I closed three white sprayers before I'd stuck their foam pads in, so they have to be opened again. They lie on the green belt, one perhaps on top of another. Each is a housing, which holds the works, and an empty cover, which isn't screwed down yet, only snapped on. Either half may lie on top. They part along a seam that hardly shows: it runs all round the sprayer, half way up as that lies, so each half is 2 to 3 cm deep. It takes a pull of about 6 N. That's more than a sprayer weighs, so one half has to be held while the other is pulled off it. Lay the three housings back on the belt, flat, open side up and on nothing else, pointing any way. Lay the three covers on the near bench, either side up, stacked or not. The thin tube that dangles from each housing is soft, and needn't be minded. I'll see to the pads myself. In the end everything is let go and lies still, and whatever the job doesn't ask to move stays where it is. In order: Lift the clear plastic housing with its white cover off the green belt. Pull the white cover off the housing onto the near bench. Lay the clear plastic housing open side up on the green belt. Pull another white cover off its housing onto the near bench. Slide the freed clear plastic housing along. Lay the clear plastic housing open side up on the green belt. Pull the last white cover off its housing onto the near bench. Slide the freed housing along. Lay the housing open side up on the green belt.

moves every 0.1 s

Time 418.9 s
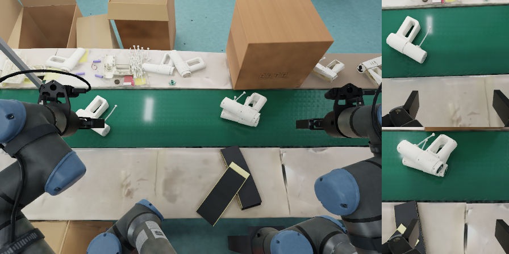C561 R598646336501589546600499500087 L414642335500588548600501498087

L495509509498492496460
L490518517497485492460
L480538534493469485460
L473549544491460481465
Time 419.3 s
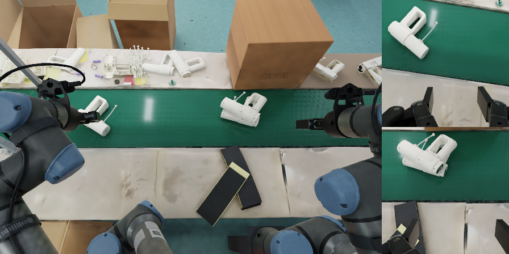C561 R598646336501589546600499500087 L409650342499590544597490523051

L469559553489451479480
L468559553489450480489
L469558554490449482500
L468557555490449483500
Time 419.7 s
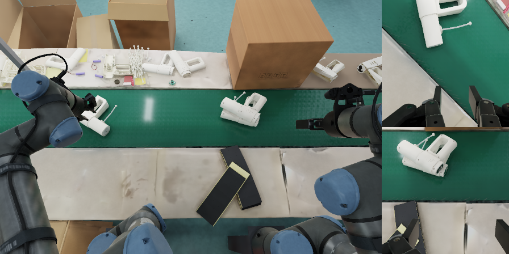C561 R598646336501589546600499500087 L398671362499595531560476577036

L468557555490448485500
L467558554490447486500
L468558554490447489500
L468558554490447490500
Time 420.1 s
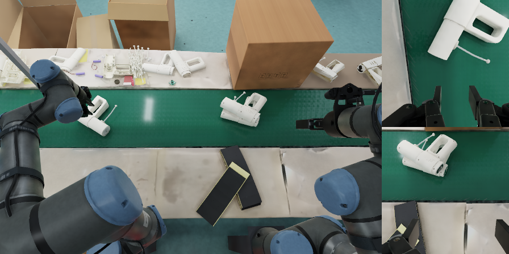C561 R598646336501589546600499500087 L385692381499598518495482598036

L468558555490447492500
L468558554490446493500
L469558553490446496500
L469557552490447497500
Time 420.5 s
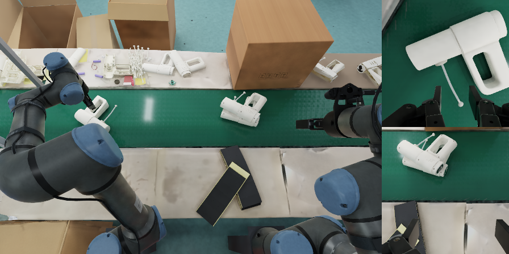C561 R598646336501589546600499500087 L374713400499600505433495574036

L475546542492458499500
L481535531494468500500
L492517515497485500500
L496508506499493500500
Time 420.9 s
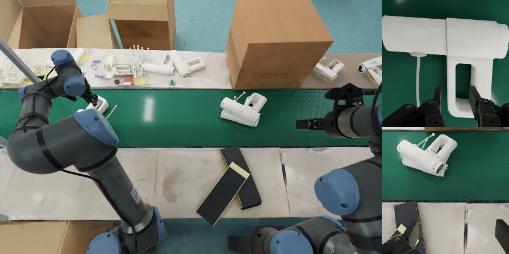C561 R598646336501589546600499500087 L367724410498600498411500546036

hold
hold
hold
hold
L500508499
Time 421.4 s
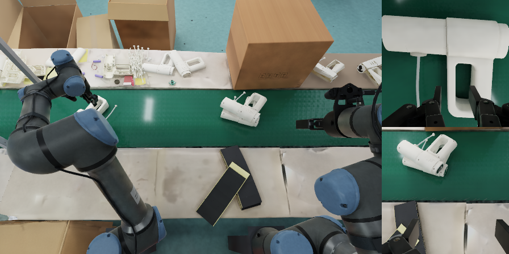C561 R598646336501589546600499500087 L367724410499600498411500546036

L499517498
L499530497499501500500
L498538496
L499535497
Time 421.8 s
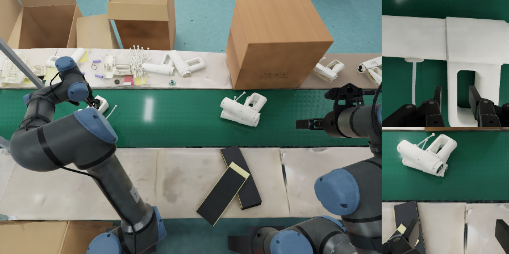C561 R598646336501589546600499500087 L367734409498600498412500547036

L499528498
L500521499
L500520499
L500515499
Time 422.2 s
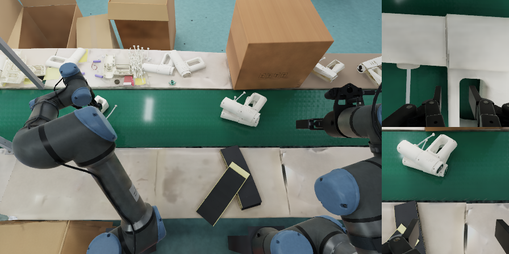C561 R598646336501589546600499500087 L367741409498600498412500547036

L500512499
L500507499500500500464
L500504499500500500464
L500501499500500500464
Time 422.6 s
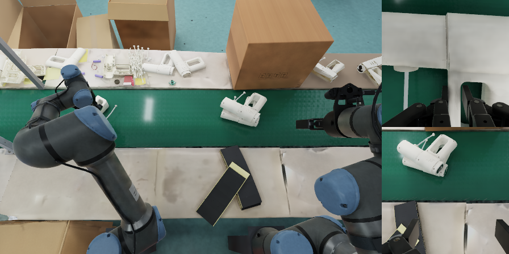C561 R598646336501589546600499500087 L367743409498600498412500547017

L500501500500500500480
L500501500500500500484
L500501500500500500484
R488503502501494500460 L500490499500500500484
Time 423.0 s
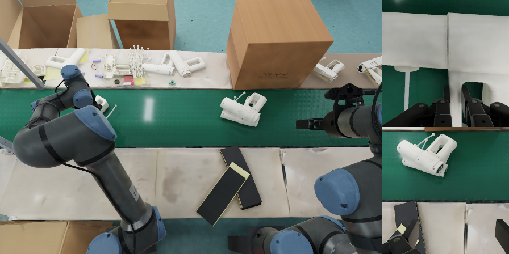C561 R598646336501589546600499500087 L367743409498600498412500547016

R476507504502489500460 L500480499
R451514509506477499460 L508464494496500494490
R435518512508471499464 L515455492493500489490
R422521514511465498478 L529455482487499478490
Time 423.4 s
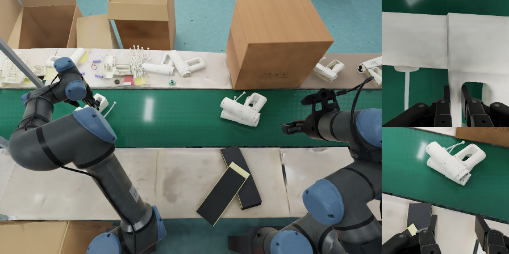C561 R580651339488585551596497528041 L371731406508599491412511546016

R422521514512465498489 L537461476484499472490
R421522513515465497500 L543466471481499467490
R421522514516466496500 L544468471480499467490
R421523514518468495500 L544468471480499467490
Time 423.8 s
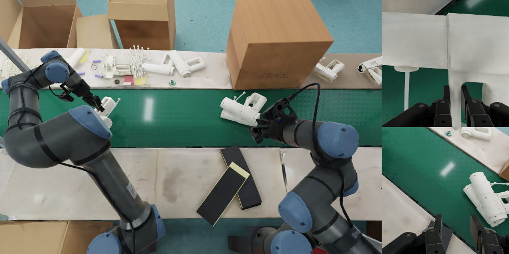C561 R555658343470577556579487560036 L384720397541587473422549539016

R422523514519469495500 L544468472480498467490
R422523513520470495500 L544468471480499466490
R421523514521470495500 L543468471480499466490
R421523514523471495500 L543467471480499466490
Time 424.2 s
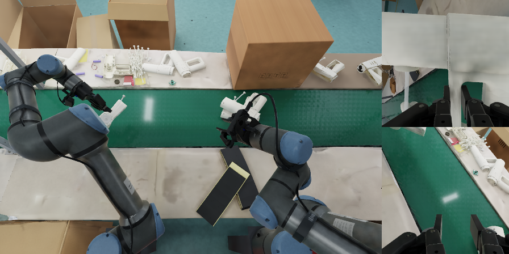C561 R523666348449563559546462580036 L402707385575548455456588519016

R421523514525472495500 L543467472480498467490
R422523513526474494500 L542467473480498467490
R422523513527475494500 L542468473480499468490
R422523513529477495500 L534475478484499474490
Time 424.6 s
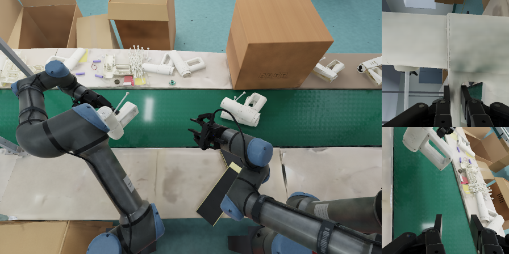C561 R495674352433547558517434573036 L417695375587502450495600495016

R421522514530478496500 L526481483488500480490
R421522513531480495500 L512491492495499490490
R421523513531481495500 L505497497498500496490
R422522513532483496500
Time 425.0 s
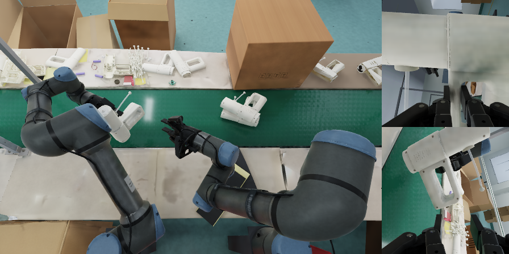C561 R466682357421528554498410544036 L422692372586487451508599488016

R424522513533485497500
R440517510527489498500
R455514507520492498500
R479507504509496499500
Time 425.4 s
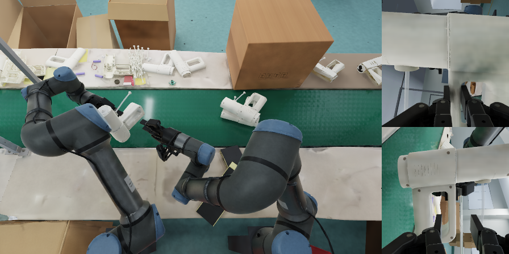C561 R447687359414514550493401515036 L422692372586487451508599488016

R491504502504498499500
hold
hold
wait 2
R492501505
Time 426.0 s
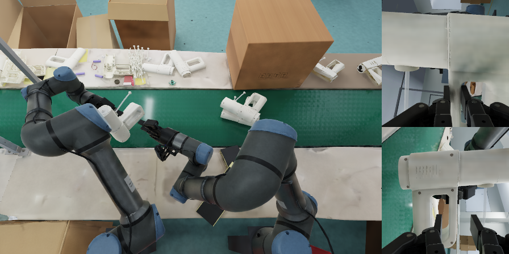C561 R444688360414513549492401512036 L422692373586488451508599488016

R484502510499501501500
R471504519
R465507523
R466507522
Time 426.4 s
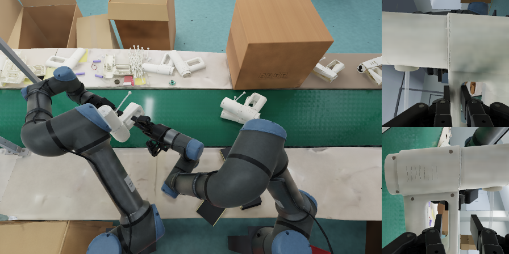C561 R434690366414513549493401513036 L422692373586488451508599488016

R472506518
R481504512
R485503509
R494502504499500500464
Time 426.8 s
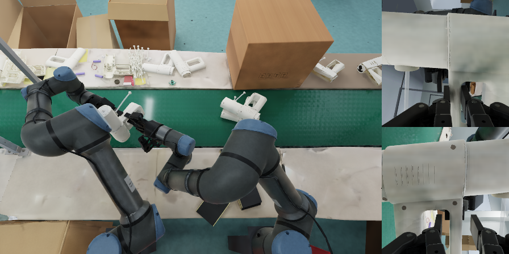C561 R427691370414513549493401513035 L422692373586488451508599488016

R498501501499500500464
R501501500499500500465
R500499500500500501480
R500500500500500500485
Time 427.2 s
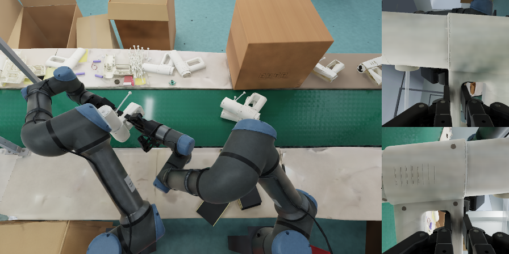C561 R427691370414513549493401513015 L422692373586488451508599488016

R500499500500500500485
R502499499500500500485
R504499498
R511498493
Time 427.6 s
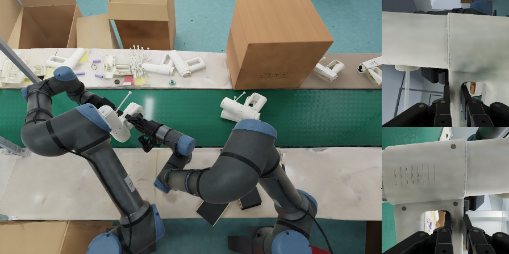C561 R428691370414513549493401513015 L422692373586488451508599488016

R516497490
R517497490
R514496492
R508497495
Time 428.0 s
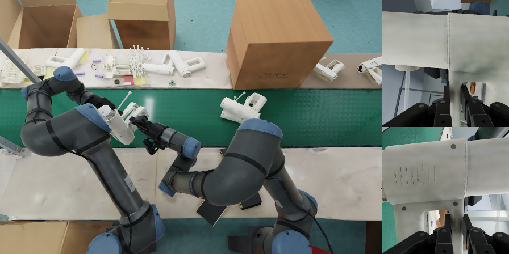C561 R434691367414513549493401514015 L422692372586488451508599488016

R504497497
R500498500
R500498500
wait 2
R505503493495501499490
R511507487490502497490
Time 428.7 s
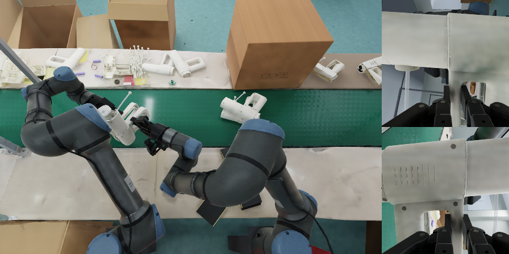C561 R435691365414515549492402517015 L422692372586488451508599488016

R518522471474505492490
R522533462463508489490
R525542452453514485490
R525544452453518484490
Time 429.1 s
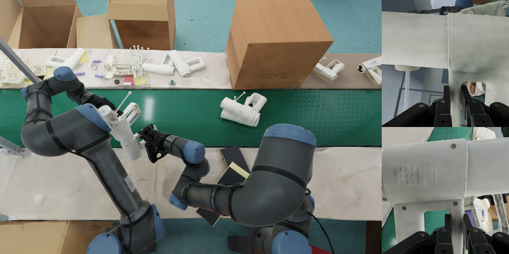C561 R443703352425550544483421560015 L422692373586488451508599488016

R525545450454523482490
R525546450456526481490
R525545449459530478490
R525544450462532477490
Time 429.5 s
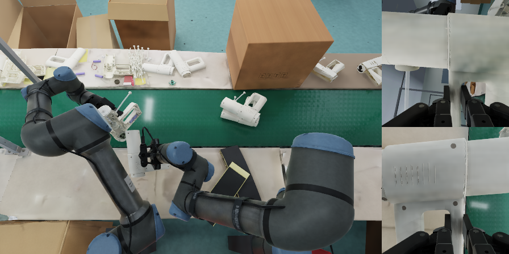C561 R453719334456586527496468595015 L422692373586488451508599488016

R524543450467534475490
R525543450470535473490
R520540459477530476490
R517538468483524480490
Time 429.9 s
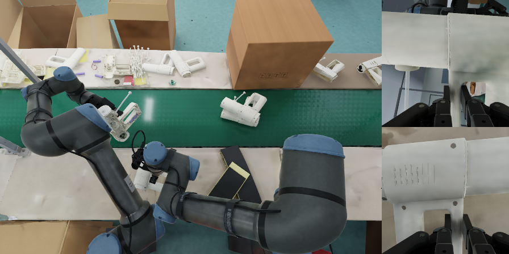C561 R461734318493600505530498595015 L422692373586488451508599488016

R509533483492513489490
R504529491496506495490
R501521498
R501517499
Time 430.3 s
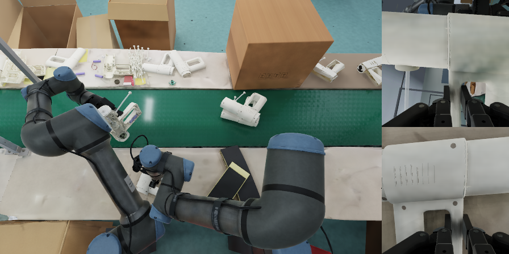C561 R463743315499600500538500592015 L422692373586488451508599488016

R501510500500500499521
R501507500500500499521
R501503500500500499521
R501502500500500500513
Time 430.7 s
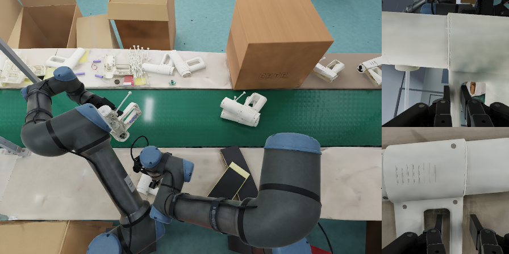C561 R463744315500600500538500592035 L422692373586488451508599488016

hold
hold
hold
R501491500
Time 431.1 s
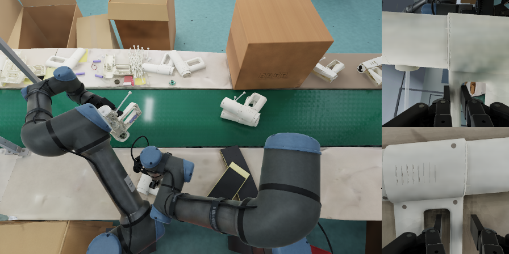C561 R463745315500600500538500592036 L422692373586488451508599488016

R500481500
R501462507504493505500
R501452513508487511500
R504447526517476520500
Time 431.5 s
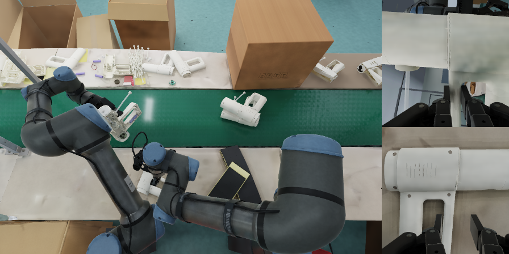C561 R463732318491599506528497596036 L422692373586488451508599488016

R505451533523469525500
R508453540531465527500
R508453540534465525500
R502454543538468523500
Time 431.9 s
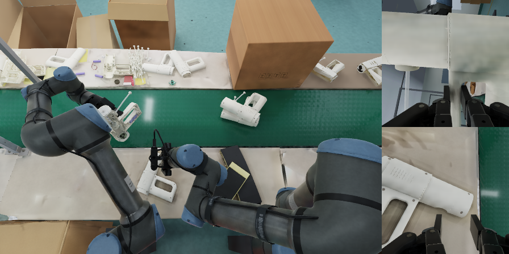C561 R465717330458587526497470595036 L422692373586488451508599488016

R496455546540470521500
R481458554543475519500
R472461560545478517500
R463463564547482515500
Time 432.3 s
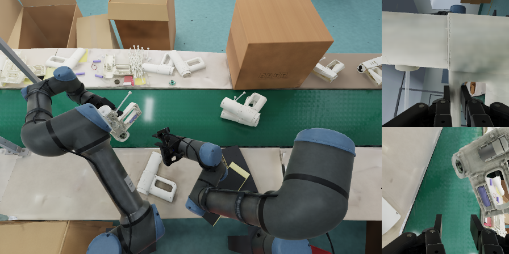C561 R457700351424547545483419557036 L422692373586488451508599488016

R463463564547485514500
R470471551538491511500
R478479538529494508500
R490490517514498504500
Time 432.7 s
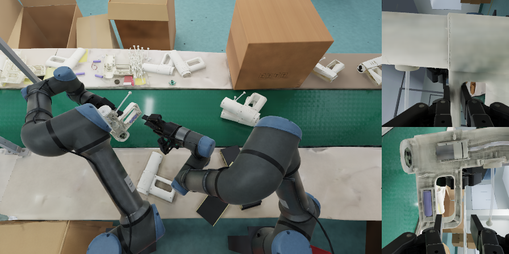C561 R447690368414515549491401514036 L422692373586488451508599488016

R496495508506499502500
R500500499
hold
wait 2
R492501506
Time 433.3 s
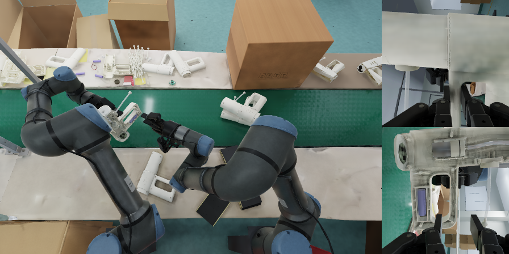C561 R446689369414513549492401512036 L422692373586488451508599488016

R483502511
R468504521
R461505525499501501500
R461506524
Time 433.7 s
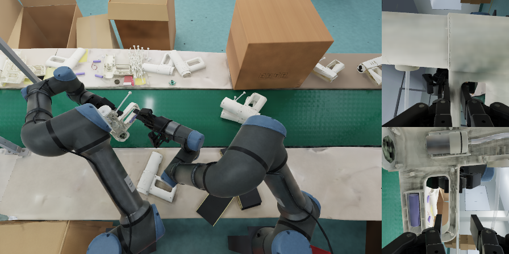C561 R435691376414512549493401512036 L422692373586488451508599488016

R468505519
R478504513
R484503510
R493502504500500500464
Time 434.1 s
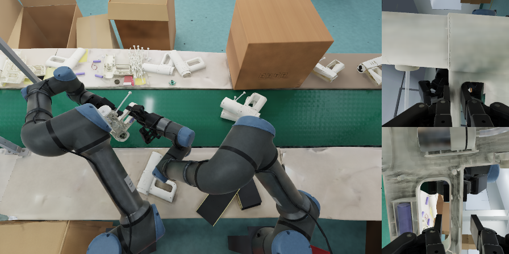C561 R427692381414512550494401513035 L422692373586488451508599488015

R498501501500500500464
R501500500500500500465
R500500500500500500480
R500499500500500500484
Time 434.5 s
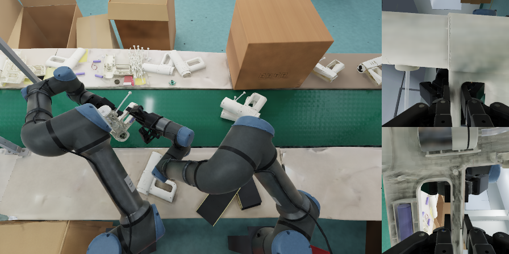C561 R427692381414512550493401513016 L422692373586488451508599488016

R500499500500500500484
R500499500500500500484 L500500500500500500520
L499500500500500500520
R508498495 L491501506500500500520
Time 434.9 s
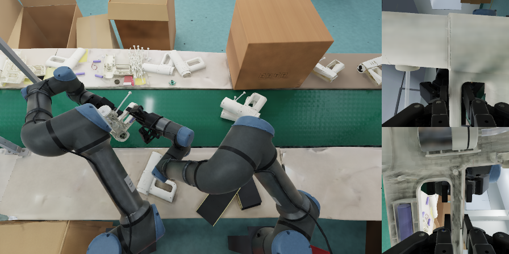C561 R427692381414512550493401513016 L422692373586488451508599488029

R517497490 L482503511500500500512
R529502490497500495490 L466506521
R535509494494500489490 L456508526
R534525508488499478490 L458507525
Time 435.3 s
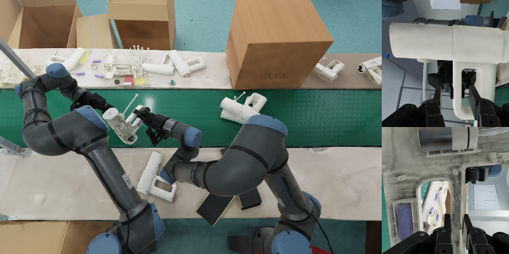C561 R437695378416523549484403518016 L410693380586488451507599489035

R529536520484499472490 L468506519
R525543530481499468490 L484504509
R524542531481499468490 L493503504
R524543531480499467490
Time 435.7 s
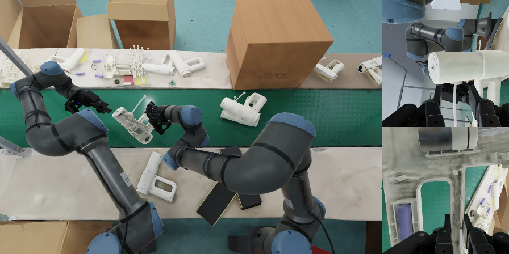C561 R446710388433564538448423537016 L404694383586488451508599488035

R525543530480499467490
R525543530480499467490
R526546530480498467490
R525545531480498467490
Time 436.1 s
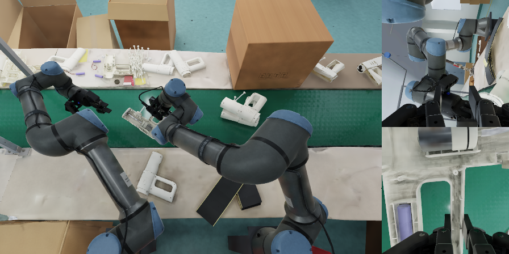C561 R455726399466592517423462551016 L404694383586488451508599488035

R525545530480498467490
R520541524484499474490
R516538518488499480490
R509532509494500490490
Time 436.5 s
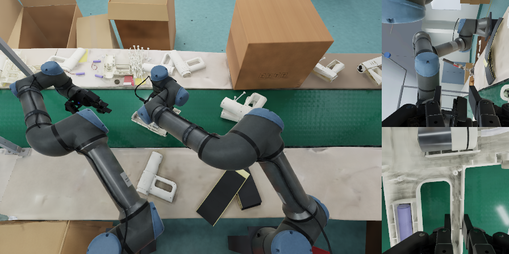C561 R461740407496600499415497553016 L404694383586488451508599488035

R504528505497500495490
R501521500
R500516500
R500510500500500500520
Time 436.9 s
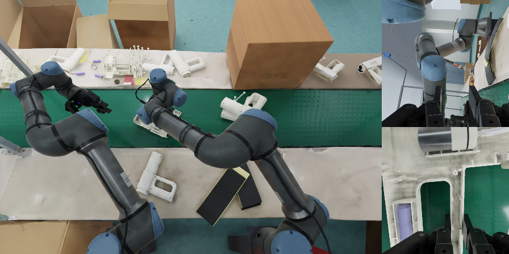C561 R462746408499600498415500553016 L404694383586488451508599488035

R500507499500500500520
R500504499500500500520
R500502499500500500513
R500501500
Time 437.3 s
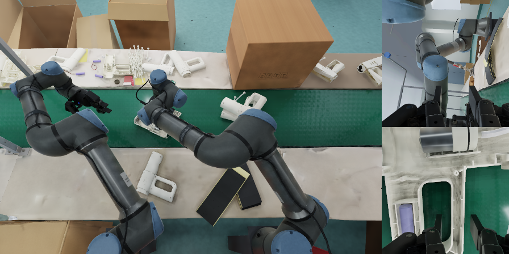C561 R462747408499600498416500553035 L404694383586488451508599488035

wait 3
R500491500
R500481500
R507464501
R513453503
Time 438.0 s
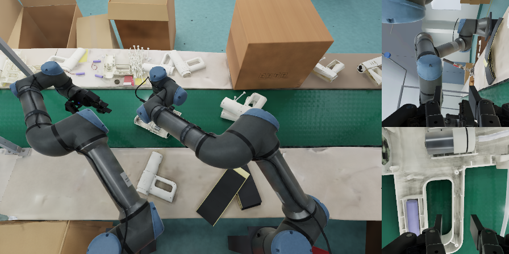C561 R462743408499600498416500553036 L404694383586488451508599488035

R536457505
R553467506499501501500
R571478506
R574481506499502501500
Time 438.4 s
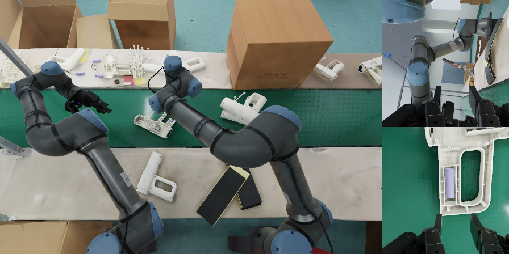C561 R482729410498600497416501554036 L404694383586488451508599488035

R577484506499502500500
R577484506499503501500
R577483506
R578483505499502501500
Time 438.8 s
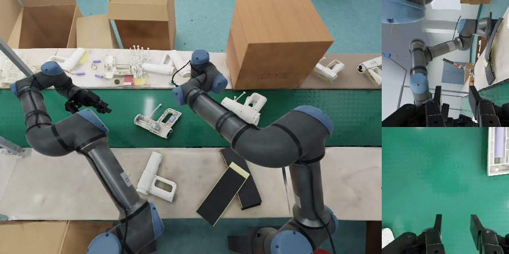C561 R510724413498600495418501557036 L404694383586488451508599488035

R578483506
R578484506499502500500
R578484506499502501500
R578484506
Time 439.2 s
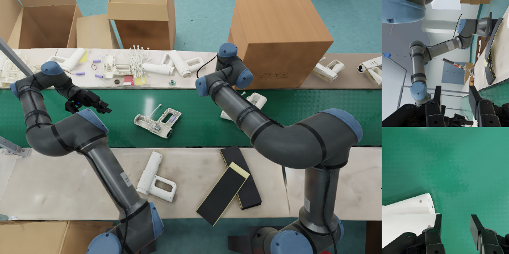C561 R538719416497600494419501559036 L404694383586488451508599488035

R578485505499502501500
R577485505
R576485505499502500500
R575484506499502500500
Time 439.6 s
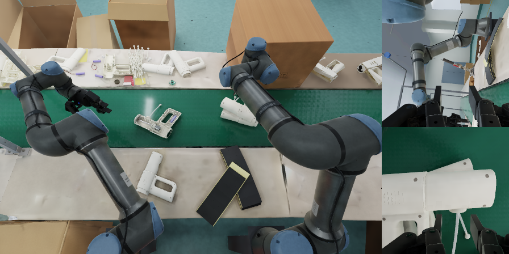C561 R566714418496600493420501560036 L404694383586488451508599488035

R559487505
R544490503
R521496501
R510498501
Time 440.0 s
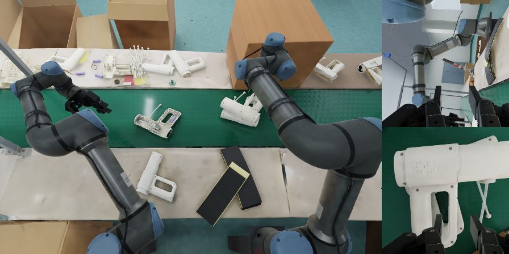C561 R580711419496600493421502561036 L404694383586488451508599488035

hold
hold
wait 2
R499509498
R498516496
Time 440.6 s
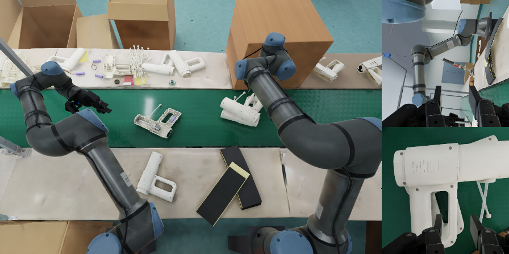C561 R580712419496600493421502561036 L404694383586488451508599488035

R496528494
R496532494
R497531495
R498523497
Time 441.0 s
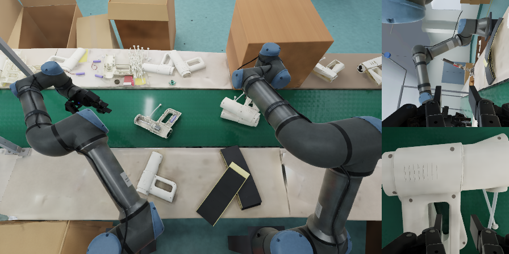C561 R579722417496600493421502561036 L404694383586488451508599488035

R499518498
R499517498
R499514499
R499510499
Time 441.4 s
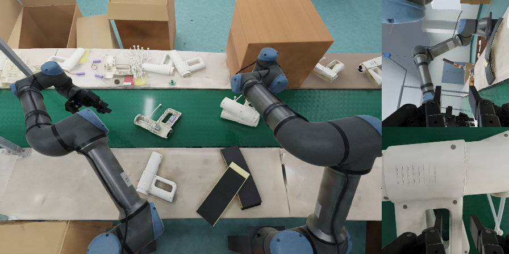C561 R578728417496600493421502561036 L404694383586488451508599488035

R499504500501500500464
R500501499501500500464
R500499500500500500464
R500498500500501500479
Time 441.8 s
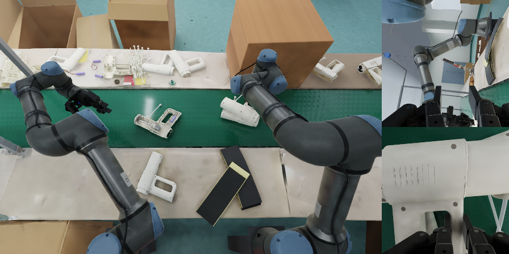C561 R578729417496600493421502561015 L404694383586488451508599488035

R500498500500501500485
R500500500500501500485
R500499500500500500485
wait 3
R500490500 L503500500
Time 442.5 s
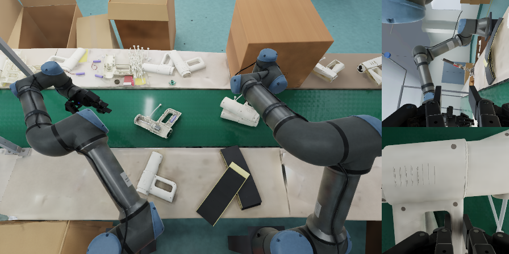C561 R578728417496600493421502562015 L404695383586488451508599488035

R500481500 L507500500499500500500
R488468497503500504490 L514500500498500501500
R477462493505500507490 L518498500
R453466483509501514490 L522498499498501502500
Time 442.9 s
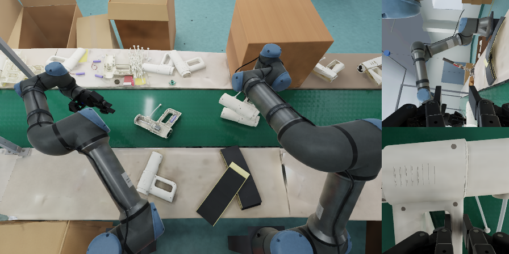C561 R573718415491599496421495562015 L409695383586487451507599486035

R438475478511502518490 L522498499
R426482473513502522490 L523498499498501502500
R425482474513502522490 L522498500498500501500
R425483472514502522490 L523498500497500502500
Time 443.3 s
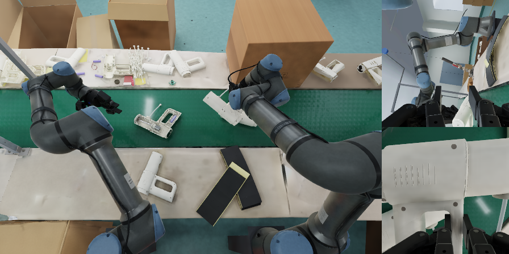C561 R548711405465593512428466560015 L417695383586487451505598483035

R424483472514502522490 L522498500
R424482472514502522490 L523498499498500502500
R424482473513502522490 L522498499498500502500
R425482472513502523490 L523498499498500502500
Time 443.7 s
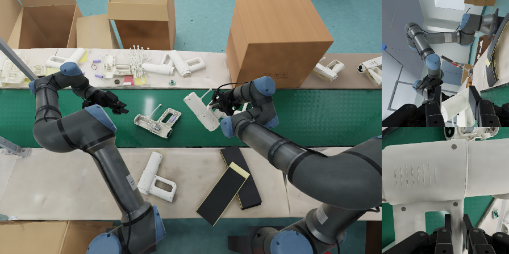C561 R521705395442576527443438554015 L425695383586487451503598480035

R425483472513502523490 L522498500498501502500
R425483472513502523490 L523498500
R425485472513502522490 L522498500498501501500
R426485472513502522490 L522498499498500501500
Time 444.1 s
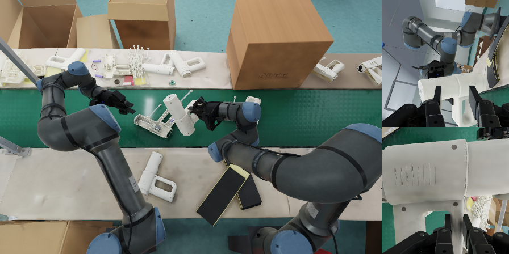C561 R494698384424551540466416543015 L433695383586487451502597477035

R426485471513502522490 L521498500497500502500
R427485472513502522490 L517498500
R428485472513502521490 L513498500
R443489479510502516490 L507498499
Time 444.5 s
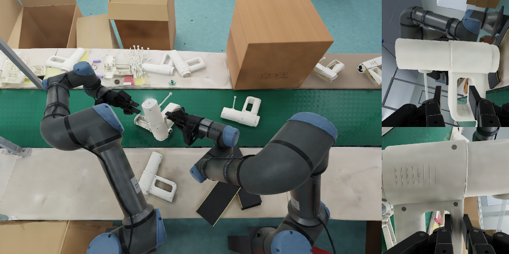C561 R469692373415522548492405529015 L439695383586487451501597475035

R458492484507501512490 L503498500
R480497493503501506490
R491499497502500503490
hold
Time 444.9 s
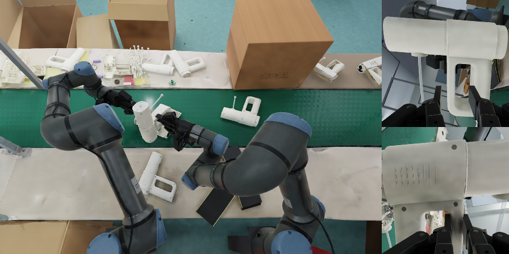C561 R461691370414513549500403525015 L439695383586487451501597475035

hold
hold
hold
L508498495
L516497490
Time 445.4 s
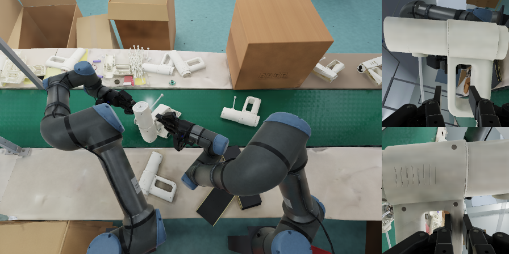C561 R461691371414512549500403524015 L440694382586487451501597475035

L529495481501500499500
L536493477
L535493478
L530495482
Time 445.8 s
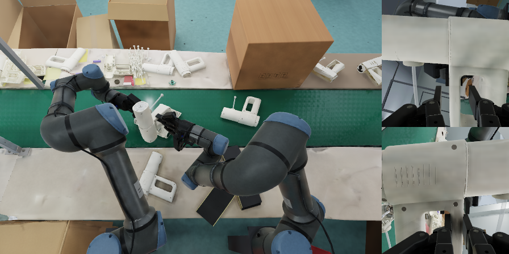C561 R461691371414512549500403524015 L452692375586487451501597476035

L520498488
L515498490
L506499496501500500464
L502500498501500500464
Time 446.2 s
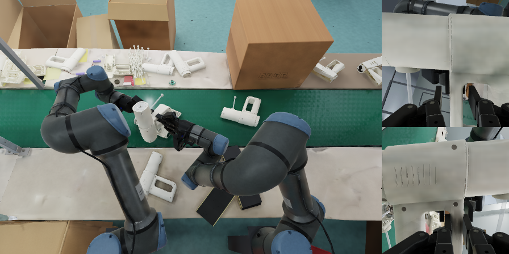C561 R461691371414512549500403524015 L457691373586487451501597477027

L500501500500500500465
L500501500500500500480
L500500500500500500484
L500500500500500500484
R502501498 L500500500500500500484
R504500497
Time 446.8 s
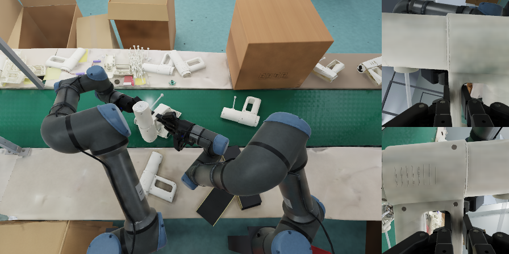C561 R461691370414512549500403524015 L457691373586487451501597477016

R511499493
R516498490
R518497489
R515495491
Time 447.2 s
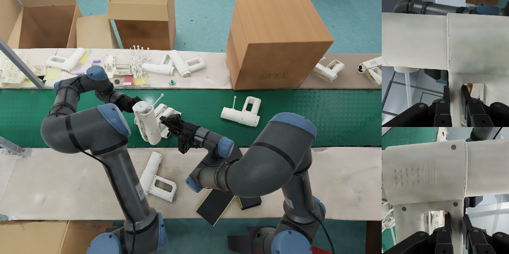C561 R467690367414513549499403525015 L457691373586487451501597477016

R508496495
R504497498
R501498500
R501498500
R500498500
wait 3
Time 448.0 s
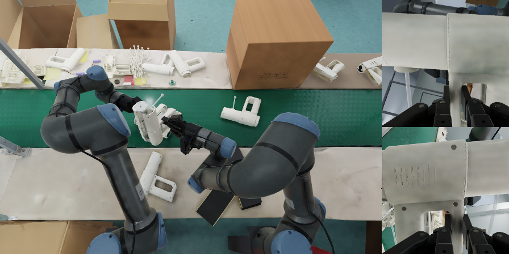C561 R468690367414513549500403524015 L457691373586487451501597477016

hold
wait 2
R506504495498500496490
R512508490496500493490
R523523479491499482490
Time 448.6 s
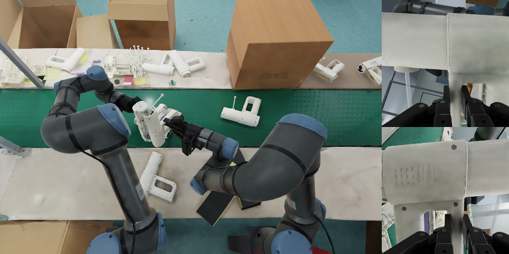C561 R471692364415519549494404527015 L457691373586487451501597477016

R528534473488499473490
R533543467484498465490
R532544467484498464490
R533546467483497464490
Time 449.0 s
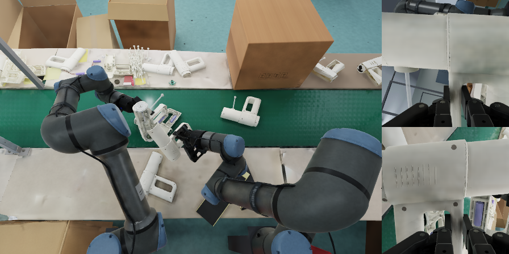C561 R482706354431560540456421543015 L457691373586487451501597477016

R533546467483496464490
R534546466481496464490
R534544466481496465490
R534544466481496465490
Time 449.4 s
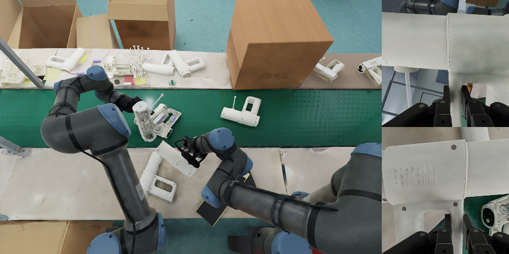C561 R495723342464591519426460553015 L457691373586487451501597477016

R534544467481495465490
R527541473484496471490
R522538478487497477490
R512533488494499488490
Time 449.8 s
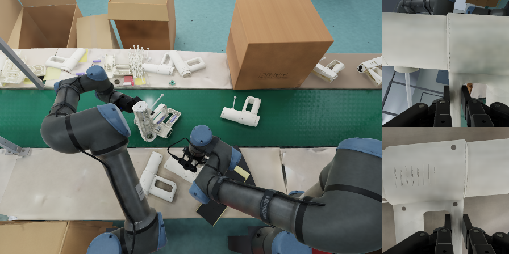C561 R504737333497600501416497553015 L457691373586487451501597477016

R505528494497499495490
R501522499
R501516499
R502510499500501499521
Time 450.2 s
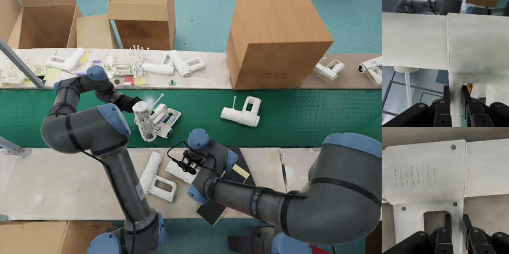C561 R505744332499600500415499553015 L457691373586487451501597477016

R501506499500501499521
R501503499500500499521
R501502499499500500513
R501502499
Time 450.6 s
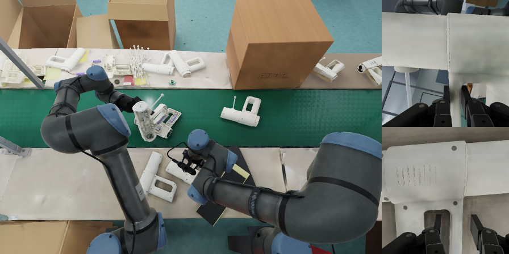C561 R505744332499600500415499553036 L457691373586487451501597477016

R501502499
hold
R500491500
R500481500
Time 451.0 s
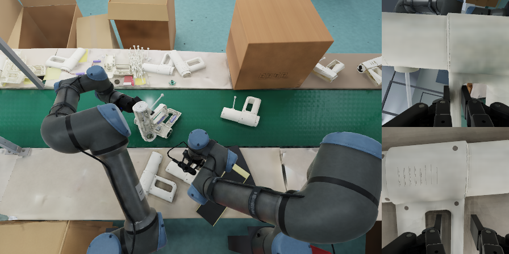C561 R505743332500600500416500554036 L457691373586487451501597477016

R496463506503500505500
R492454512507501511500
R485451524513502522500
R481455530516504529500
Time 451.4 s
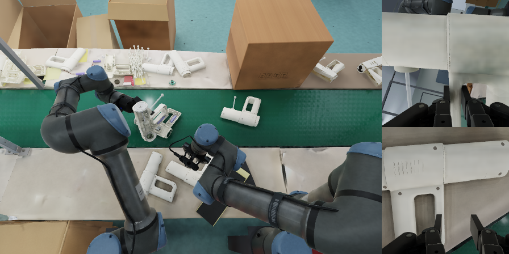C561 R501728337482598510418480554036 L457691373586487451501597477016

R479458535518504534500
R478458535518504534500
R479458535518503534500
R479459535518503534500
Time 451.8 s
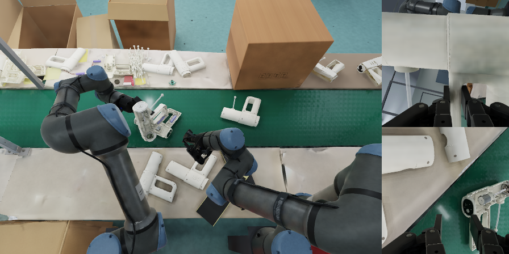C561 R493712350444577531439436548036 L457691373586487451501597477016

R479459535518503535500
R479459535517503535500
R480460534516502535500
R480459534516501534500
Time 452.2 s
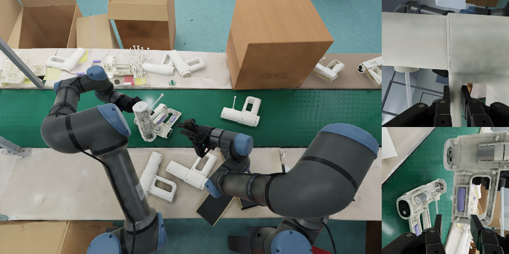C561 R485697362419537546476409533036 L457691373586487451501597477016

R484469526513501527500
R488476520510501520500
R495489509504500510500
R498495505502500504500
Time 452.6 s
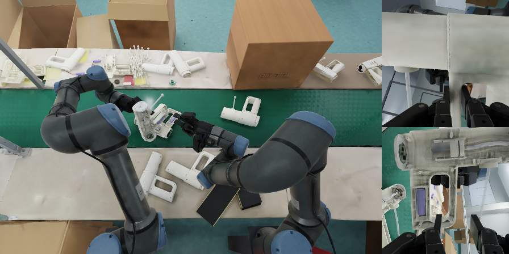C561 R481690369414513549499403523036 L457691373586487451501597477016

hold
hold
hold
hold
R491501505
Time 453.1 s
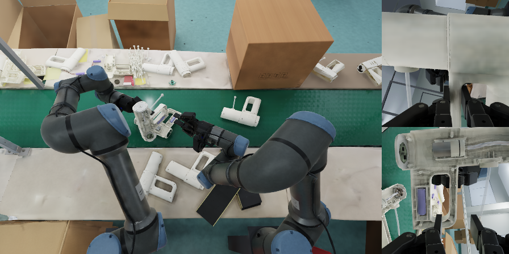C561 R481690369414513549498403523036 L457691373586487451501597477016

R483503511500501501500
R468506521
R460508526499502502500
R460507525
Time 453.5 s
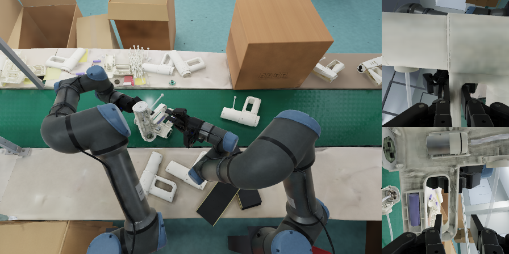C561 R469691376414512550500403523036 L457691373586487451501597477016

R467506520
R479505513
R484504510
R493503504500500500464
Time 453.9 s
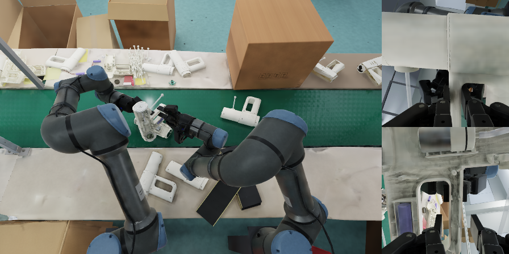C561 R462692380415511551501403523035 L457691373586487451501597477016

R497502502500500500464
R501501500500500500464
R501501500500500500479
R501500500500500500484
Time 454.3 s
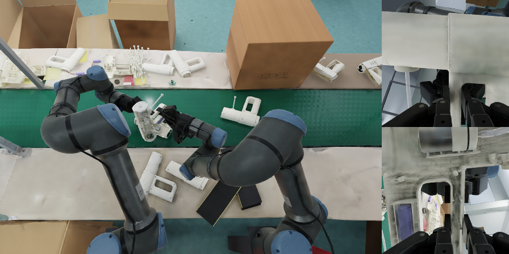C561 R461693380415512551501403523015 L457691373586487451501597477016

R501500500500500500484
R500500500500500500484 L499501500500500500520
R500500500 L499501501500500500520
R509499495 L490502506500500500520
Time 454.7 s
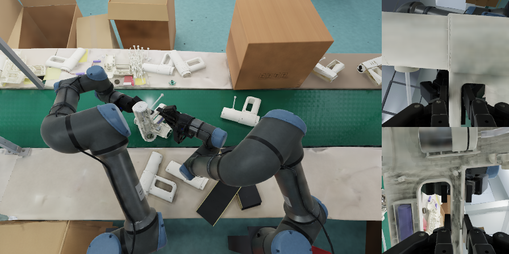C561 R462693380415512551500403523015 L456691373586487451501597477029

R518498490 L482504511500501500512
R532504490499499493490 L465506521
R539510494498498486490 L456508527
R543526508497496473490 L458507525
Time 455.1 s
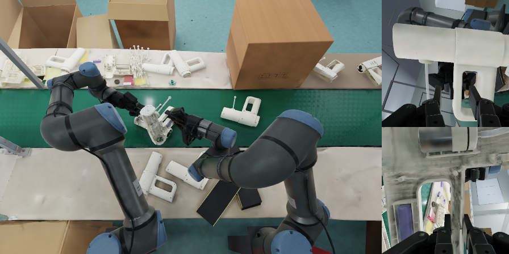C561 R473696378416523549489404525015 L444693380586487450501597477036

R540535518496494465490 L468506519
R539542527494492460490 L484503509
R538541528493490460490 L493502504
R539542529492488461490
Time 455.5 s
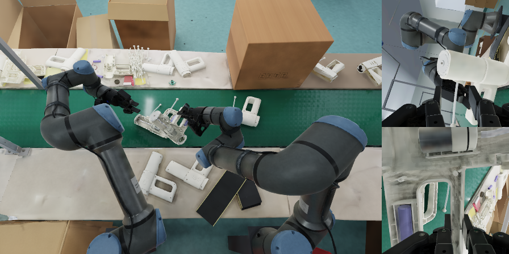C561 R487711387433564538442423527015 L438694383586487450501597477036

R539542529491486460490
R539542528489484462490
R539541528488483462490
R539544528486482464490
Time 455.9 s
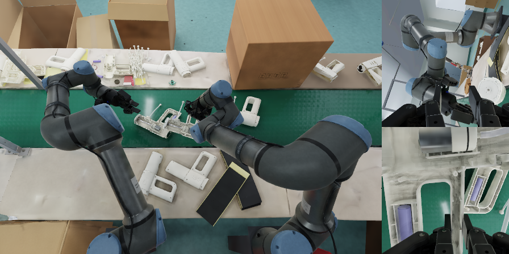C561 R500726397466593517409463519015 L438694383586487450501597477036

R539543528485482465490
R532540523486485472490
R525537518489488479490
R513532509494494489490
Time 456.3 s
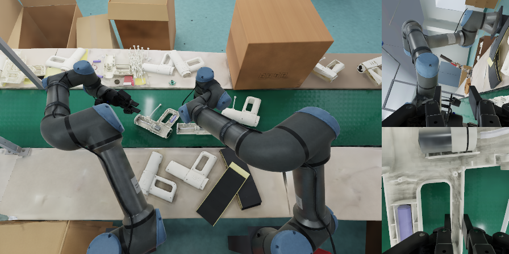C561 R511740405497600499400497505015 L438694383586487450501597477036

R506528505497497495490
R501521500
R500516501
R500509500500500500520
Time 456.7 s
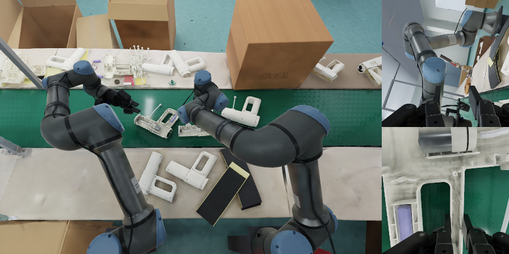C561 R512747406500600497400500504015 L438694383586487450501597477036

R500506500500500500520
R500503500500500500520
R500502501500500500513
hold
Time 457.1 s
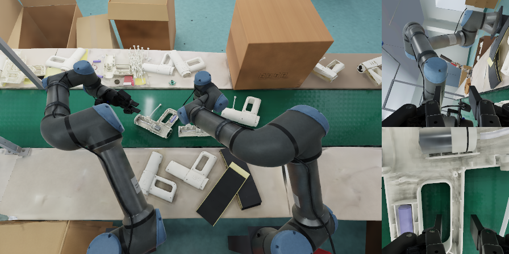C561 R512748406500600497400500504035 L438694383586487450501597477036

hold
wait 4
R500489500
R500478500
R509462502500502500500
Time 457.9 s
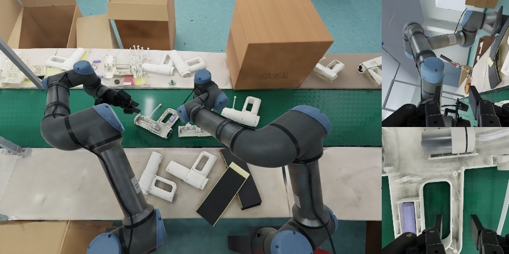C561 R512744406500600497400500504036 L438694383586487450501597477036

R517453504
R542460508500507500500
R559472510500509500500
R577484513500513500500
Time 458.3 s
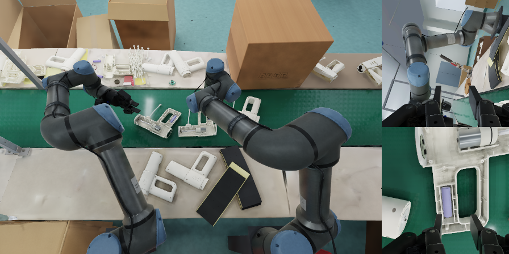C561 R528732409500600497401500512036 L438694383586487450501597477036

R579486512500512500500
R582488512500513500500
R582488512500513500500
R581488512500513500500
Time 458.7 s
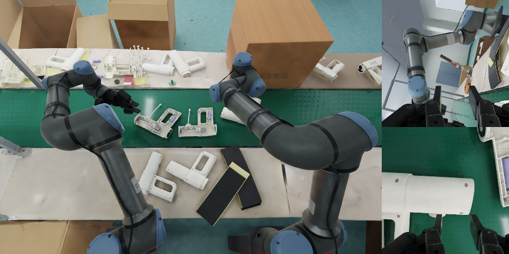C561 R557728414499600497404500528036 L438694383586487450501597477036

R579488512501512500500
R563490510501509500500
R547492507500507500500
R523494504500504500500
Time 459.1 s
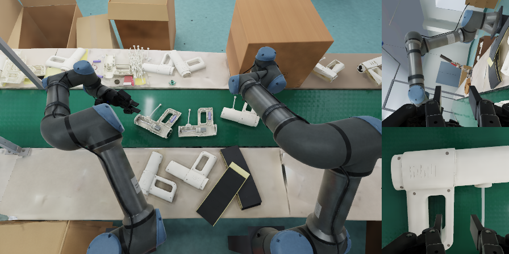C561 R578724418499600497408500539036 L438694383586487450501597477036

R510499501
hold
hold
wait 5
R499508499
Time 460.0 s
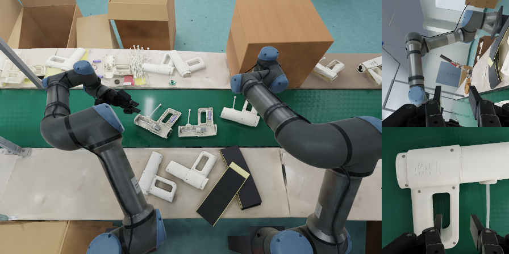C561 R579725418499600497408500540036 L438694383586487450501597477036

R498516498
R497528497
R497535497500499500500
R498533498
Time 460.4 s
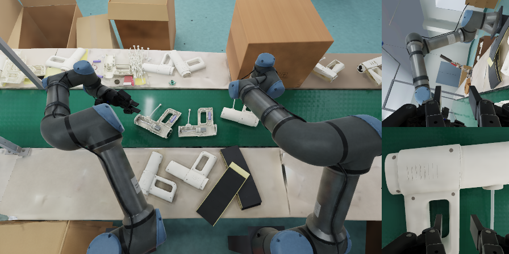C561 R578734418499600498408500539036 L438694383586487450501597477036

R499526498
R500519499
R500518499
R500514500
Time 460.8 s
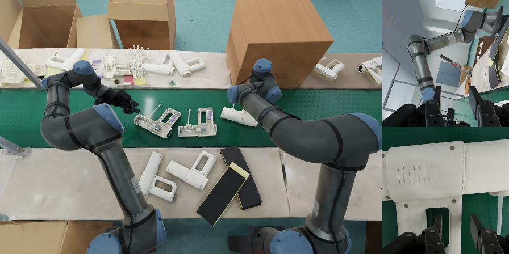C561 R578741417499600498408500539036 L438694383586487450501597477036

R500511499
R500506499500500500464
R500503499500500500464
R500501500499500500464
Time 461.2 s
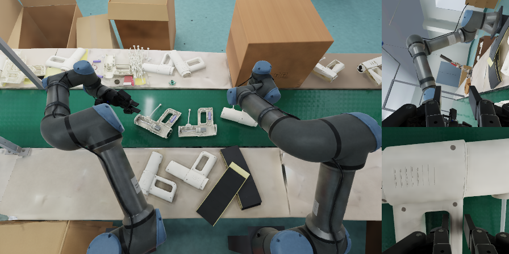C561 R578742417499600498408500539018 L438694383586487450501597477036

R500500500499500500479
R500500500500500500485
R500501500500500500485
R500500500500500500485
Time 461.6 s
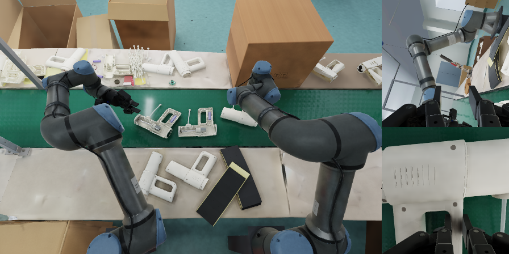C561 R578742417499600498408500539015 L438694383586487450501597477036

hold
hold
hold
R500491500 L503500500498500501500
R500482500 L507500500496500503500
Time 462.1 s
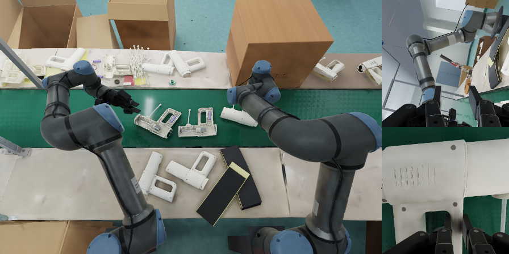C561 R578741417499600497408500539015 L439694383586487450501597476036

R491466496503493504490 L516500500492501505500
R481457492506487508490 L521500500489501507500
R462457481513474515490 L526501500487502508500
R451464475518467518490 L525500499487502508500
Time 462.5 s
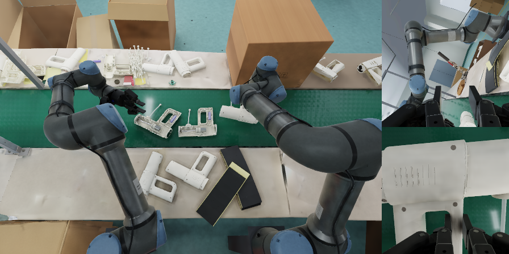C561 R570728413487599505403486519015 L446694383586487451492593463036

R442469469524460520490 L526500499487502508500
R441469469526460519490 L525500499487502508500
R440469468530461517490 L526501500487502508500
R440469468533463515490 L526500500487502508500
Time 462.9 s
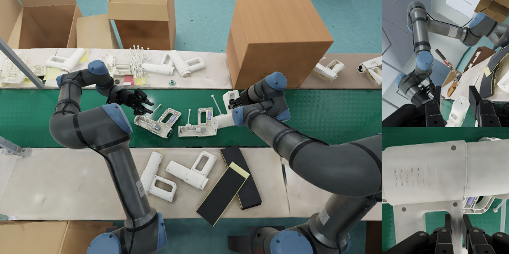C561 R549718401457587522413467464015 L455694383586487450483584449036

R440469468537465513490 L526500500487502508500
R440469468539467512490 L526500500486502508500
R440469468541470510490 L526501500486502508500
R441469467543473509490 L526500499486501508500
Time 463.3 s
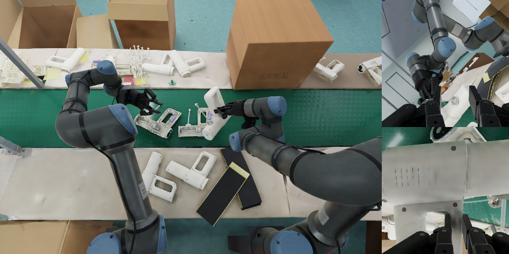C561 R528707389433564538441485420015 L465694383586487451474572435036

R441471467545476507490 L525500499487501508500
R441471467547479506490 L525500499488502508500
R442471467548483504490 L520500500490502506500
R444472468548487504490 L515500500493501504500
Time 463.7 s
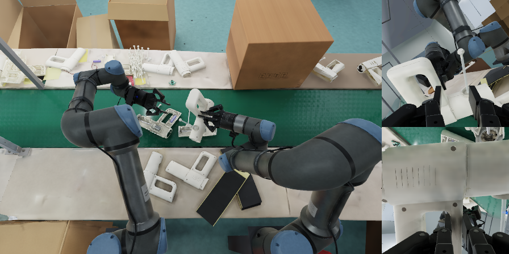C561 R507696377418531547463532413015 L473694383586487451467559427036

R456478475538492503490 L506500500496500502500
R467484481528495502490 L503500500
R485492491514498501490
R493497495506499500490
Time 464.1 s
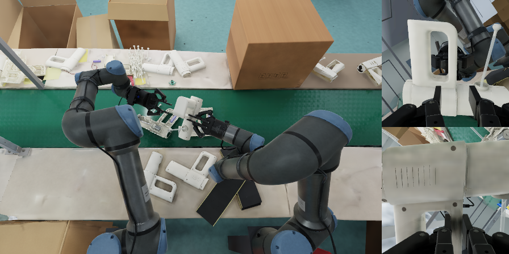C561 R496691370414513549466557425015 L474694383586487451466557425036

hold
hold
hold
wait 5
L507499495
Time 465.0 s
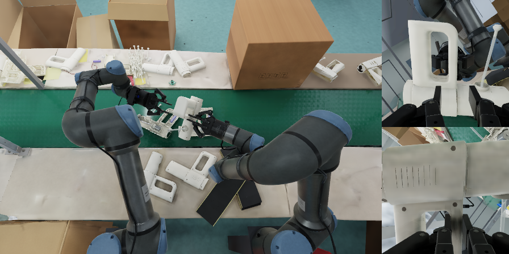C561 R496691370414513549466557425015 L474694383586487451466557425036

L514498490500500499500
L527495481500500498500
L533494477500500497500
L533494477
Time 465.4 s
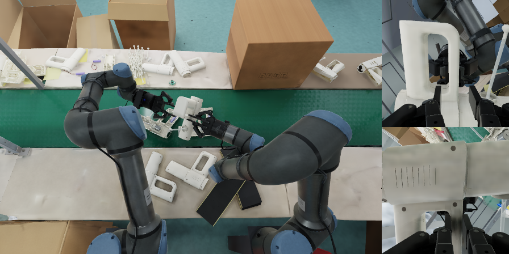C561 R496691370414513549466557425015 L483692377586485451467558425036

L528496482
L519497488
L514498491
L506499495500500500464
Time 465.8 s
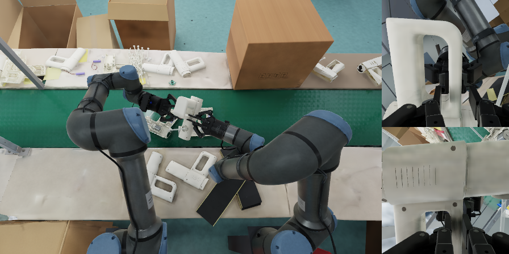C561 R496691370414513549466557425015 L490691373586485451467558425035

L502501498500500500464
L499501500500500500464
L499501500500500500480
L499501500500500500484
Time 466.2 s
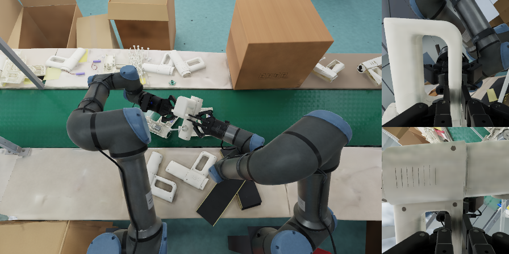C561 R496691370414513549466557425015 L491691373586485451467558425016

L499501500500500500484
R503500499 L499501500500500500484
R505499498
R511498494
R516497491
R518497490
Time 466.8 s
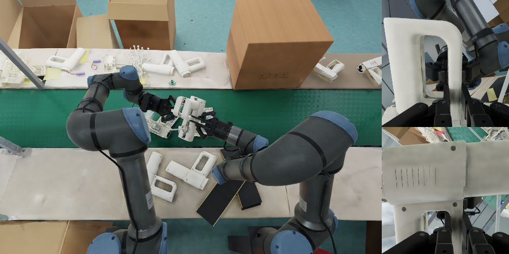C561 R500690368414513549467557425015 L490691373586485451467558425016

R515498492
R508499496
R504500498
hold
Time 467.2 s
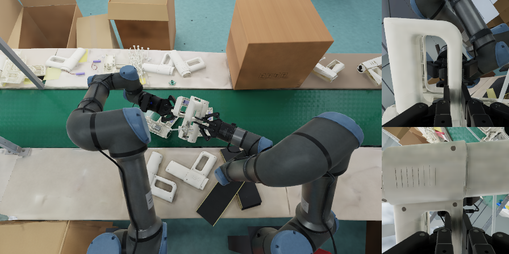C561 R503690367414513549466557425015 L490691373586485451467558425016

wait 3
R507499496
R515498491
R530495482
R540494476
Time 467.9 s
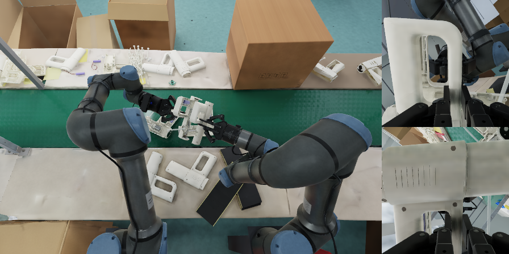C561 R510689363414513549467557425015 L490691373586485451467558425016

R549494472
R552495472498500499490
R559502474493500494490
R565508476488501490490
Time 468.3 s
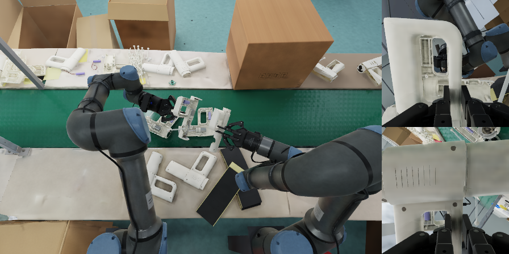C561 R530688353415520548469555422015 L490691373586485451467558425016

R571515477484502485490
R573518478482503484490
R575519478481503482490
R574519479481504483490
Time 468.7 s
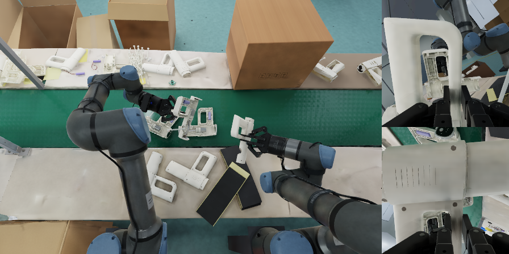C561 R556695346423547544476542413015 L490691373586485451467558425016

R549511486487503488490
R551512485487504488490
R557515484486504486490
R577518479483505482490
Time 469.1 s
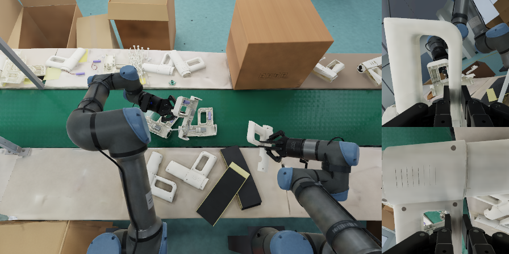C561 R574699341433564538478532408015 L490691373586485451467558425016

R576519479482506481490
R576519478482507481490
R576519478483507481490
R577519478484507481490
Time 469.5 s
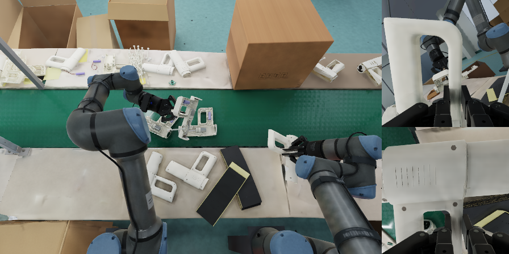C561 R605707333457587525476515404015 L490691373586485451467558425016

R576519478484507480490
R577519478484508480490
R577519478484508480490
R574522479486509480490
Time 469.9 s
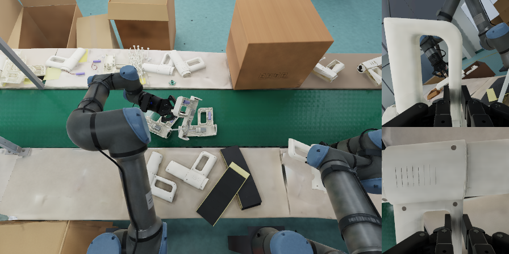C561 R633713326482598510469504405015 L490691373586485451467558425016

R569525480487508481490
R549541486491506486490
R532554491494504491490
R512560496497502496490
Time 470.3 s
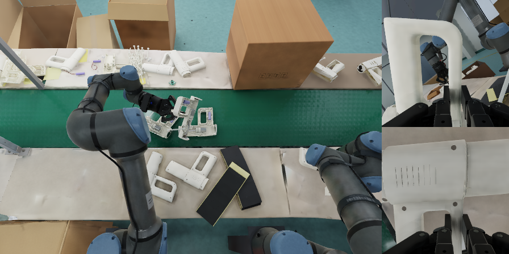C561 R649728321499600501463501407015 L490691373586485451467558425016

R505554498
R500540499
R499531499
R500519499
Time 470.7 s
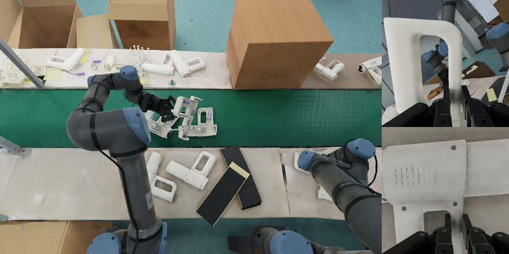C561 R650741321500600500462500407015 L490691373586485451467558425016

R500515499
R500508500500500500521
R500505499500500500521
R500502499500500500521
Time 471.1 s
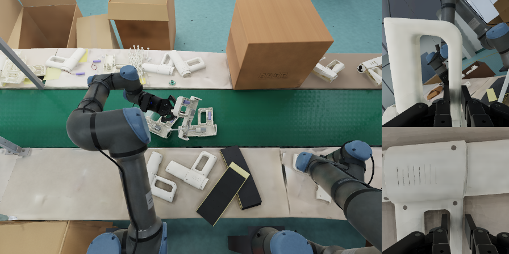C561 R650745321500600501462501407022 L490691373586485451467558425016

R500501499499500501513
hold
hold
hold
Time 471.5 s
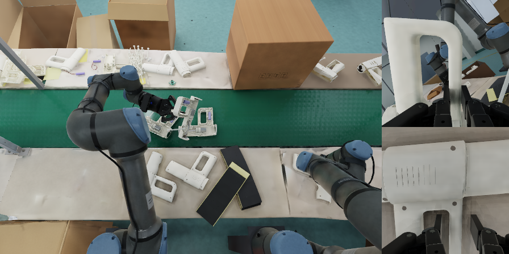C561 R650745321499600500462500407036 L490691373586485451467558425016

hold
R500492500
R500482500
R489466503502499502500
R478459507504498505500
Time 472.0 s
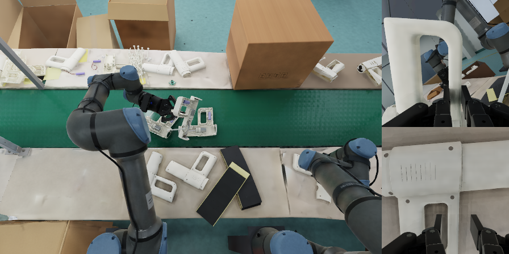C561 R648738321498600500463500407036 L490691373586485451467558425016

R454459514508495511500
R440466518510494514500
R428471520512493517500
R427472520512493517500
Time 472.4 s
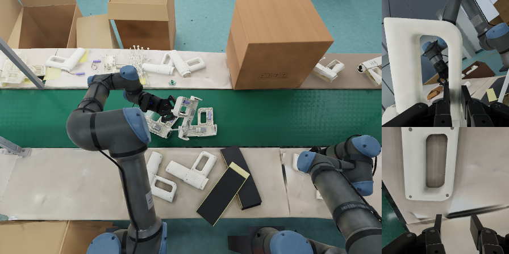C561 R627726327480597512469505405036 L490691373586485451467558425016

R426472520512493517500
R426472521513493516500
R426472520513493516500
R426472521514493516500
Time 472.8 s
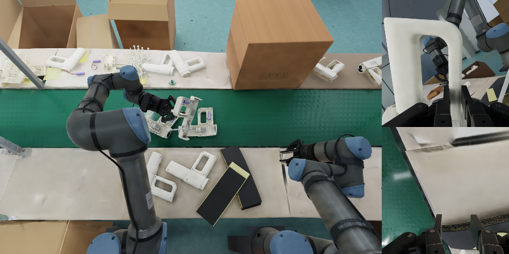C561 R600716334459588523476514404036 L490691373586485451467558425016

R426471520514494516500
R426472520514494516500
R426471520514494516500
R426472520515494516500
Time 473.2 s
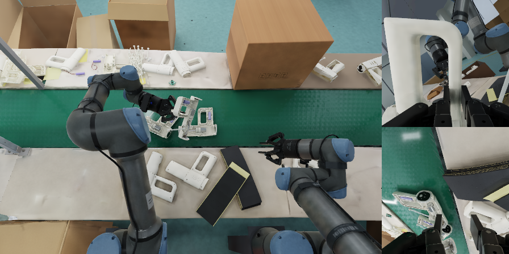C561 R573706341440573534479527406036 L490691373586485451467558425016

R426472520515495515500
R426473519515496515500
R426473519515496515500
R427473519515496515500
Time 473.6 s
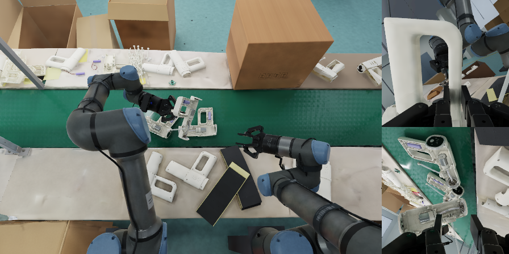C561 R546695347426552542477540411036 L490691373586485451467558425016

R427473520516496515500
R427472520516497515500
R428473520516498514500
R429473519516498514500
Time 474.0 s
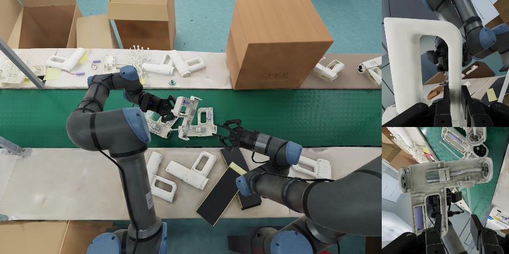C561 R520685354417528548472553420036 L490691373586485451467558425016

R444479515513498511500
R458485511509499508500
R481492506504500503500
R491497503
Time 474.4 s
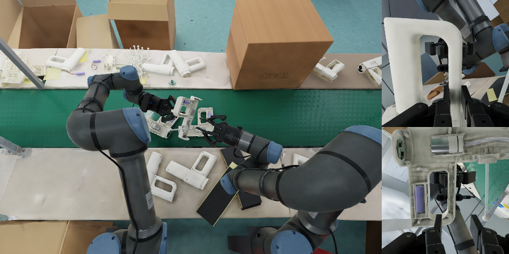C561 R507681357414515549468558425036 L490691373586485451467558425016

hold
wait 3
R491501506
R483503511500499501500
R469507521
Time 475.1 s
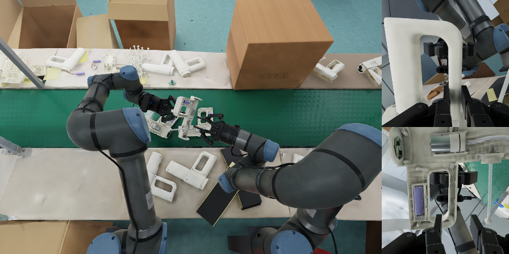C561 R503681360414515549468558425036 L490691373586485451467558425016

R462510526499500501500
R462509525
R468508520
R479505513
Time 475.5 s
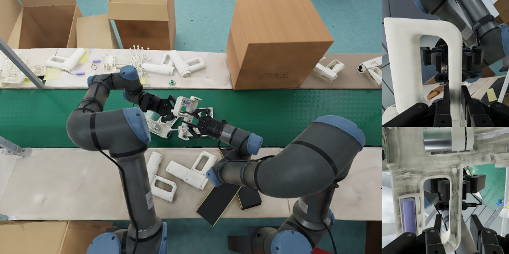C561 R490684367414515549467557425036 L490691373586485451467558425016

R484503509
R493502504499500500464
R497501501499500500464
R500501500499500500465
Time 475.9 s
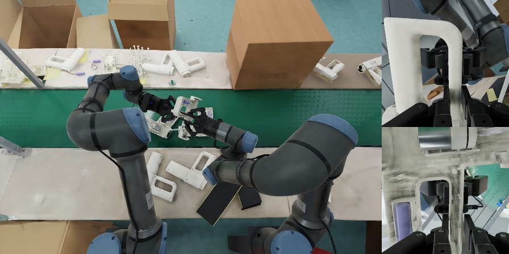C561 R487684369414515549467557425018 L490691373586485451467558425016

R501500500500500500480
R500500500500500500484
R500500500500500500484
R500500500500500500484
hold
L500500500500500500520
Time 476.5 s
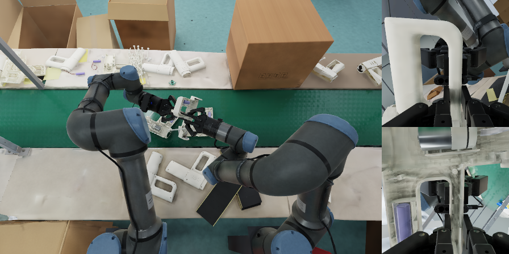C561 R487684369414515549467557425015 L490691373586485451467558425016

L499500501500500500520
R508499495 L491502506500500500520
R516497491 L482503511500500500512
R532502491498500496490 L466506521
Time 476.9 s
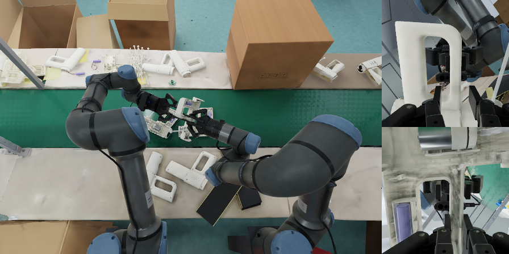C561 R491685367414516548468557424015 L486692375586485451467558425036

R541507495496500492490 L456508526
R550523511491500483490 L458508525
R550533524487500477490 L468506519
R552542536485500471490 L484503510
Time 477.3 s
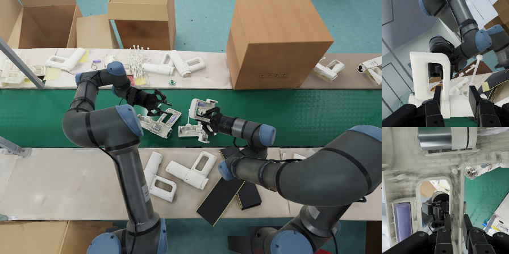C561 R508694372420540545480553417015 L473694383586485451467558425036

R551543537484500470490 L493502505
R551544539485499470490
R551544539484500471490
R551544539484499471490
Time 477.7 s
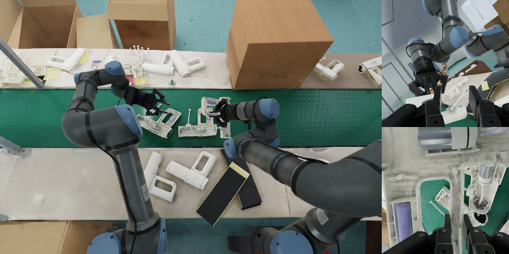C561 R526710386442575533499540408015 L472694383586485451467558425036

R552546538483500470490
R552546538484499470490
R552546538484499470490
R551545537484499471490
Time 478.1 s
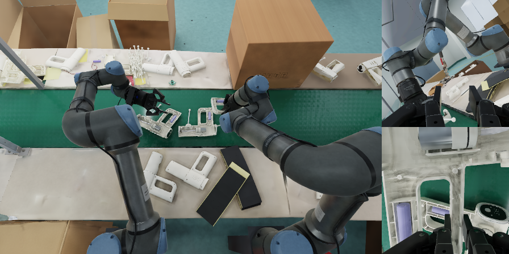C561 R544727400475596515511519402015 L472694383586485451467558425036

R550544536484500472490
R539540528487500478490
R528535521491500484490
R513528509495499493490
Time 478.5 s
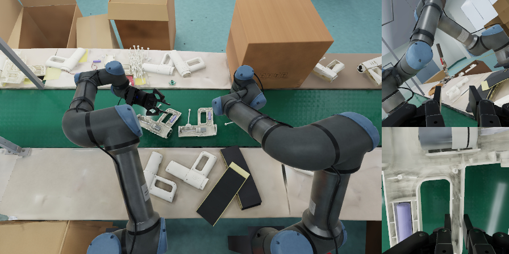C561 R557741410501600501514501401015 L472694383586485451467558425036

R506524504498500497490
R500518500
R500514500
R500508500500500500520
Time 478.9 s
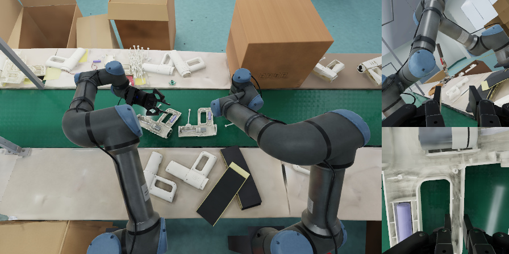C561 R558747410502600500514500401015 L472694383586485451467558425036

R500504500500500500520
R500502501500500500520
R500501500500500500513
hold
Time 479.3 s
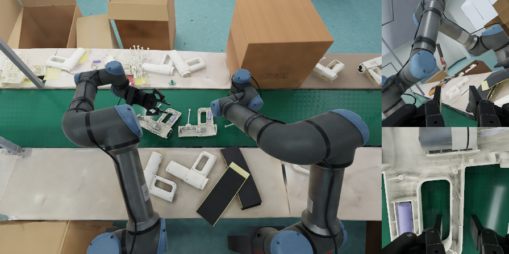C561 R558748410503600500514499401035 L472694383586485451467558425036

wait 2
R500492501
R500484500
R499465500
R499453500
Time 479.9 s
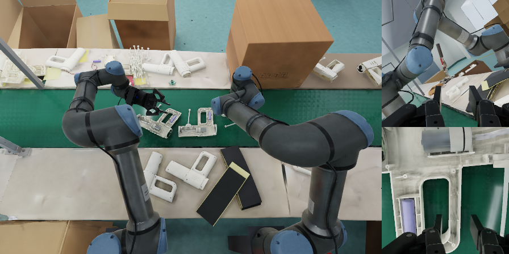C561 R558741410503600500514499401036 L472694383586485451467558425036

R498444501
R498445501
R498455501
R499466500
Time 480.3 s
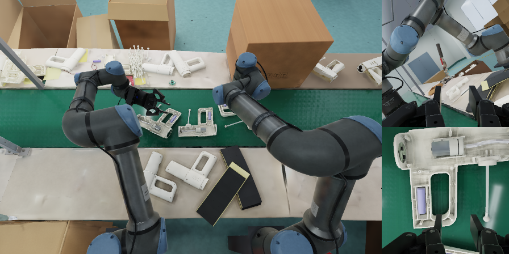C561 R557723410503600500514499401036 L472694383586485451467558425036

R499483500
R499492500
hold
hold
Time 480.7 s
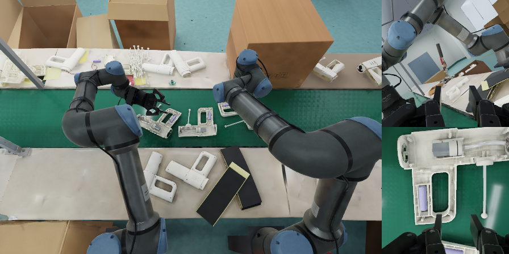C561 R557720410503600500514499401036 L472694383586485451467558425036

hold
hold
hold
hold
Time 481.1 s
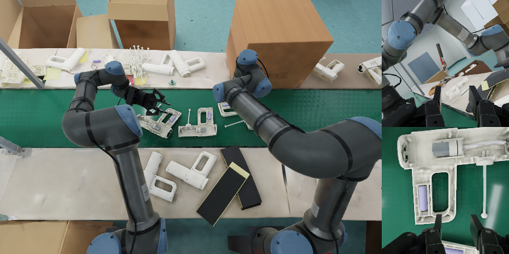C561 R557720410503600500514500401036 L472694383586485451467558425036

hold
hold
hold
hold
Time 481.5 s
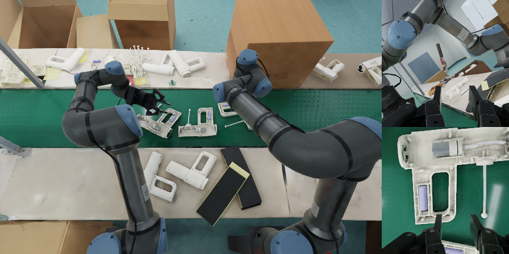C561 R557720410503600500514500401036 L472694383586485451467558425036

hold
hold
hold
hold
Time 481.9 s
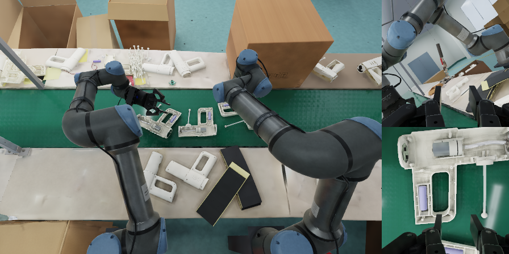C561 R557720410503600500514500401036 L472694383586485451467558425036

done
